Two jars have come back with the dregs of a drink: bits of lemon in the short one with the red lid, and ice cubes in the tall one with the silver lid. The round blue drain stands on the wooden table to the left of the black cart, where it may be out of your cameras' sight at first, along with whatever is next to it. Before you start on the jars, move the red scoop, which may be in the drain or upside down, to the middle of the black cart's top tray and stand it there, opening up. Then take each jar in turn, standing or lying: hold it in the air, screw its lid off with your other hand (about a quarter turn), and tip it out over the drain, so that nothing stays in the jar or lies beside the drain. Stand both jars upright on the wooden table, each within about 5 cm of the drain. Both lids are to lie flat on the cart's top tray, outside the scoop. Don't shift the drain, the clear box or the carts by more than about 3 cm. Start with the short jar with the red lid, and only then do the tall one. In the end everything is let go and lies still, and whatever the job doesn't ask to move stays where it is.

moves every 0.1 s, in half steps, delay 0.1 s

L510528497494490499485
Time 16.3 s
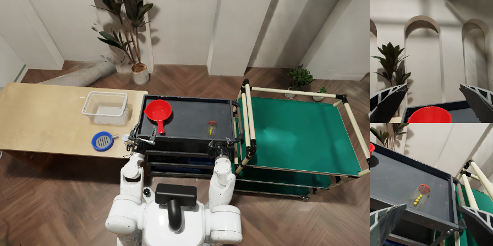C558 R557767382506543590594467510075e541789265 L454743395525477594597505476075e441787259

L520556496488482499485
L523562494486482497491
L522558500479480496500
L527558507473480495500
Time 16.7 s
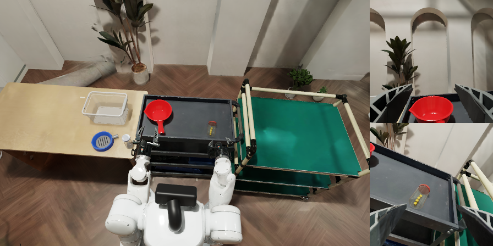C558 R557767382506543590594467510075e541789265 L458754394511488599599503489060e448786256

L528546513473480493500
L526536517471480495500
Re500500500 L517514512485490495500e521504524
Re500500500 L509496505e485506514
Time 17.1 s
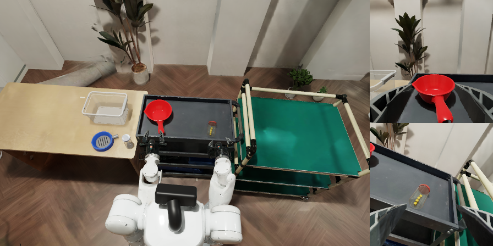C558 R557767382506543590594467510075e541789265 L462762396500505600600500500060e456786258

L511516509486494499500
Re500500500 L513516509486494499500e504504524
Re500500500 L509496505e488506515
Re500500500 Le471506509
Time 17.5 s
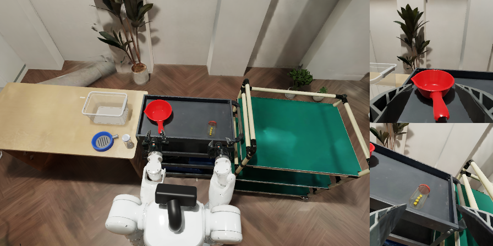C558 R557767382506543590594467510075e541789265 L464764398496512599600498504060e457787262

L511516509488494501500
Re500500500 L511516509488494501500e511504525
Re500500500 L511498505e494504517
L511516505488494499500
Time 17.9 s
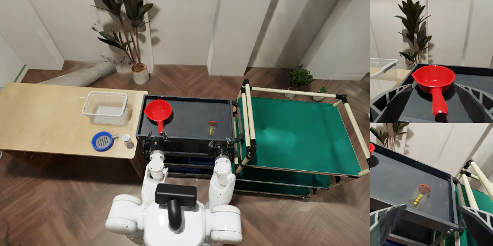C558 R557767382506543590594467510075e541789265 L465766399493517598600498507060e455788265

Re500500500 L511516505488496501500e506502521
Re500500500 L509498505e492504517
L507510505492496499500
Re500500500 L507512505490496499500e504502520
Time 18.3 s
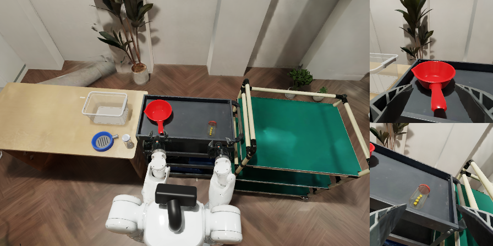C558 R557767382506543590594467510075e541789265 L466770399490525596599499511060e455788268

Re500500500 L508502503e490502515
L506508503494498501500
Re500500500 L506508503494498503500e499500514
L511510505492498499500
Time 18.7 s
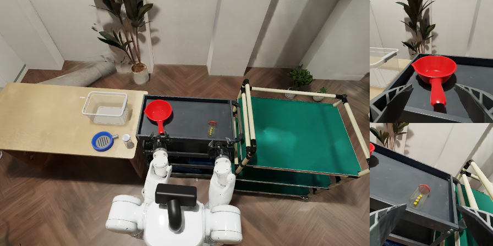C558 R557767382506543590594467510075e541789265 L468771400489529595599499512060e455788271

Re500500500 L506508503e499500512
L506508503494498499500
L506510503492498501500
Re500500500 L506506503e503500510
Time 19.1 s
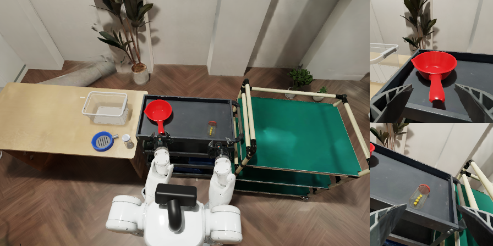C558 R557767382506543590594467510075e541789265 L468774400487534593599500514060e456788274

L508506501496500498500
Re500500500 L504506502e493502509
L506508501496498500500
L504510504494498501500
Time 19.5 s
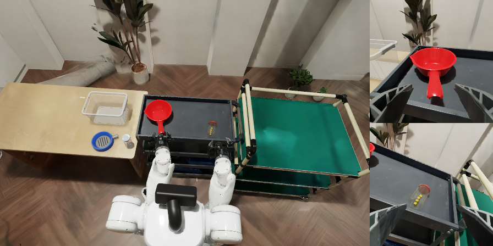C558 R557767382506543590594467510075e541789265 L469775400487537592599499515060e457788275

Re500500500 L506506501e501500512
L504506502496498498500
L504504502
L504502502
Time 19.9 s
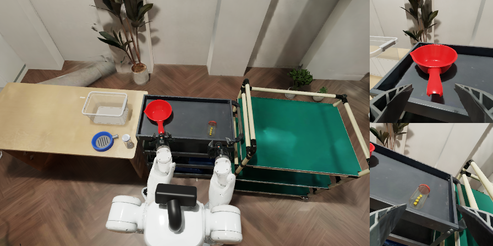C558 R557767382506543590594467510075e541789265 L470777401485540590599500516060e457788277

hold
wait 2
L500524518
L498548536498502500500
L493542529
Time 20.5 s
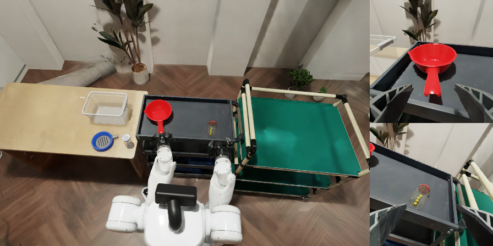C558 R557767382506543590594467510075e541789265 L471780403486541590599499515060e457788278

L491532529
L493532533
L491534531
L494522521
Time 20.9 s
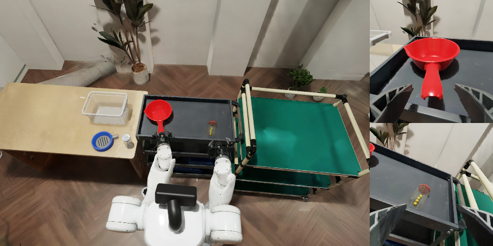C558 R557767382506543590594467510075e541789265 L470788409486541590599500515060e455788281

L494516519
L494514519
L494512517
L495510513
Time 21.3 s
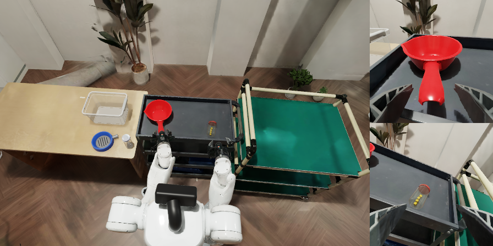C558 R557767382506543590594467510075e541789265 L469791413486541590599500515060e455788284

L495508513
L495508513
L493508513
L495508511
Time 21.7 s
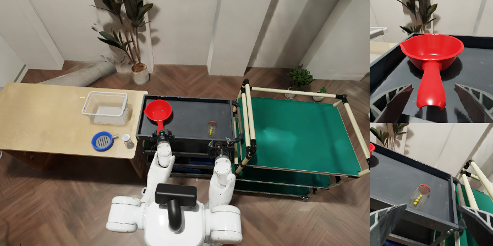C558 R557767382506543590594467510075e541789265 L469793415486541590599500515060e454788285

L495504507500500500460
L496502502500500500460
L496500502500500500460
L498500500500500500462
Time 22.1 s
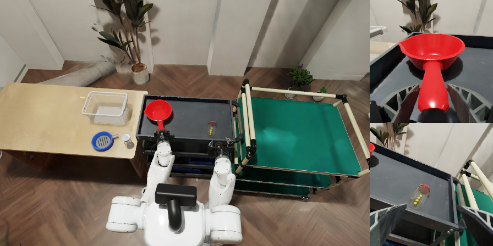C558 R557767382506543590594467510075e541789265 L469794416487541590599500515038e454788286

L496500500500500500462
L496500500500500500462
hold
hold
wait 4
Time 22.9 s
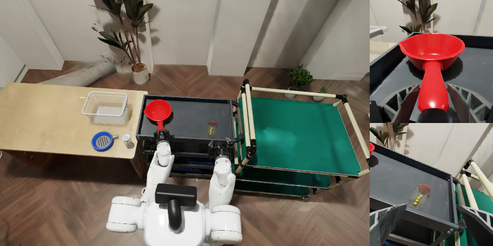C558 R557767382506543590594467510075e541789265 L468794416487542590599500515038e454788286

L506468499
L510436501
L526442503
L536470502502502498490
L538492498
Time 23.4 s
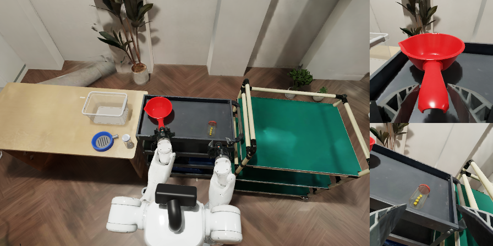C558 R557767382506543590594467510075e541789265 L471786416487542590599500515038e457787289

L528492499500502500490
L524494499
L518496500
L518496500502502500490
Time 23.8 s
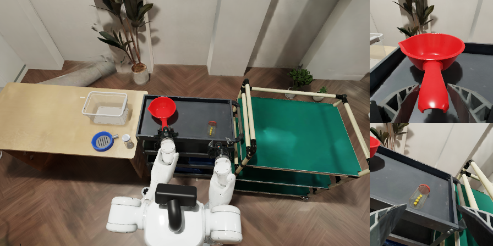C558 R557767382506543590594467510075e541789265 L476785416488542590599500513038e459787289

L518494500e495500507
L518496500
L512496501
L508498501
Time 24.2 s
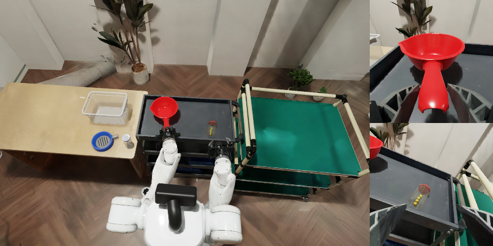C558 R557767382506543590594467510075e541789265 L479784416489542590599500513038e459786290

L504498502
L504496502
L504496500
hold
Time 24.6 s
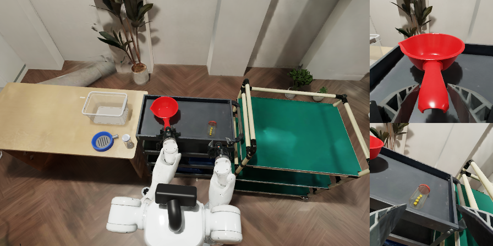C558 R557767382506543590594467510075e541789265 L479784416489542590599500513038e459786290

hold
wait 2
L530500499500506500490
L560500498500510500490
L570500499500512500490
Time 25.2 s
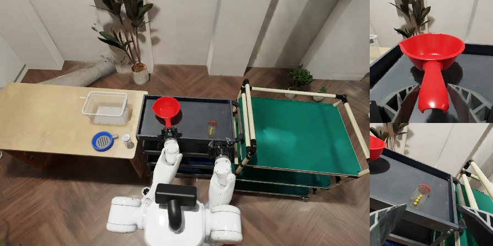C558 R557767382506543590594467510075e541789265 L483784416491542590599500510038e460786290

L570500499500510500490
L572500498500510502490
L570498499498510500490
L566504499500510500490
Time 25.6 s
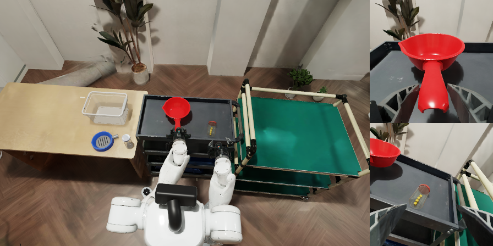C558 R557767382506543590594467510075e541789265 L499785415498542591600501502038e464785292

L562508500500510500490e502494520
L554514498498508500490e498496520
L534508502500504502490
L518516502
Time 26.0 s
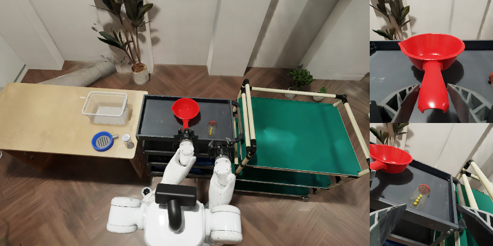C558 R557767382506543590594467510075e541789265 L510786415503542591600501497038e466784295

L508522501
L502524500
L500522498e482504504
L500520500e481504506
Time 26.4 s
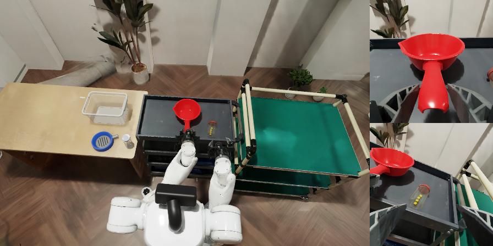C558 R557767382506543590594467510075e541789265 L512790415503542591600501496038e466784295

L496516502
L498514502
L500516500
L500514500
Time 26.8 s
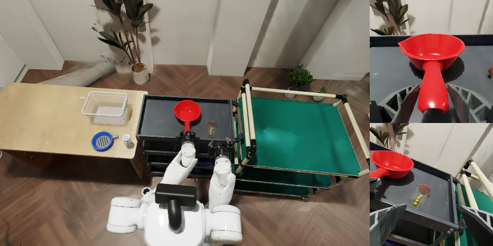C558 R557767382506543590594467510075e541789265 L512793415503542591600501496038e464784296

L500508500500502500522
L500504500500502500522
L498504498500502500519
hold
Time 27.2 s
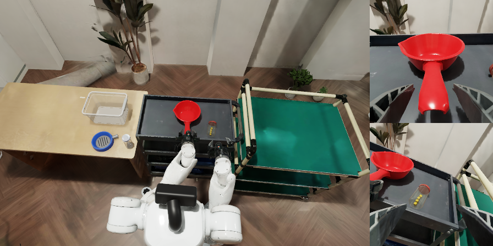C558 R557767382506543590594467510075e541789265 L512794415503542591600501496058e463784296

hold
hold
hold
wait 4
R506500501502492504500 L506470501488508499515
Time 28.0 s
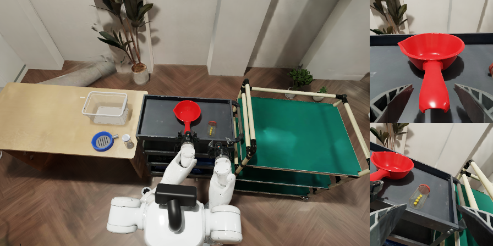C558 R557767382506543590594467510075e542789265 L512794415504542591600501495059e463784296

R512500501503484508500 L512442501476518501515
R516502500500490504500 L507438509490512497509
R514498503502490504500e476500517 L529454505489514493500
R512498503505484508500e472500521 L548470499477520494500
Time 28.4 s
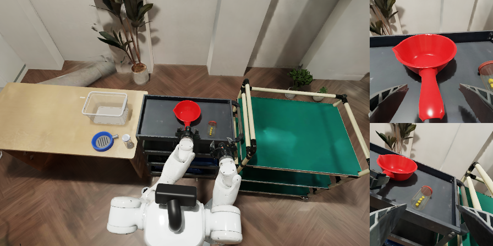C558 R558767382496541591594470518075e543789265 L514787414513553584599500485074e464782301

R520500502505486510500 L566466501479520492500e498466575
R518500500503486508500 L572482500481518494500e481462584
R514500501503488506500 L549496507486514499500
R514500503503490506500 L545502511486510497500
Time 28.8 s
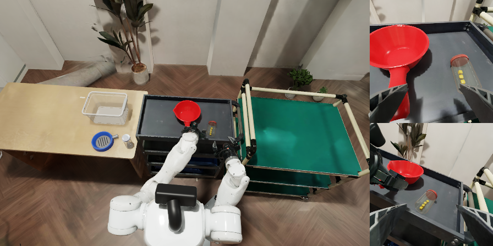C558 R561766383482537591593475528075e542789269 L528784413527565571595492471074e466776313

R512500503503488506500 L562512501481510494500e522464538
R512500501503488506500 L562510500483508496500
R510500501500494504500 L540504502490504497500
R508500501500496502500 L534508500492502497500
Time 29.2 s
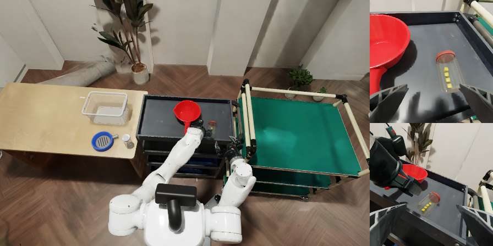C558 R563767383474535590591478535075e545789271 L538787413533571562593486467074e468770319

R504498502502494504500 L532512501489502495500e499476528
R506500501502494504500 L532512499489502495500e493474531
R506500501e529500491 L513508509496498500500
R506500501500496500500e533498489 L511510507496498500500
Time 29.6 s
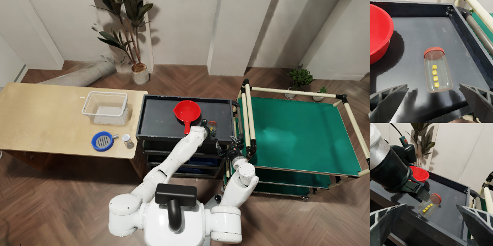C558 R564766383470533590590479538075e547789272 L545790412536574556592480467074e469766323

R502506500 L516508500496500498500e494482521
R502502500500498502500 L516504500496500498500e488480523
L501502508
R502500500500498502500e519498492 L501504508498500500500
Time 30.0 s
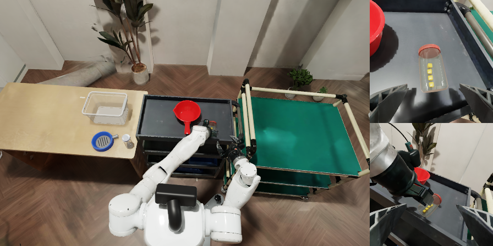C558 R564766383469533589590480539075e551789270 L548792413537576554592478468074e469763326

R502500500e523498492 L508506501
R504504500500498500500 L510504501496500498500e490480521
L508500499e488482519
L489496511
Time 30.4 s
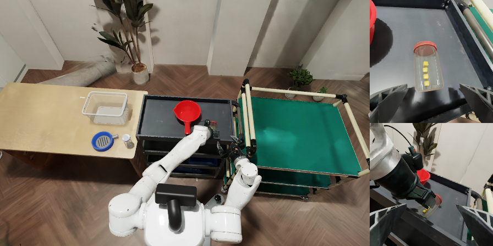C558 R565767383467533589589480540075e552788270 L550793412539577551591476467074e468761328

L493498507
hold
hold
hold
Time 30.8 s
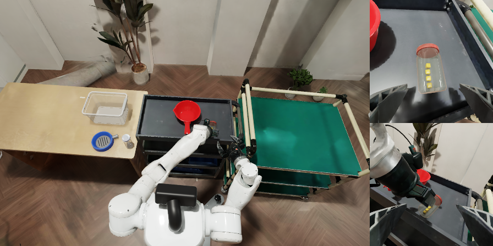C558 R564766383467532589589480541075e553788269 L549793412538577552592476468074e468760329

hold
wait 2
L509526511500486500500
L516544520500474498500
L521544512498480498500
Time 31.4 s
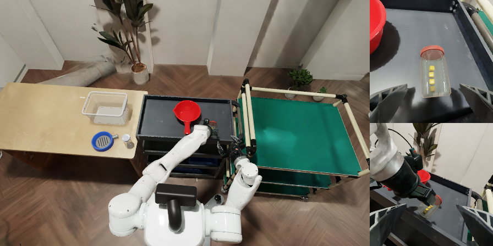C558 R565766383467532589589480541075e553788269 L549796415534576555594476475074e469760329

L521530512500492500500
L518524514
L511520513
L509516511
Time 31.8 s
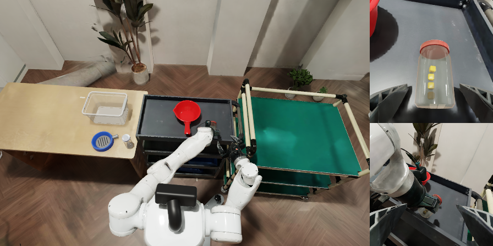C558 R565766383467532589589480541075e553788269 L552803418530577557595476482074e475756329

L509514509
L509510507e505480510
L507508507500500500500e503482510
L501508512
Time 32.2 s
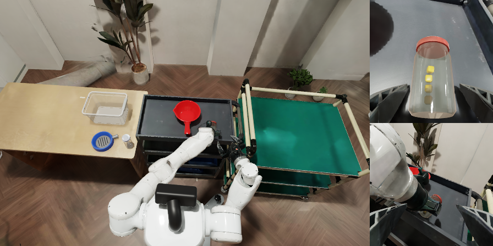C558 R565766383467532589589480541075e553788269 L554806419530577557595476481074e477753330

L503510508
L506506503
L504502502500500500460
L504498500500500500460
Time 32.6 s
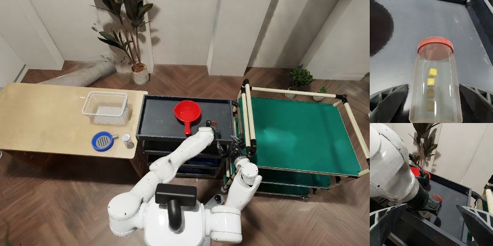C558 R565766383467532589589480541075e553788269 L554808421530577557595476482062e478751331

L504498500502500500460
L502498500502500500460
L502498500500500500460
L500500500500500500460
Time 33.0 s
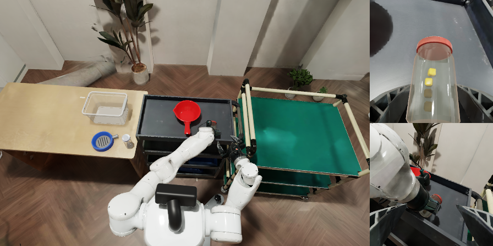C558 R565766383467532589589480541075e553788269 L554808421530577557595476482058e479751331

hold
hold
hold
hold
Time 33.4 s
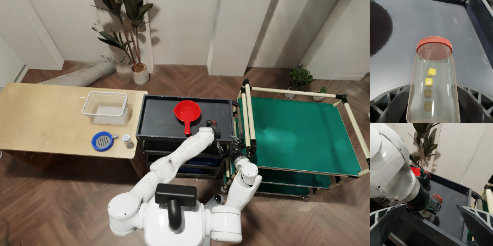C558 R565766383467532589589480541075e553788269 L555808421530576557595476482058e478751331

L498470498
L495440494502502500490
L500438496
L478450502516508498490
Re513498493 L461448508526514499490
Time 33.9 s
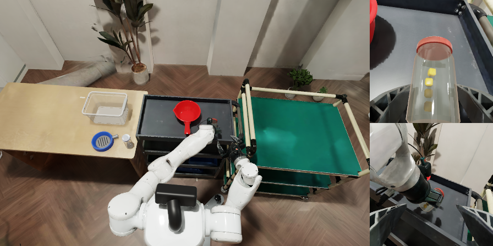C558 R565766383467532589589480541075e553788269 L554795420533573560594476477058e473754331

Re513498493 L459474508518510502490
R496502500 L453478513520510502490
L455464511528516501490
R469494511497490506500 L441466512528516501490
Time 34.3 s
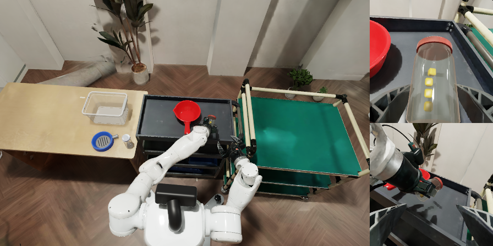C558 R565766383467533589589480540075e554788269 L548788421538564567592480466058e462759332

R442490520495482511500 L439474512524514501490
R438488523495482511500 L445480510523512504490
R440492524493482511500 L442482506523510504490
R436492527493480511500 L440482502522512502490
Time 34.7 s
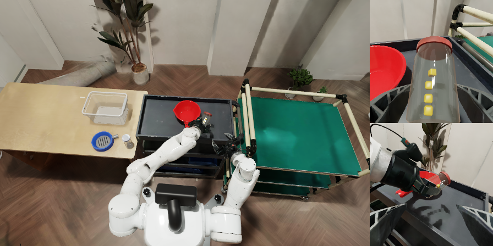C558 R553765387454533582585490552075e556787275 L538781423546549574587489452058e444762332

R438492527495482511500 L440484504520512502490
R438494527493482511500e520490534 L434488505521512504490
R435496529493480513500e522488538 L432488501523514504490
R441498528493482509500 L430492499521512504490
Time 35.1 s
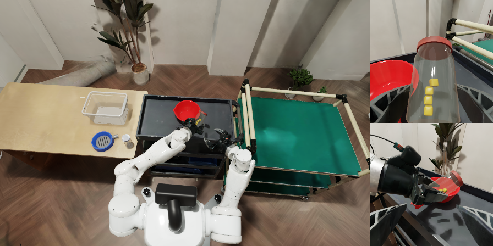C558 R541764392441532574578498562075e558786282 L529777423554539575582496443058e430761330

R441500528493482509500 L424492500521510506490
R437498531493480511500 L423492496521512506490
R439500529493482511500 L423494498519512504490
R439500529493482509500 L421498498521512504490e434488461
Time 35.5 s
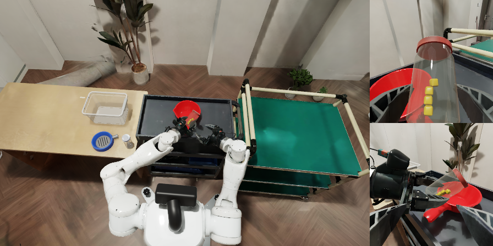C558 R528763398430531564569507572075e559783291 L516774422561528575576507435058e415758325

R437500531493482511500e505480544 L419498494523514504490e437488458
R441500530493482511500e506478542 L423502494519512504490
R443502528491484507500 L421502496519510506490
R439496529491482509500 L421498496521512506490
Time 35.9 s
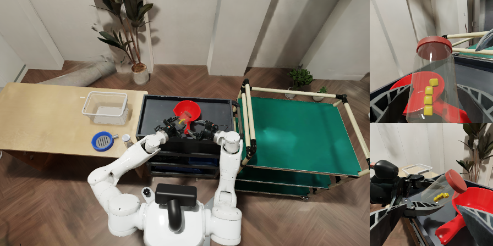C558 R515763404420529552558516580075e558779301 L503772420568517571568519430058e403755318

R438494527491482511500 L421504498519512506490
R440492526491484509500 L419508498519512504490
R438488525491484509500 L421510498519512504490
R444488522491484507500e501464544 L428514500517510506490
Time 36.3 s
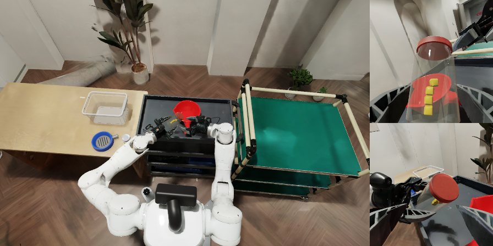C558 R500761410411525538544525586075e555773311 L488771418577507564559532426058e395751312

R467494513494492505500e511476525 L454508501511506505490
R479498512494494503500 L462506502506504503490
R475496511494494503500 L466504498508506501490
R473490511494494503500 L462506500508506503490e497506490
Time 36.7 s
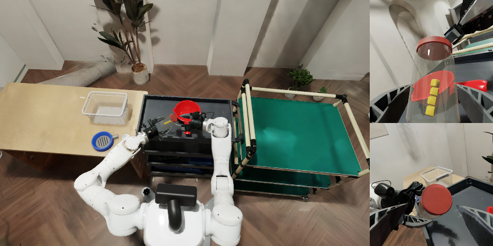C558 R494760412408524532538530587075e554768317 L481772417580504560555538426058e393750310

R479492508496494502500 L468506501506504503490e499508492
R485494508496496502500 L476508501504502500490
R486496505496496502500 L484508498504504500490
R488498505e513488509 L486502501
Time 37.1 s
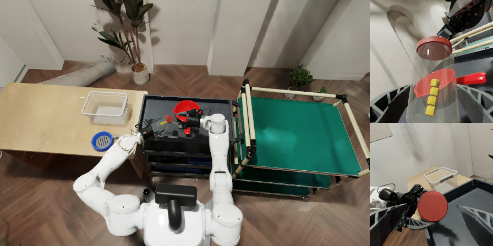C558 R490758413407523527534533588075e553765320 L475773417582502558551543426058e392750309

R490498505498498502500e515488506 L486502501504502502490
R495502507 L488500499
R493500507498498500500 L484502502504502500490
R494498505 L488500501
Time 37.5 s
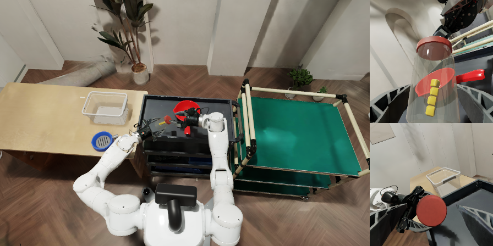C558 R487757414406522525531535588075e553762322 L472773416583501556549546426058e392750309

L492502505
hold
hold
hold
hold
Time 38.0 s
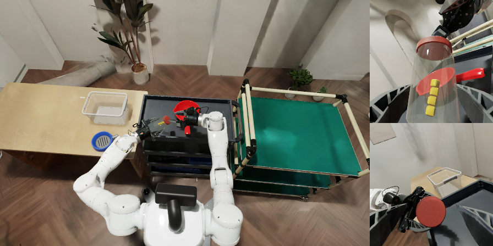C558 R487757414406522524531535588075e553762323 L472774417583501556549546426058e392750309

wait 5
R486510499
R476516499
R472518497
R486510497
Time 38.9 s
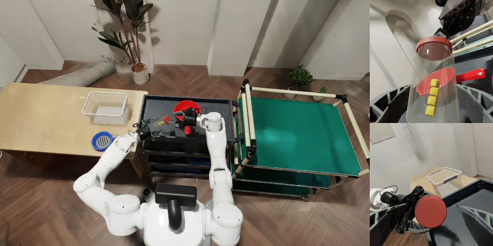C558 R484759414406522525531535588075e552762323 L472774417583501556549546426058e392750309

R488510497
R486510499
R484508498
R486508497
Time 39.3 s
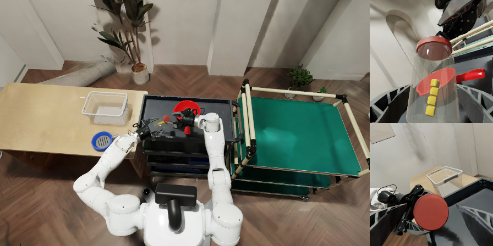C558 R482761414406522525531535588075e550763322 L472774417583501556549546426058e392750309

R488508497
R488508499
R488508499
R490506499498500500460
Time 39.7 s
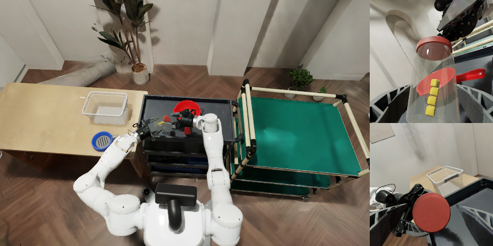C558 R480762414406522525532535588075e550763322 L472774417583501556549546426058e392750309

R494502499498500500460e508500499
R498502498500500500460e510500499
R498500498500498500460
R498500498500498500460
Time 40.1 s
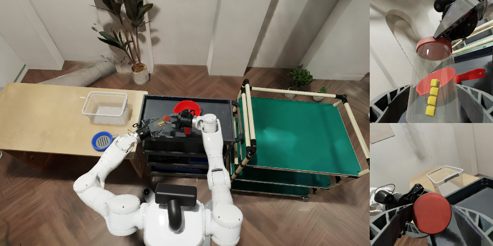C558 R479763414406522525532536588055e550763322 L471774417583501556549545426058e392750309

R498500498500500500460
hold
hold
hold
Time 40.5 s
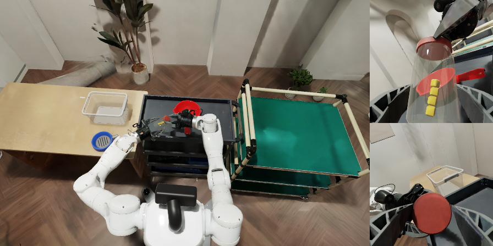C558 R479763414406522525532535588055e550763322 L471774417583501556549545426058e392750309

hold
L500500500500500500518
L500500500500500500518
L500500500500500502515
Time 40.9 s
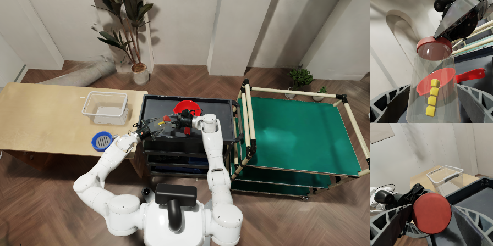C558 R479763414406522525532536588055e550763322 L471774417583500556550545426066e392750309

hold
hold
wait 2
R498504496509508487490 L504508502495492509500
R495508492515516474490 L508514503490484515500
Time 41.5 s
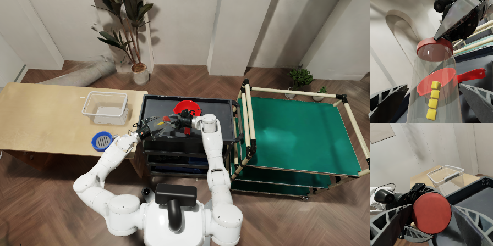C558 R479763414406524526533534588055e550764321 L472774417582502557550546426074e392750309

R488508485519518472490 L514512499488484517500
R489508487519518472490 L512514499488482517500
R486510485517516472490 L510508499488484517500
R487506487516514476490 L510506495489488513500
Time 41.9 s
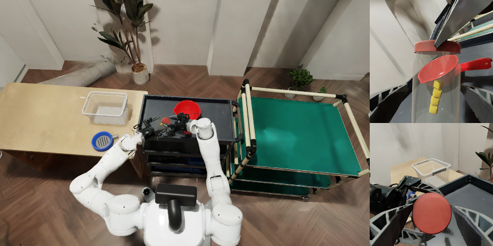C558 R478766413418538542550515585055e549770316 L473777418572518567554545429074e390747307

R487506489512510483490 L508500497493490511500
R489506491510510485490 L508504497493490509500
R491506493510510485490 L508502497495492509500
R489504491510508485490 L508504497493492509500
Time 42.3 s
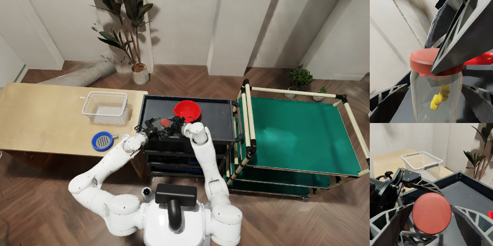C558 R476767411429545554560499580055e548773312 L474779418564529571556546431074e389746307

R489506493510508485490 L506504497493492509500
R491502495505504491490 L508498497
R494500497 L508498497
hold
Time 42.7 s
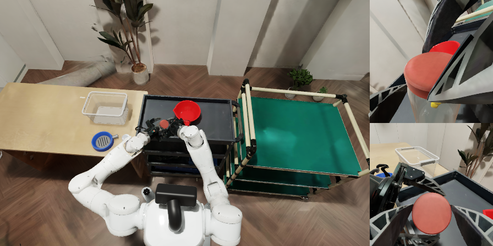C558 R475768410434548558562492578055e547774311 L475779418560534573557546432074e389746308

hold
hold
hold
hold
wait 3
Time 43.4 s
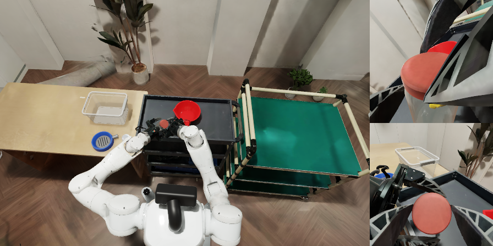C558 R475768410434547558562492578055e547774311 L475779418560534573557546432074e389746308

hold
hold
hold
hold
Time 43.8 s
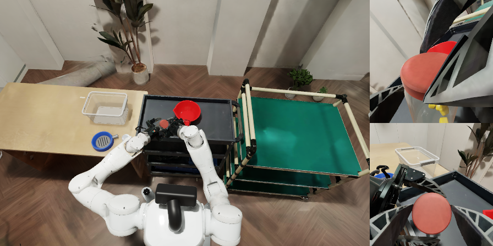C558 R474768410434547558562492578055e547774311 L475779418560534573557546432074e389746308

hold
hold
L500500500500500500460
L500500500500500500460
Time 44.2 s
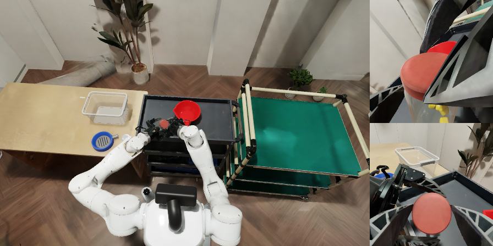C558 R474768410434547558562492578055e547774311 L475779418560534573557546432061e389746308

L500500500500500500460
L500500500500500500460
L500500500500500500460
L500500500500500500460
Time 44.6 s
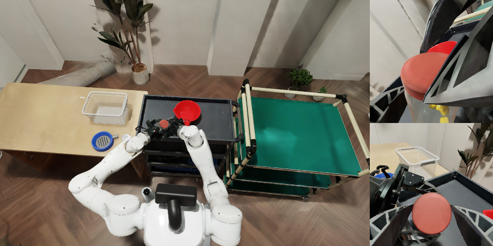C558 R474768410434547558562492578055e547774311 L475779418560534573557546432057e389746308

R500500500505486493490 L502502498494514505490
R500500500511470489490 L504502496489530511490
R502498500513464487490 L502500498489536513490
R502498502513466487490 L502500498489536513490
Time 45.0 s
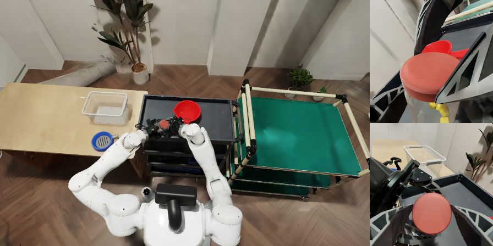C558 R474768410429548550550485585055e552771314 L475780417568540562544544422057e390744310

R502498504513466487490 L502500500489534513490
R502498504513466487490 L502498500489534513490
R504498504513468487490 L504498500489534513490
R504498504513468487490 L504498500489534513490
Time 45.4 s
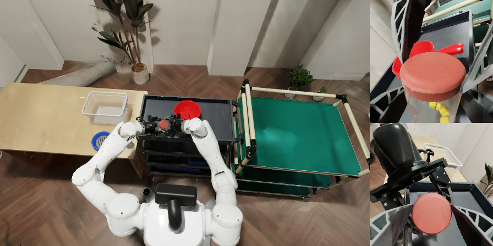C558 R474768409422552534521471593055e557761322 L475781415577553535515539409057e395741319

R504498504511466487490 L504498502489534513490
R505498506511466487490 L504498502489534513490
R505500508510468485490 L506494501491534513490
R505502506510468485490 L506494501489536513490
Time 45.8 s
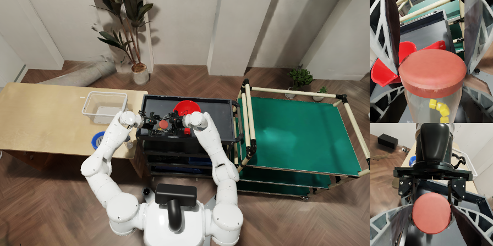C558 R474768409420558517493463592055e557753328 L475781414577563511488531406057e403738329

R506496503507482491490 L506494503495520507490
R510492503 L511494507
R508490495
R506488495
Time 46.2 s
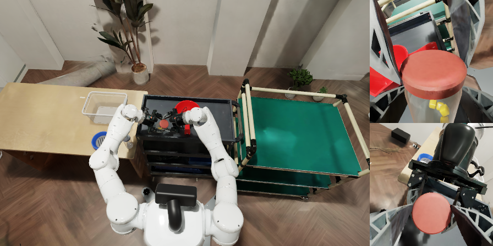C558 R475767410422561513484460590055e556748331 L476781414576565502478528407057e410736335

R506488495e520490500
R506490495e522488502
R506496499
Le498490502
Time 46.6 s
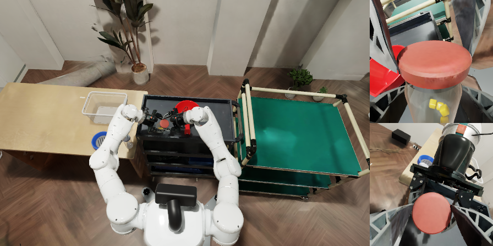C558 R475765409421560513484460590055e559746331 L476781414576565502478529407057e410736335

Le498490502
L496496502
hold
hold
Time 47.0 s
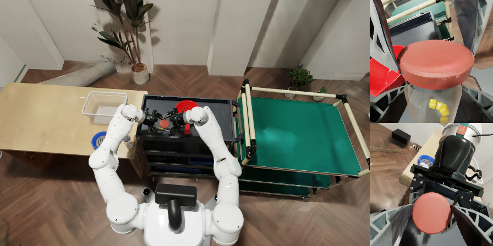C558 R475765409421560513484460590055e559746331 L476781414576565503479529407057e410735335

hold
hold
hold
hold
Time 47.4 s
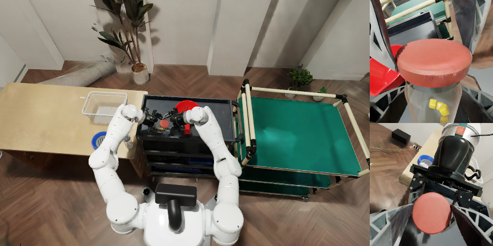C558 R475765409421560513484460590055e559746331 L476781414576565503478528407057e409734334

R508494497498502500490 L470496499502494504490
R514486495 L439494498507486509490
R513482493500504500490 L417496497509482511490
R508486495 L439500494507488507490
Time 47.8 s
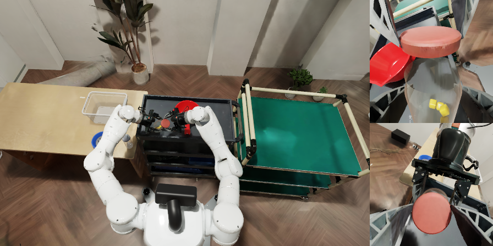C558 R477763408422561514486461591055e561746331 L469780414573568509483531406057e404733331

R512492497498504500490e522492498 L441500496505488508490
R518496498496506500490e526490497 L435498497507486509490
R522496502498506498490 L419498496509484511490
R512496499498504500490 L441500496507488507490
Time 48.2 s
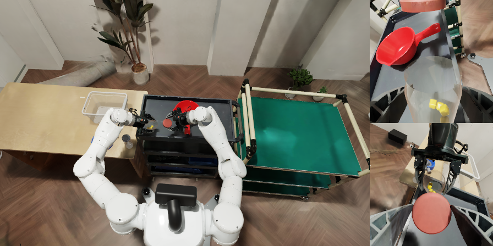C558 R481762408422561516490463592055e565745330 L455779414567572521491536407057e395732323

R516504502496508500490 L441502498507486507490
R523512506494512501490 L436506499509484511490
R527514507494512501490 L419506498509482513490
R518508502496508500490 L443504496507488507490
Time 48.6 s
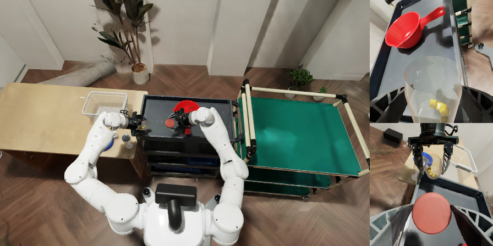C558 R485763409424562519496466594055e567746329 L445780414560574531497540409057e389730316

R521510504496508498490e519496494 L443506498507488507490
R525512505496512498490e523496492 L436510499509484511490
R531514509494514499490 L422512500509480513490
R516510502496508500490 L445510496505488510490
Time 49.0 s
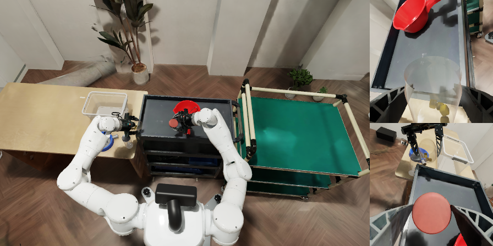C558 R490765410426563523503469595055e571746327 L432781414552575542504546411057e384728309

R519512504496508500490 L445514496505488510490
R527514507494512501490 L436514501509484511490
R533516509494514499490 L421518498509480513490
R521510504496508498490 L447514495505486510490
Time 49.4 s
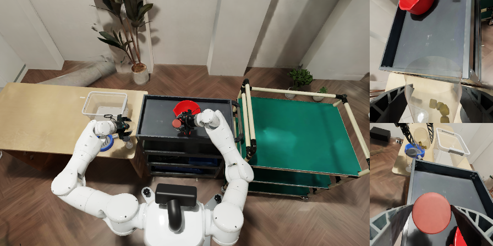C558 R495768411428564526511473596055e573747326 L420782415541575551510552415057e381727304

R521510506496508500490 L447516495505488510490
R531516509494512501490 L438516499509486511490
R537520510494514499490 L423520496509482513490
R523512506496508498490 L447516495505488510490
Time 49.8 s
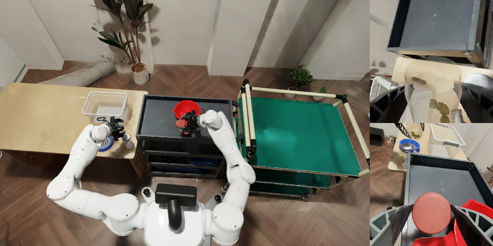C558 R500771413430566529518477596055e575748324 L408785415530574560515558420057e379725299

R523510506496508500490 L449516495505488508490
R533516509494512501490 L439518498509484509490
R539520512494514499490 L425526494507482513490
R525514507496510498490 L449520493505488510490
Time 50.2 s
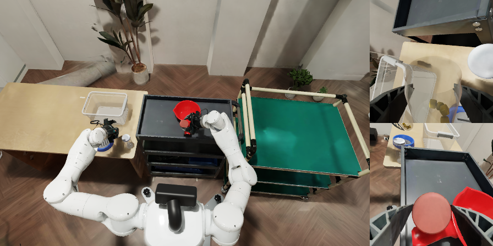C558 R506774414433567532525480595055e577749323 L396788416519572567520564426057e378724295

R527514507496510498490 L451518493505488510490
R533518511494512499490 L439522494507484511490
R539520512494514499490 L429528491507482511490
R527514509496510500490 L451522493505488508490
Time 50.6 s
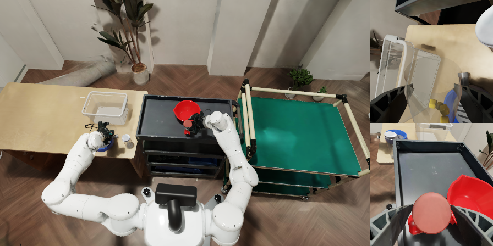C558 R513778416437569535533484593055e579749321 L382792415505568573523570433057e377723292

R529514507496508500490 L451524493505488510490
R535518510496510498490 L441528494507486511490
R541522512494514499490 L430536489507484511490
R527514507496510498490 L453524493505488508490
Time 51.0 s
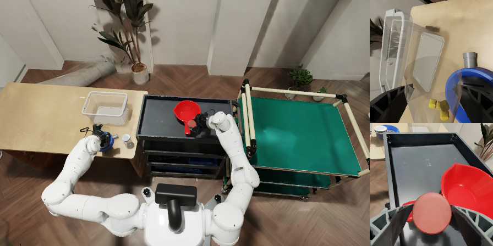C558 R519781418439571537539486591055e580750320 L372796414494565576524575438057e377723292

R527514507496510498490 L457526490503490508490
R533516511494512499490 L447530493507486509490
R541522512494514499490 L434540489507484511490
R529514509496510498490 L461530492503490508490
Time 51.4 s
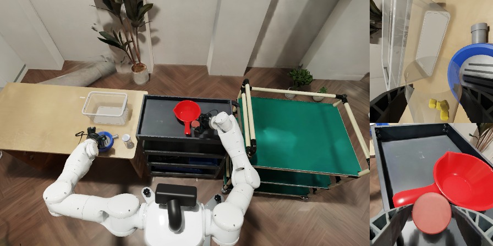C558 R525784420443573539546489588055e581750320 L360800413482560578525580445057e377725292

R529514509496510498490 L461530492503490510490
R535516512494512499490 L447530495507486513490e507532507
R544518514494514499490 L436542489506484515490e509540511
R527510509498510500490 L466544483501492510490
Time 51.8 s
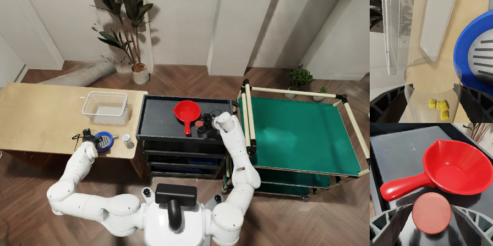C558 R532787422447575540553492585055e581750320 L349803413470553579523585452057e378729294

R535514512496512500490 L485534490498496518490
R550524515492518499490 L482514500499494532490
R560524520490524497490 L496514498498498536490
R557522522490522499490 L512508503496502537490
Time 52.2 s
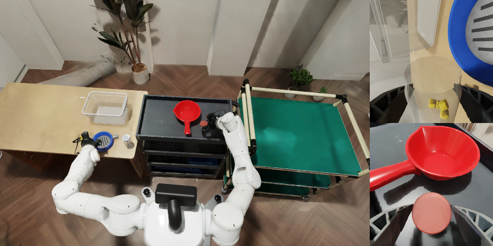C558 R542792425454578543564495577055e581749320 L343808411455545577506588453057e380734296

R553520523492522499490 L519504504494502537490
R552522521492522499490 L521502506496502537490
R542530518492518499490 L523500508496502537490
R534538515494514499490 L523502506496502535490
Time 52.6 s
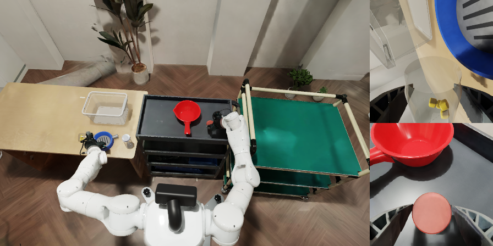C558 R553797429461581544574499567055e579748322 L344808410444533576481584449057e382738299

R517526508496508500490 L517502506498502520490
R511522505 L515502505498502518490
R507524505500504500490 L510496503497500524490
R506528503e484512504 L515500505496502521490
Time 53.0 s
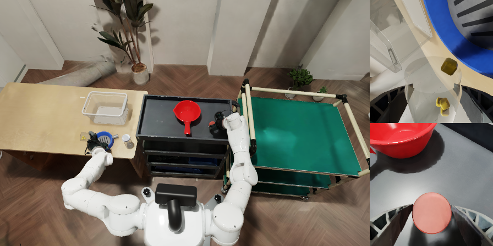C558 R556802430463582545577500564055e577748323 L346807411439525575468579448057e384740301

R500518502 L513500505499502512490
R498514500 L508498501499500512490
R498514500 L508498501497500512490
R496516498 L508500503497500512490
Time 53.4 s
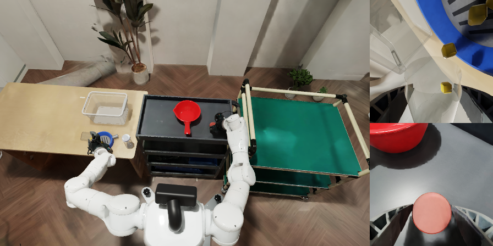C558 R557806431464582545578500563055e576749323 L347807411437520575460575447057e385742303

R496514498 L506496503499500512490e506516499
R498514500 L508498503499502510490e506516499
R496514500 L508506497497500510490
R496512500 L506506497497500508490
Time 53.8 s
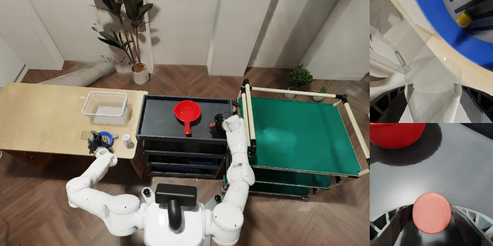C558 R557809430464582545578500563055e575750324 L348805411436515575454571447057e386744303

R496506500 L508502503
hold
hold
hold
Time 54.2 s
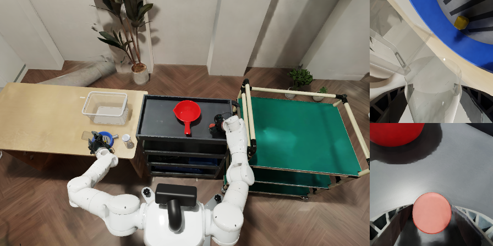C558 R557810430464582545578500563055e574750324 L349806411436514575452569446057e387745304

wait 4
R500500500500500500516 L496496502511496487490
R500500500500500500516 L490494505519492474490
R500500500500500500514 L490496505521492470490
L490500503519492470490
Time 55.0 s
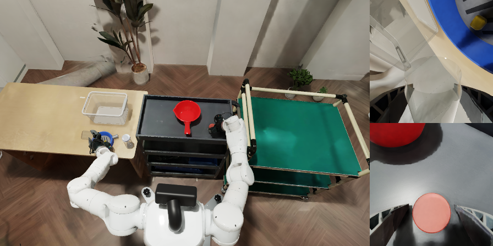C558 R557810431464582545578500563069e575750324 L348804413435515574465581453057e387746303

R502476498 L490498503521492468490
R504450496 L490496503521492468490
R508436495 L490496501521492470490
R507434493 L492496503521492470490
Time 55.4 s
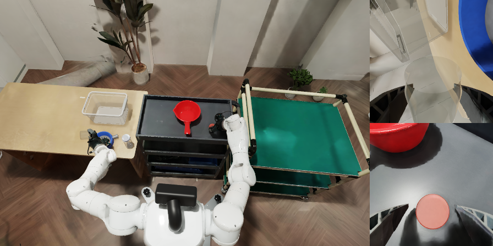C558 R557804430464582544578501563069e577749323 L345803414434518573485592463057e387747302

R513432489500500500505 L494498505521494470490
R516430484500500500505 L494498505521494472490
R511450491 L494500501512494481490
R511452487 L496500500510496483490
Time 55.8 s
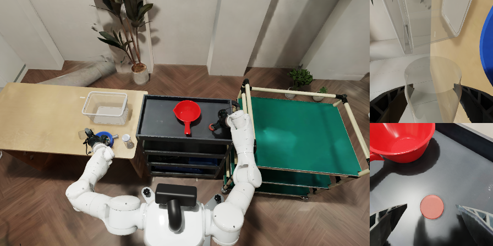C558 R560791427464582544578501562074e582746321 L344802415435521573506597477057e387748300

R514442480 L496498504514496478490
R518434484 L494496503514494480490
R507464491 L492498503518494476490
R502490498 L492498505521492470490
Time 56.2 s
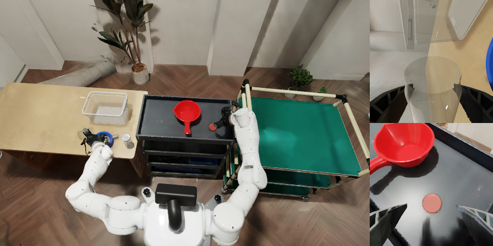C558 R562781424464582544578501562074e586743319 L343801416435524572521597487057e387749299

L488500503521490470490e507518491
L490502505521492470490e509520493
L492512503521492468490
L494510503521492468490
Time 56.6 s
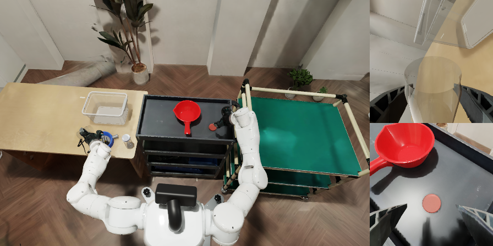C558 R562780424464582544578501563074e587743319 L341800417437527573543590504057e388752298

L492506505521492468490
L490508505521492470490
L490510505521490470490
L492514505521490468490
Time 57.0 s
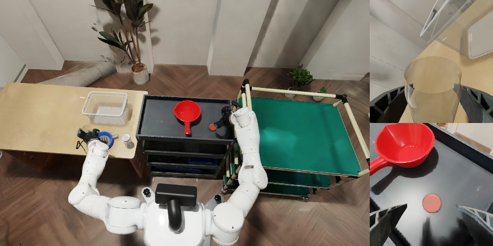C558 R562780424464582544578501563074e587743319 L339802418439530573563575522057e390754298

L492514505523492467490
L490514505523492467490
L490518503521492468490
L492518505521492468490
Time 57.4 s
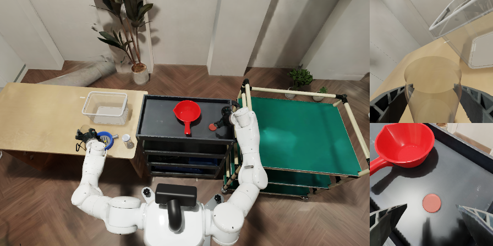C558 R562780424464582544578501563074e587743319 L337804420442531575575556535057e392757299

L492518505521492468490
L493518507523490467490
L491516507523490467490
L495518509523492467490
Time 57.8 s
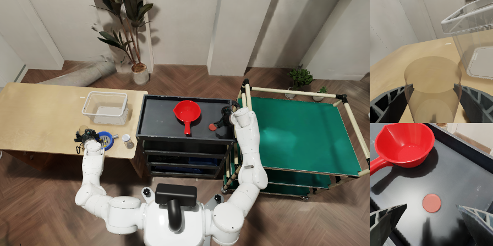C558 R562780424464582544578501563074e587743319 L335808421445533577583528548057e395760301

L493516507523492467490
L493518507523490467490
L494522505514494480490
L500526504505498491490
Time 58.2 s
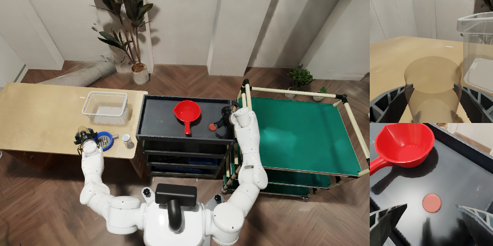C558 R562780424464582544578501563074e587743319 L333811422447533578584506554057e398762304

L500524502
L502518502502498498490
L502514502504498498490
L502510504
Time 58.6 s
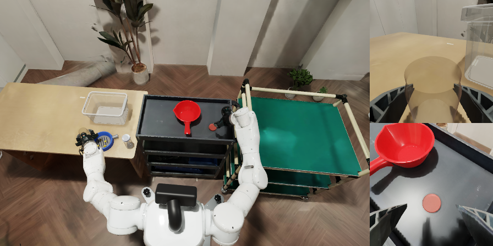C558 R562780424464582544578501563074e587743319 L333816422447533578583502555057e401763307

L500512502
L500510502502500498490
L500510502
L500504502
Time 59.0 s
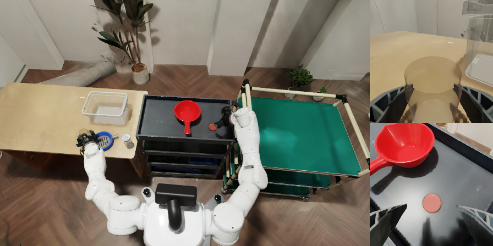C558 R562780424464582544578501563074e587743319 L333818422447533578583501555057e402763309

L502502502500500498518
L502502500500500498518
L502500500500500500516
hold
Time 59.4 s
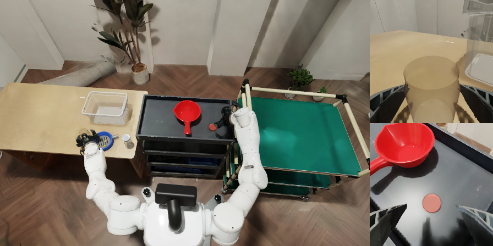C558 R562780424464582544578501563074e587743319 L333818423448533578583500555074e402763309

hold
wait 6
L513480474
L523474465
L538464440
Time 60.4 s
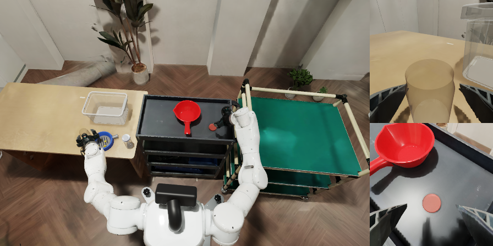C558 R562780424464582544578501563074e587743319 L335815420447533578583499556074e400764303

L552474440500512502500
L563488449500522502500
L561504453498520502500
L541502470498514502500
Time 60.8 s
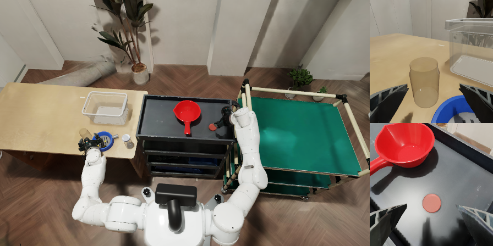C558 R562780424464582544578501563074e587743319 L348810410455531584588499547074e392763284

L543504473500516502500
L558498474502522502500
L569504469500526500500
L546504477500518500500
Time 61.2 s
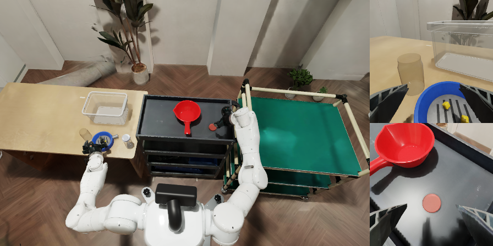C558 R562780424464582544578501563074e587743319 L357809406465530589593498537074e389760276

L546500479500518502500e497494470
L560492480502522502500e496490466
L572498472502524500500
L546504479500516500500
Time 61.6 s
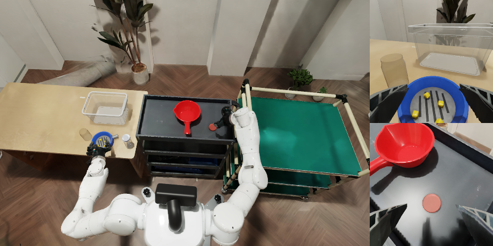C558 R562780424464582544578501563074e587743319 L368808402478528594597498523074e388758269

L544498481500518502500
L560490480502524502500
L570492475502526502500
L544498481500516502500
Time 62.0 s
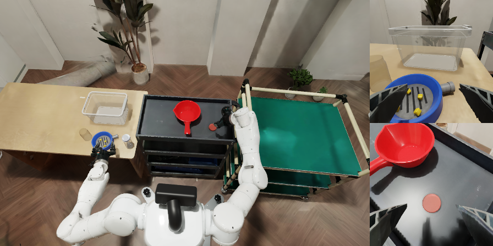C558 R562780424464582544578501563074e587743319 L380806398492526596600498508074e386754265

L546500483500516502500
L562494481502522502500
L568496479502526500500
L549498485502518500500e503500486
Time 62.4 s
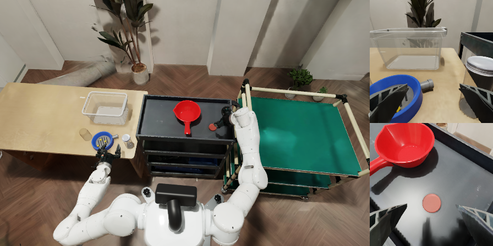C558 R562780424464582544578501563074e587743319 L393805393508524597600499492074e385752262

L539500488500514502500e505504489
L539502488500512500500
L537502488502512500500
L531502491502510500500
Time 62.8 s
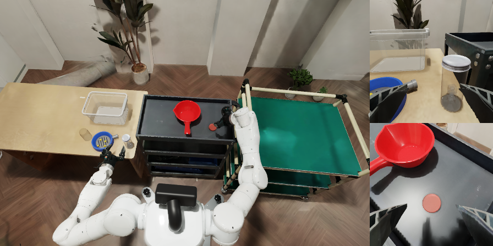C558 R562780424464582544578501563074e587743319 L399805392516523596599500484074e385751260

L525504491500508500500
L521502494500506500500
L517502494500506500500
L517502494500506500500
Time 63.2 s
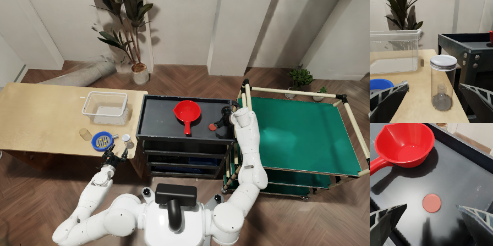C558 R562780424464582544578501563074e587743319 L404805390520522595598499479074e385751260

L517502494500506502500
L518502496500506502500
L514502497
L508502497
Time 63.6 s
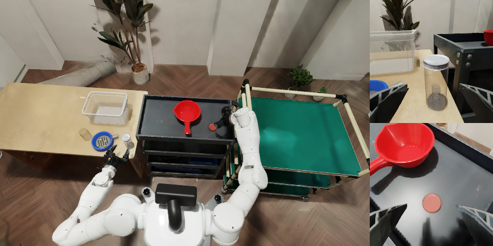C558 R562780424464582544578501563074e587743319 L407805390523522595597500476074e385751260

L504502500
hold
hold
hold
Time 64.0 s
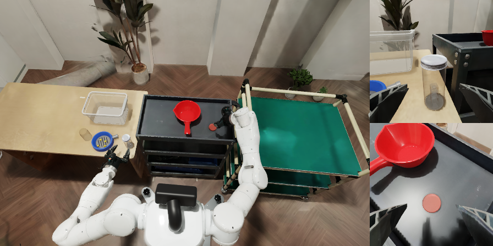C558 R562780424464582544578501563074e587743319 L408805389524522594597500475074e386752261

hold
L507514525
L513526549
L510516559
L507504548
L506504538
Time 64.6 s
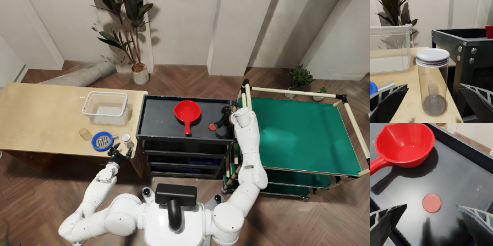C558 R562780424464582544578501563074e587743319 L410810397524523594597501475074e388757267

L507508531
L507506527
L506504523
L506504519
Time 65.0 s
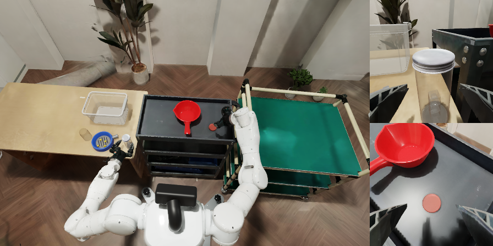C558 R562780424464582544578501563074e587743319 L411812403524523594597501475074e390761271

L506504515
L503504514
L503504514
L505504514
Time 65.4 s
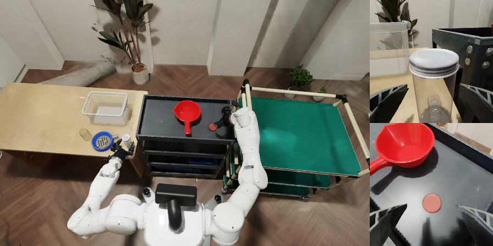C558 R562780424464582544578501563074e587743319 L411813406524523594597501476074e391763274

L505504510500500498460
L502502504500500498460
L500500500500500500460
L500500500500500500460
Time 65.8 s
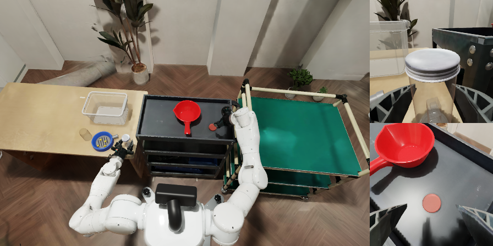C558 R562780424464582544578501563074e587743319 L412813407524522594597500475050e392764275

L502500500500500500460
L502500500500500500460
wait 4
R473490491504492504500 L500474500
R446482482509484507500 L500450500
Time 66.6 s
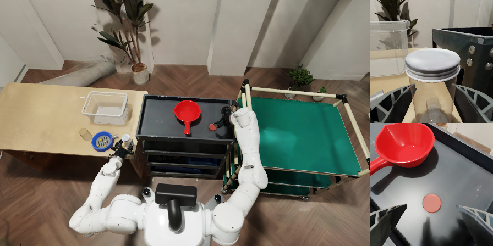C558 R561780424463582544577501563074e587743319 L412813407524523594597500476050e392763275

R433480477511482509500 L496434500
R433482477509482509500 L500438498
R433480479509482507500 L502438498502502504490
R431480479509482507500 L504440498503502506490
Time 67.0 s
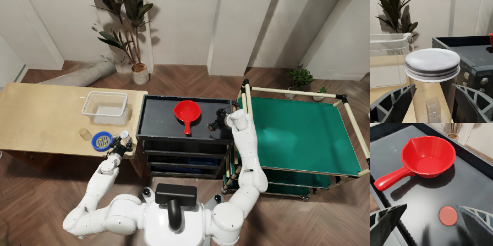C558 R549776419453576545569500572074e588747316 L412801407524522595597500476050e388758272

R428482481509484507500 L506442497503502508490
R428484483509486507500 L512440499503502510490
R428484485509488507500 L512442499505502510490
R429486489507490505500 L518442498507504513490e493486491
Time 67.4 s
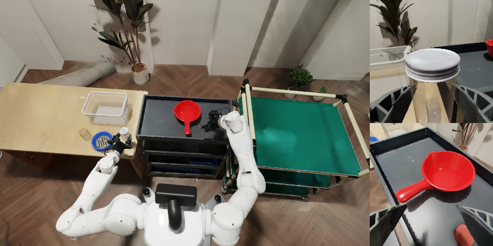C558 R535772416445571544561499579074e586750315 L414789407523521595597506475050e384753271

R427486492507492505500 L522448496506504517490e495488492
R427486492507492505500 L526446497508502515490
R427488492504494504500 L536456502507502513490
R425488494504494504500 L547462507507504513490
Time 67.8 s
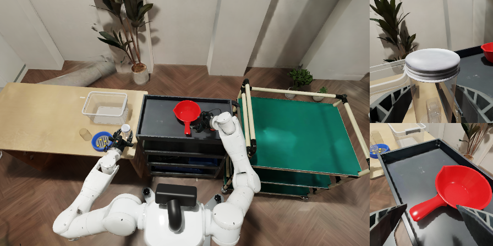C558 R520769414440567544557497582074e581754317 L419778407522519596595518474050e383750270

R425490494506494503500 L551462509509504513490
R429490491504496504500 L552466515509502509490
R429486491504496502500 L556478518507502505490
R429484493 L556478520506502503490
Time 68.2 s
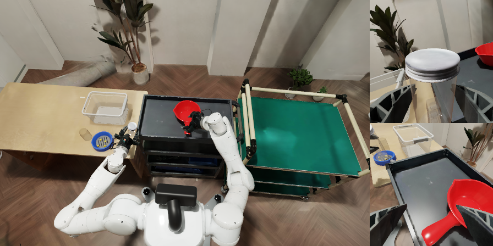C558 R506766413437564544554495584074e575756319 L429774408522517596593526473050e384751274

R427482494502496502500 L557478522508502501490
R427480494504496504500e455508515 L559482522508502501490
R431480493e465500514 L557486522506500501490
R431480491502498502500 L555488524506500501490
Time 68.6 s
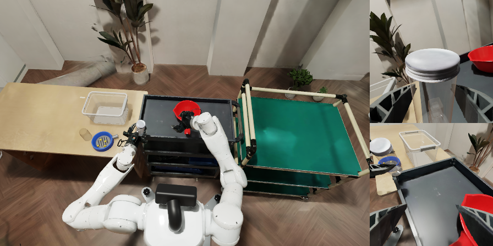C558 R491763411435562544552494585074e568756323 L441773412524515596592530473050e387757281

R435480493e523432532 L557490524508502501490
R439484494500498498500e501446528 L552494521506502501490
R459490494 L532494515
R470492499 L525496511506502501490
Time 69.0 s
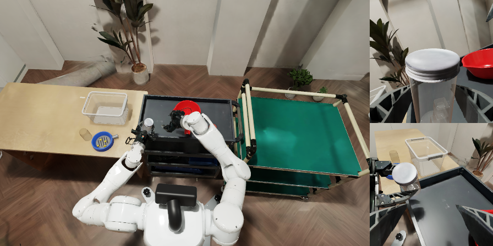C558 R477758410434561543551494586074e569747328 L452772415525512596591532473050e394764287

R468490497 L525502509506502503490e523522510
R467490495 L525506507504500502490e523522510
R476492499502498500500 L523502508504500502490
R478494498 L517502506
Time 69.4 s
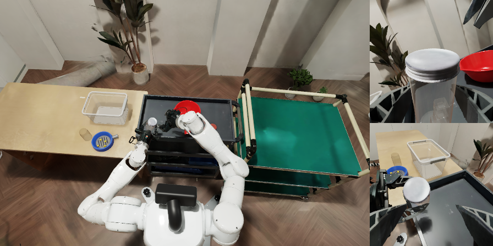C558 R472757409434561543550494586074e566744330 L457773417525509596589536473050e397767289

R482496500 L511500507502502502490
R486496499 L511500505
R488496501e503480508 L509500505502500502490
R486496499e505476508 L509502505
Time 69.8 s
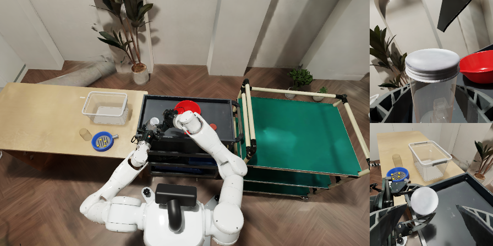C558 R469756409433561543550494586074e565744331 L459773417526508596589537473050e398768290

R492498501 L509502505502500500490
R492498501 L508500503
R494498501
Re504488502
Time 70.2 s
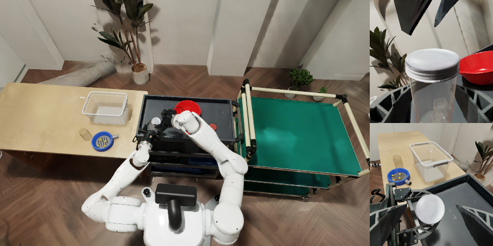C558 R467755409433561543550494586074e565741332 L461773418526507596589538473050e400769291

Re506490501
hold
hold
hold
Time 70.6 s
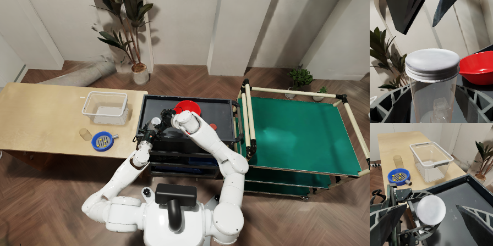C558 R467755409433561543550494586074e565740332 L461773418526507596589538473050e400769291

hold
hold
R492512503
R487524507
R486530505
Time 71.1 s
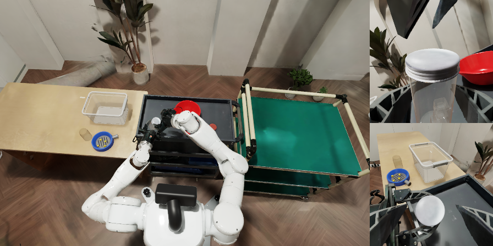C558 R466756409433561543550493586074e565739332 L461773418526507596589538473050e400769291

R492518503e504486504
R494512503e506480503
R499512506
R496514504
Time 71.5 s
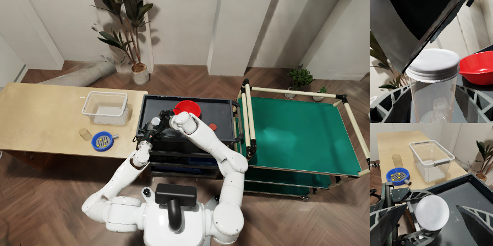C558 R464760410433561543550494586074e565738333 L461773418526507596589538473050e400769291

R494512503
R494512503e502484504
R494514503e504480504
R499512506
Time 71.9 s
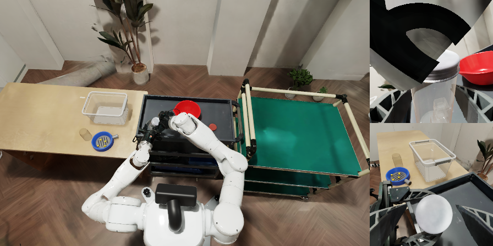C558 R462762411433561543550494587074e564737333 L461773418526507596589538473050e400769291

R500508504502500500460
R498502500502500500460
R500502498500500500460
R500502498500500500460
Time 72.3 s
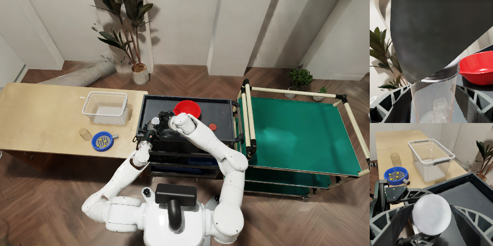C558 R462763411433560544550493586054e565736333 L461773418526507596589538473050e400769291

R500502500500500500460
R500502500500500498460
hold
hold
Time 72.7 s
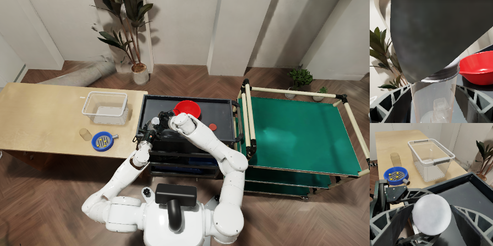C558 R462763411433560544550493586054e565736333 L461773418526507596589538473050e399769291

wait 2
R500502498504484496490 L502500500496516504490
R500502498509470491490 L504502498491532509490
R500496500513464491490 L500496498489536513490
R498496500513464491490 L500496498489536513490
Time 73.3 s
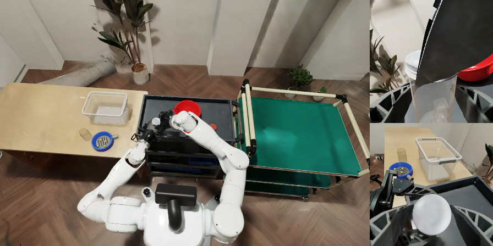C558 R463764411430562535533486593054e564730335 L462774418542514590581539456050e395764292

R498496500513466491490 L500496500489536511490
R496494500513464491490 L498494500489536511490
R498496500513464491490 L498496498489536511490
R498496502513466491490 L498496500489534511490
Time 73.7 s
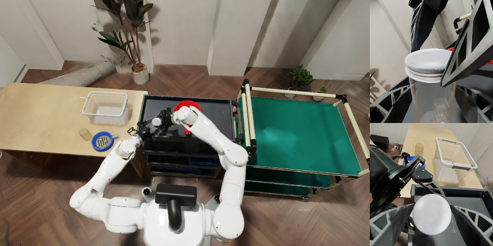C558 R463764411427564523510477597054e562723337 L463775417561524576565540435050e390756296

R498496502513464491490 L498496500489534511490
R498494502513464491490 L498492502489534509490
R498494504513466491490 L498492502489534509490
R498494504513466491490 L500492504491534509490
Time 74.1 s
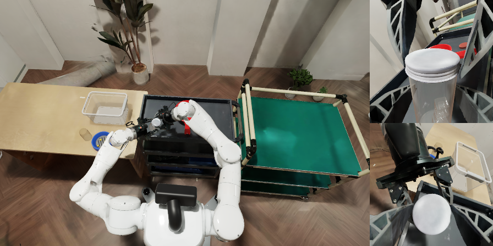C558 R462764410428568509482468593054e554719338 L463776415576536555542537417050e390752304

R502488504508482495490 L501490506496520504490
R504484504 L503490508
R506484497
R504486496
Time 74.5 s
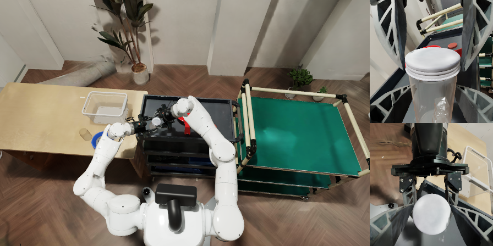C558 R463763411429571504470465589054e548717339 L464775416581540544530536412050e393751310

R504484496
R502486496
R502490498
R498492498
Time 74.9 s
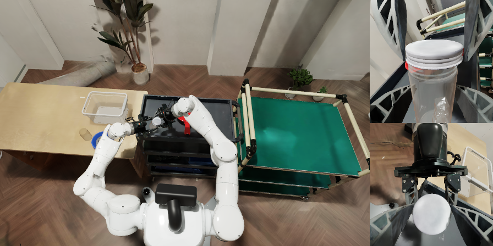C558 R464761410429571504470465589054e549716339 L464775416580540544531536412050e393751310

R498494500
R498494500
R498494500
R498494500
R500494500
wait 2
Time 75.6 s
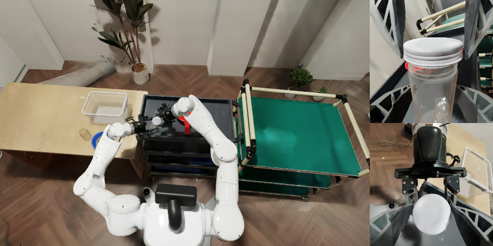C558 R464760410429570504470465589054e549716339 L463775416580540544531536412050e393751309

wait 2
R502494498 L470498497501492506490
R504486496 L439496492501484512490
R506482495 L422496488502482516490
R504488498 L447502490501488510490
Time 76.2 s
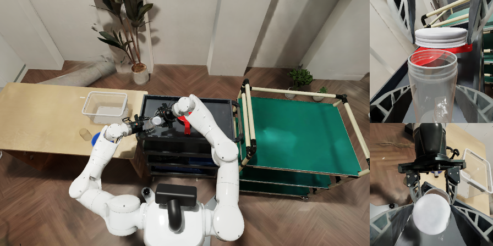C558 R464758409429570504470465589054e551715339 L456774416575543550535538415050e389748306

R506500503498506502490 L449502491501488510490
R509508509496514502490 L438500488501484514490
R513514511496516502490 L422496488502482516490
R506510503498508502490 L449502489499488510490
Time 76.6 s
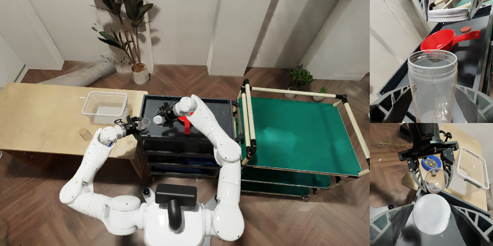C558 R466758411428569508476466591054e554715338 L444773414565548559541542419050e384742299

R507514507496512502490 L449504489499488510490
R507520511494518503490 L438500488501484512490
R511524513494518503490 L422500488502482516490
R507516507496512502490 L449504489501490512490
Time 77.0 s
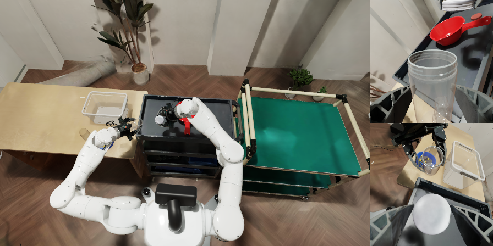C558 R468761413428568514488468594054e558717338 L430772413553552567548547426050e379733292

R507516507496512502490 L449506489501488512490
R509520509494518503490 L439506490503484514490
R511526511494520503490 L424506488502482516490
R504516504496512502490 L449506489499490512490
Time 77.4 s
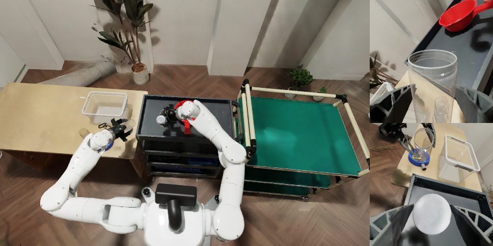C558 R470764415429568520498470596054e560719337 L420772412543553573551552432050e376724288

R504518504496512500490 L448512487501490512490
R507522507494516501490 L438516488505486512490
R509528507492518501490 L424520486504482516490
R506518503496512502490e508524495 L453512491501490512490
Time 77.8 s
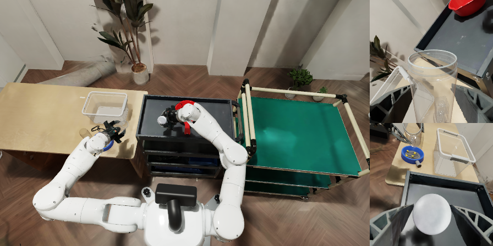C558 R471768417431568525509474596054e562722337 L408774410531554578553558439050e376714286

R504518502496512500490e508526495 L457516490501490512490
R506524503494518501490 L443524492503486514490e504472502
R504528504494520501490 L432530489504484516490
R504520502496512500490 L455522491501492510490
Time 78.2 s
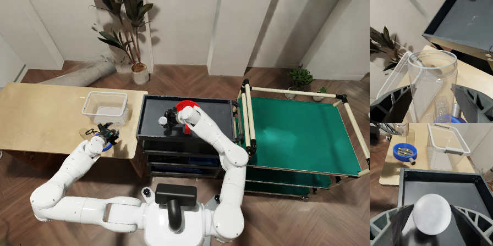C558 R473773418434568532522477595054e563727336 L395778409516554583554566447050e376708285

R502520500494512501490 L455526491499492510490
R506524503494518501490 L441530494501486514490
R506532501492518499490 L435540491500482516490
R502520500494510499490 L461528494499490510490
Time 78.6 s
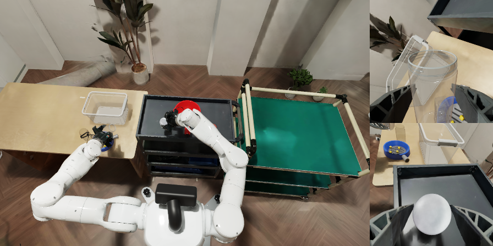C558 R474776419437569535531481593054e564730335 L386782408506554584552570452050e376707286

R500518502496512500490 L463530494499490510490
R504524504494518501490 L447536495502486516490
R504532500492518501490 L441546492500484516490
R500518500496512500490 L465534494499490508490
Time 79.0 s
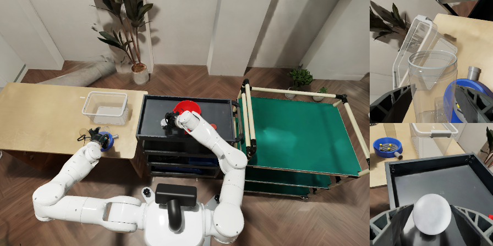C558 R475780419441571539541484590054e564733334 L375788407492553584549576457050e376711286

R498518498496512498490 L465532496499492508490
R500522502494516499490 L447536495499488514490
R502528500492518501490 L439546492500484516490
R502518500494512501490 L467534495501490510490
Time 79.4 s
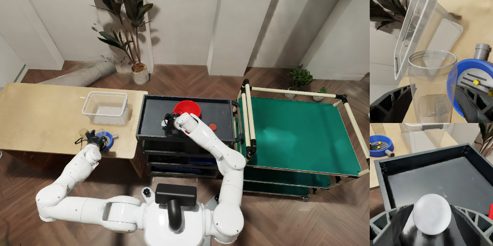C558 R476784420446573543551487585054e562737334 L365794406480552583545580461050e376718286

R500516498494512501490 L468534497501488508490
R500518502494516499490 L449536497499486514490
R502526502492518499490e488508501 L443544496500484516490
R500516500496512500490e494496503 L468532497501490508490
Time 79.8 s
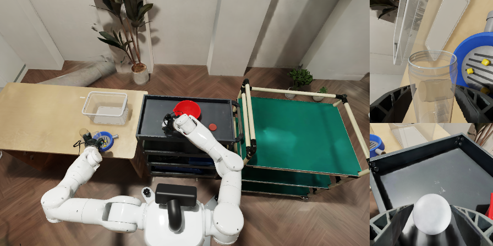C558 R476787421451574545560491580054e560740333 L354800406466549580539585465050e376727286

R506518503496516498490 L470534497499490512490
R507522507492522497490 L449536497498486522490
R500522500492516499490 L464536498498488516490
R502518504492520499490 L486522501494494521490
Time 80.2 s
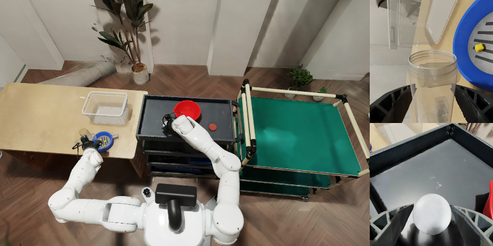C558 R477791422458577548569493572054e557742333 L345806405454545576531589467050e379736288

R509522507490528499490e472506503 L492508503491496531490
R500520504488528499490e466502504 L505504506489500531490
R511516511487530495490 L513502507487502532490
R503510508488530497490 L513498509487502533490
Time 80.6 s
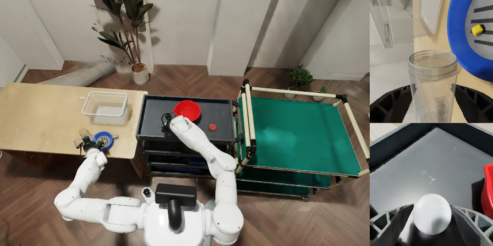C558 R479794423468581550582497557054e551744334 L343808404442538572511591461050e381742290

R505514508488530497490 L515498510487502533490
R505520508488528499490 L515496510487502533490
R505524510488526499490 L517494510487502533490
R505536508490522497490e462480506 L517494510487502532490
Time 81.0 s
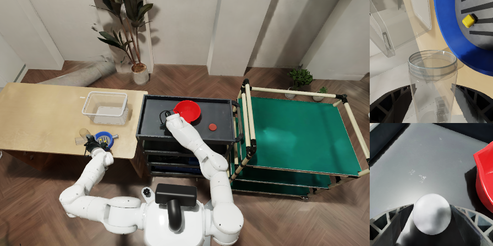C558 R480797425480585549592500539054e541744334 L344807405434529569487587452050e383745294

R504540504492516497490e470480505 L517494510491502525490
R513532505495512494490 L513492509494502519490
R504526502498506498490 L509496507494500515490
R500522500 L507496505495500513490e508516503
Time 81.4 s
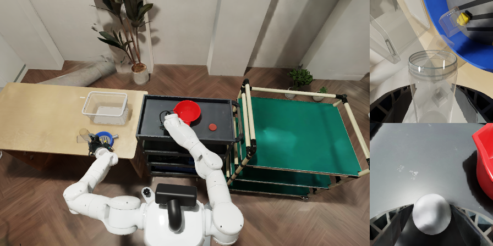C558 R480803427486587546596500529054e535742334 L347806406430522568472580446050e385747297

R502522498 L509496505497502510490e508516499
R500520496 L508508497495500509490
R498518498e500488504 L506508497495500507490
R500518498e501486506 L506500503497502506490
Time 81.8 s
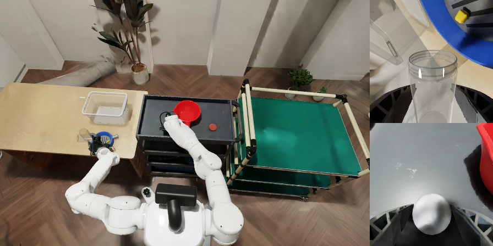C558 R479807426485588546596502529054e534742334 L348805407429518568466575444050e386749298

R508512503 L504498504497500508490
R506514501 L504500502497500508490
R502508500 L504500504
R500504498 Le503508494
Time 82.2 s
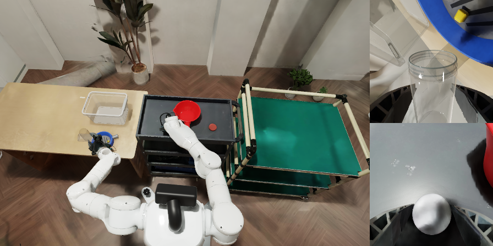C558 R481809427486588546596500529054e534740334 L348804407428515568462573443050e387749299

R500504498 Le501508494
R500504498 L504510496
R500504498 L504508496
R500504498
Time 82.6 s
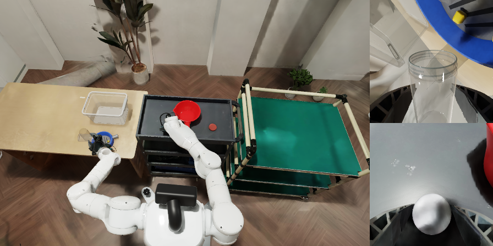C558 R481809427486588546596500529054e534740334 L348805407428516568462572443050e387750299

hold
hold
hold
hold
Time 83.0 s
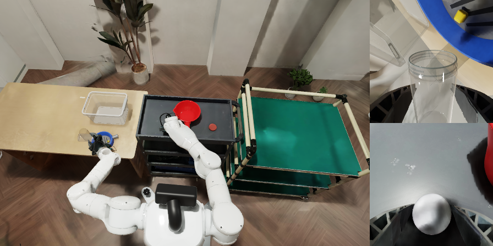C558 R481809427486588546596500529054e534741334 L348804407428515568462572443050e387750298

R500500500500500500517 L504498500506500485490
R500500500500500500517 L508498501515500470490
R500500500500500500514 L508496497517500466490
L509502493515500466490
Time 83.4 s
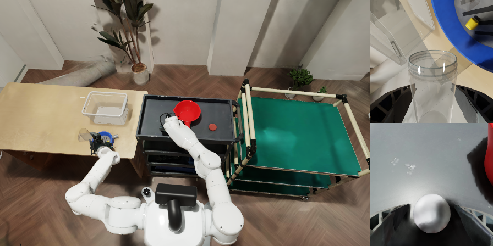C558 R481809427486588546596500529069e535740335 L350804408432522570475583450050e386750296

R500474498 L509498493515500468490
R500448496 L509500493515500468490
R502432496504500502500e539478512 L510500495515500468490e497508470
R503432494506498503500e549478511 L510500495515500466490e497510468
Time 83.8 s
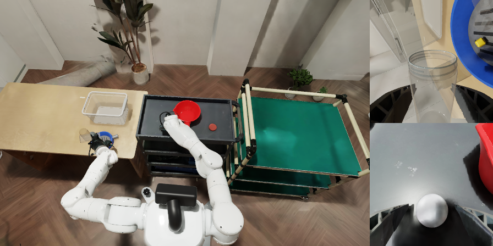C558 R481803426486588546596500528069e537740335 L352802408437528572494591459050e384749291

R511432487512494503506 L511510491511500469490
R510428479515494505506 L511510491509500473490
R506440477513494505500 L508502495510498479490
R504440477515492506500 L508500495510498481490
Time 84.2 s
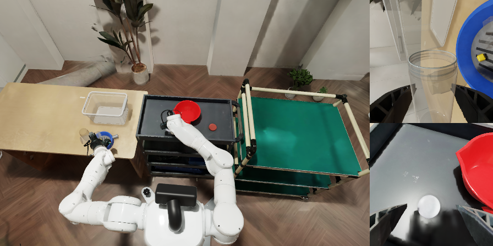C558 R483790423483583552595500531074e550738336 L354802408444534575514594468050e384750286

R511436475517492506500e568484493 L510502497510500477490
R513436474517494506500e564478493 L510504497510500477490
R505462485510496501500 L512502495511500475490
R499488494 L517502494515500468490
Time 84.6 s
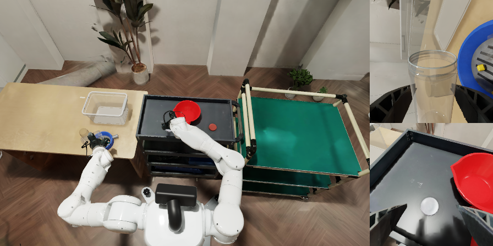C558 R485778418477576560594500535074e561736334 L356801408450537578532592477050e383750283

L519502494515498466490
Re506480503 L523504494515498466490
Re506476503 L527502493515498466490
R504496504 L529502491514498464490
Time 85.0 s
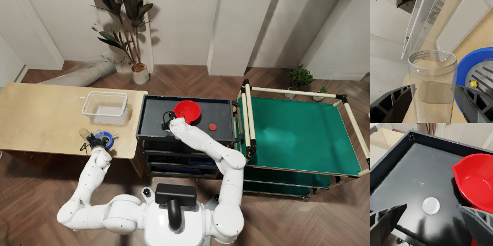C558 R485778418477577560594500535074e562735335 L360800407458539582551585486050e384752279

L533502492514498464490
L537504492514496464490
L546502493514496464490
Re506478503 L550500493514496464490
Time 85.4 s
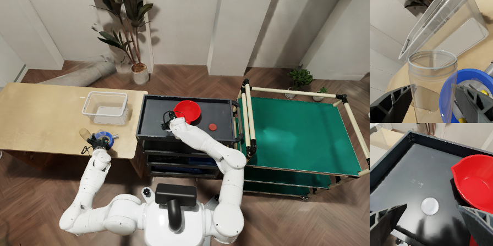C558 R485778418478577560594500535074e562733335 L367799407466539586571570496050e387756274

Re506478503 L553498492516496464490
R504498502 L557498492516494464490e540546476
L555502492514494464490
L555502492514494462490
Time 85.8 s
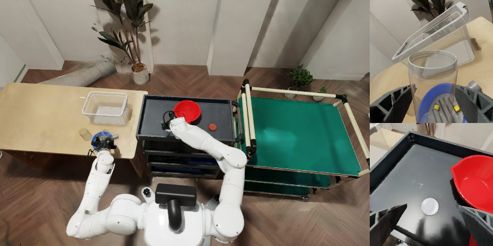C558 R485778418478576560594500535074e563731335 L377797406473536589586551505050e392764270

L548504495516494464490
L542510496518496464490
L530522495518494464490
Re504484502 L520528496517494466490
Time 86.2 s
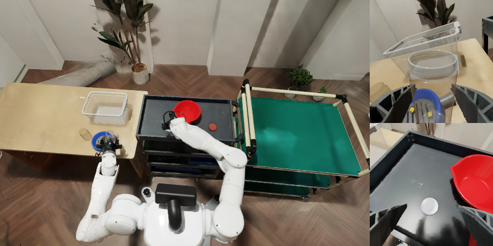C558 R485778418478577560594500535074e563731335 L386797405479530593596527513050e400771266

Re504482502 L512544497517494466490
L504544500517494468490
L502538498510496479490
L502530500503498492490
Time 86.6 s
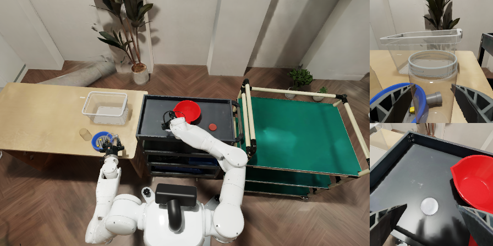C558 R485778418478576560594500535074e563729335 L388804405482523596598504518050e407776265

L502528502
L502526502
L502522500500500498490
L502518500
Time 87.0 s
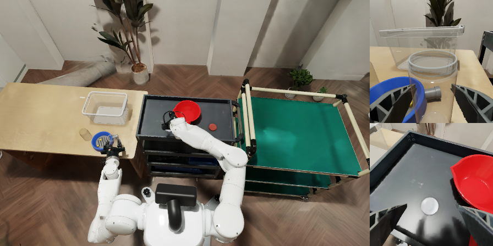C558 R485778418478577560594500535074e563729335 L388809405482523596598502519050e409778266

L502516500
L502514502
L502516502
Re502488502 L502514500502500498490
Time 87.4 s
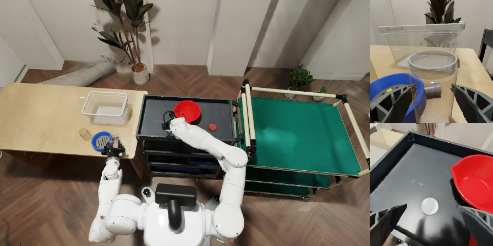C558 R485778418478577560594500535074e563728335 L388812405482523596598501519050e410778266

Re502486502 L502510500
L502506500500500498525
L504502502500500500525
L502502502500500500521
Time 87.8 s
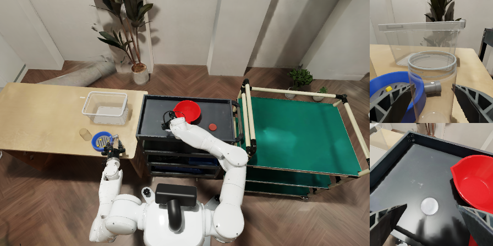C558 R485778418478576560594500535074e564727336 L388813405482522596598500519070e410778267

L502502500500500498505
hold
hold
hold
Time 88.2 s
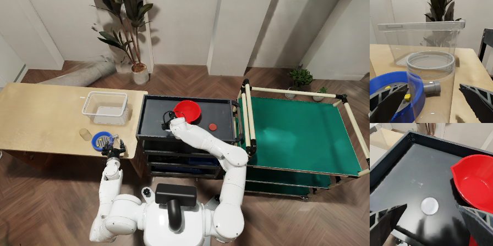C558 R485778418478577560594500535074e564727336 L389813405482522596598500519074e410778266

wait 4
L505486475
L511472449
L513472432
L510460427488492497500
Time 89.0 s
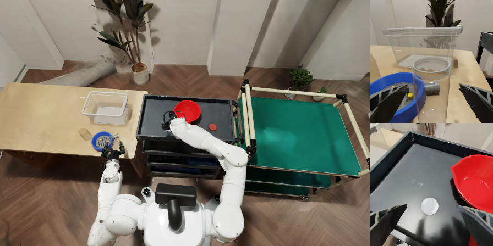C558 R485778418478577560594500535074e564727336 L390808399482522596598499519074e410777260

L506446423477484494500
L507430437479482494500
L506436445477480492500
L503434451475478491500
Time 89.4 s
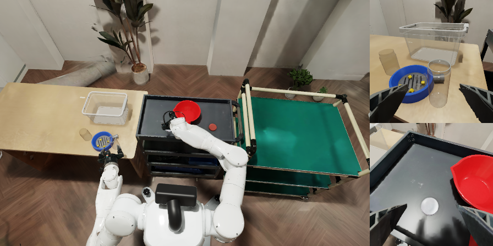C558 R485778418478577560594500535074e564727336 L390798385472538588595500530074e412774249

L503430453477476490500
L504450479491486495500
L504476502
hold
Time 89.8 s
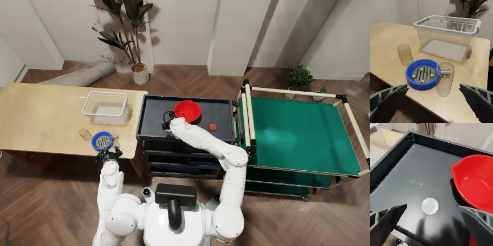C558 R485778418478577560594500535074e564727336 L391788378464550579591500542074e416777251

hold
hold
hold
hold
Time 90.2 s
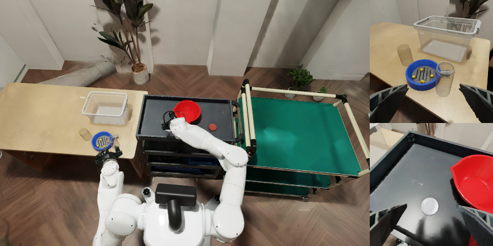C558 R485778418478577560594500535074e564727336 L391788378464550579591500542074e416777251

hold
hold
hold
hold
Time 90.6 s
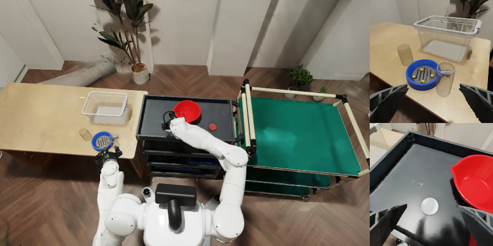C558 R485778418478577560594500535074e564727336 L390788378464550579591500542074e416777251

hold
hold
hold
hold
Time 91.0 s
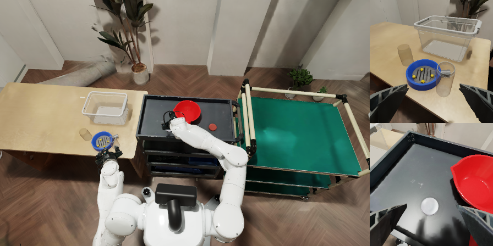C558 R485778418478577560594500535074e564727336 L390788378464550579591500542074e416777251

done
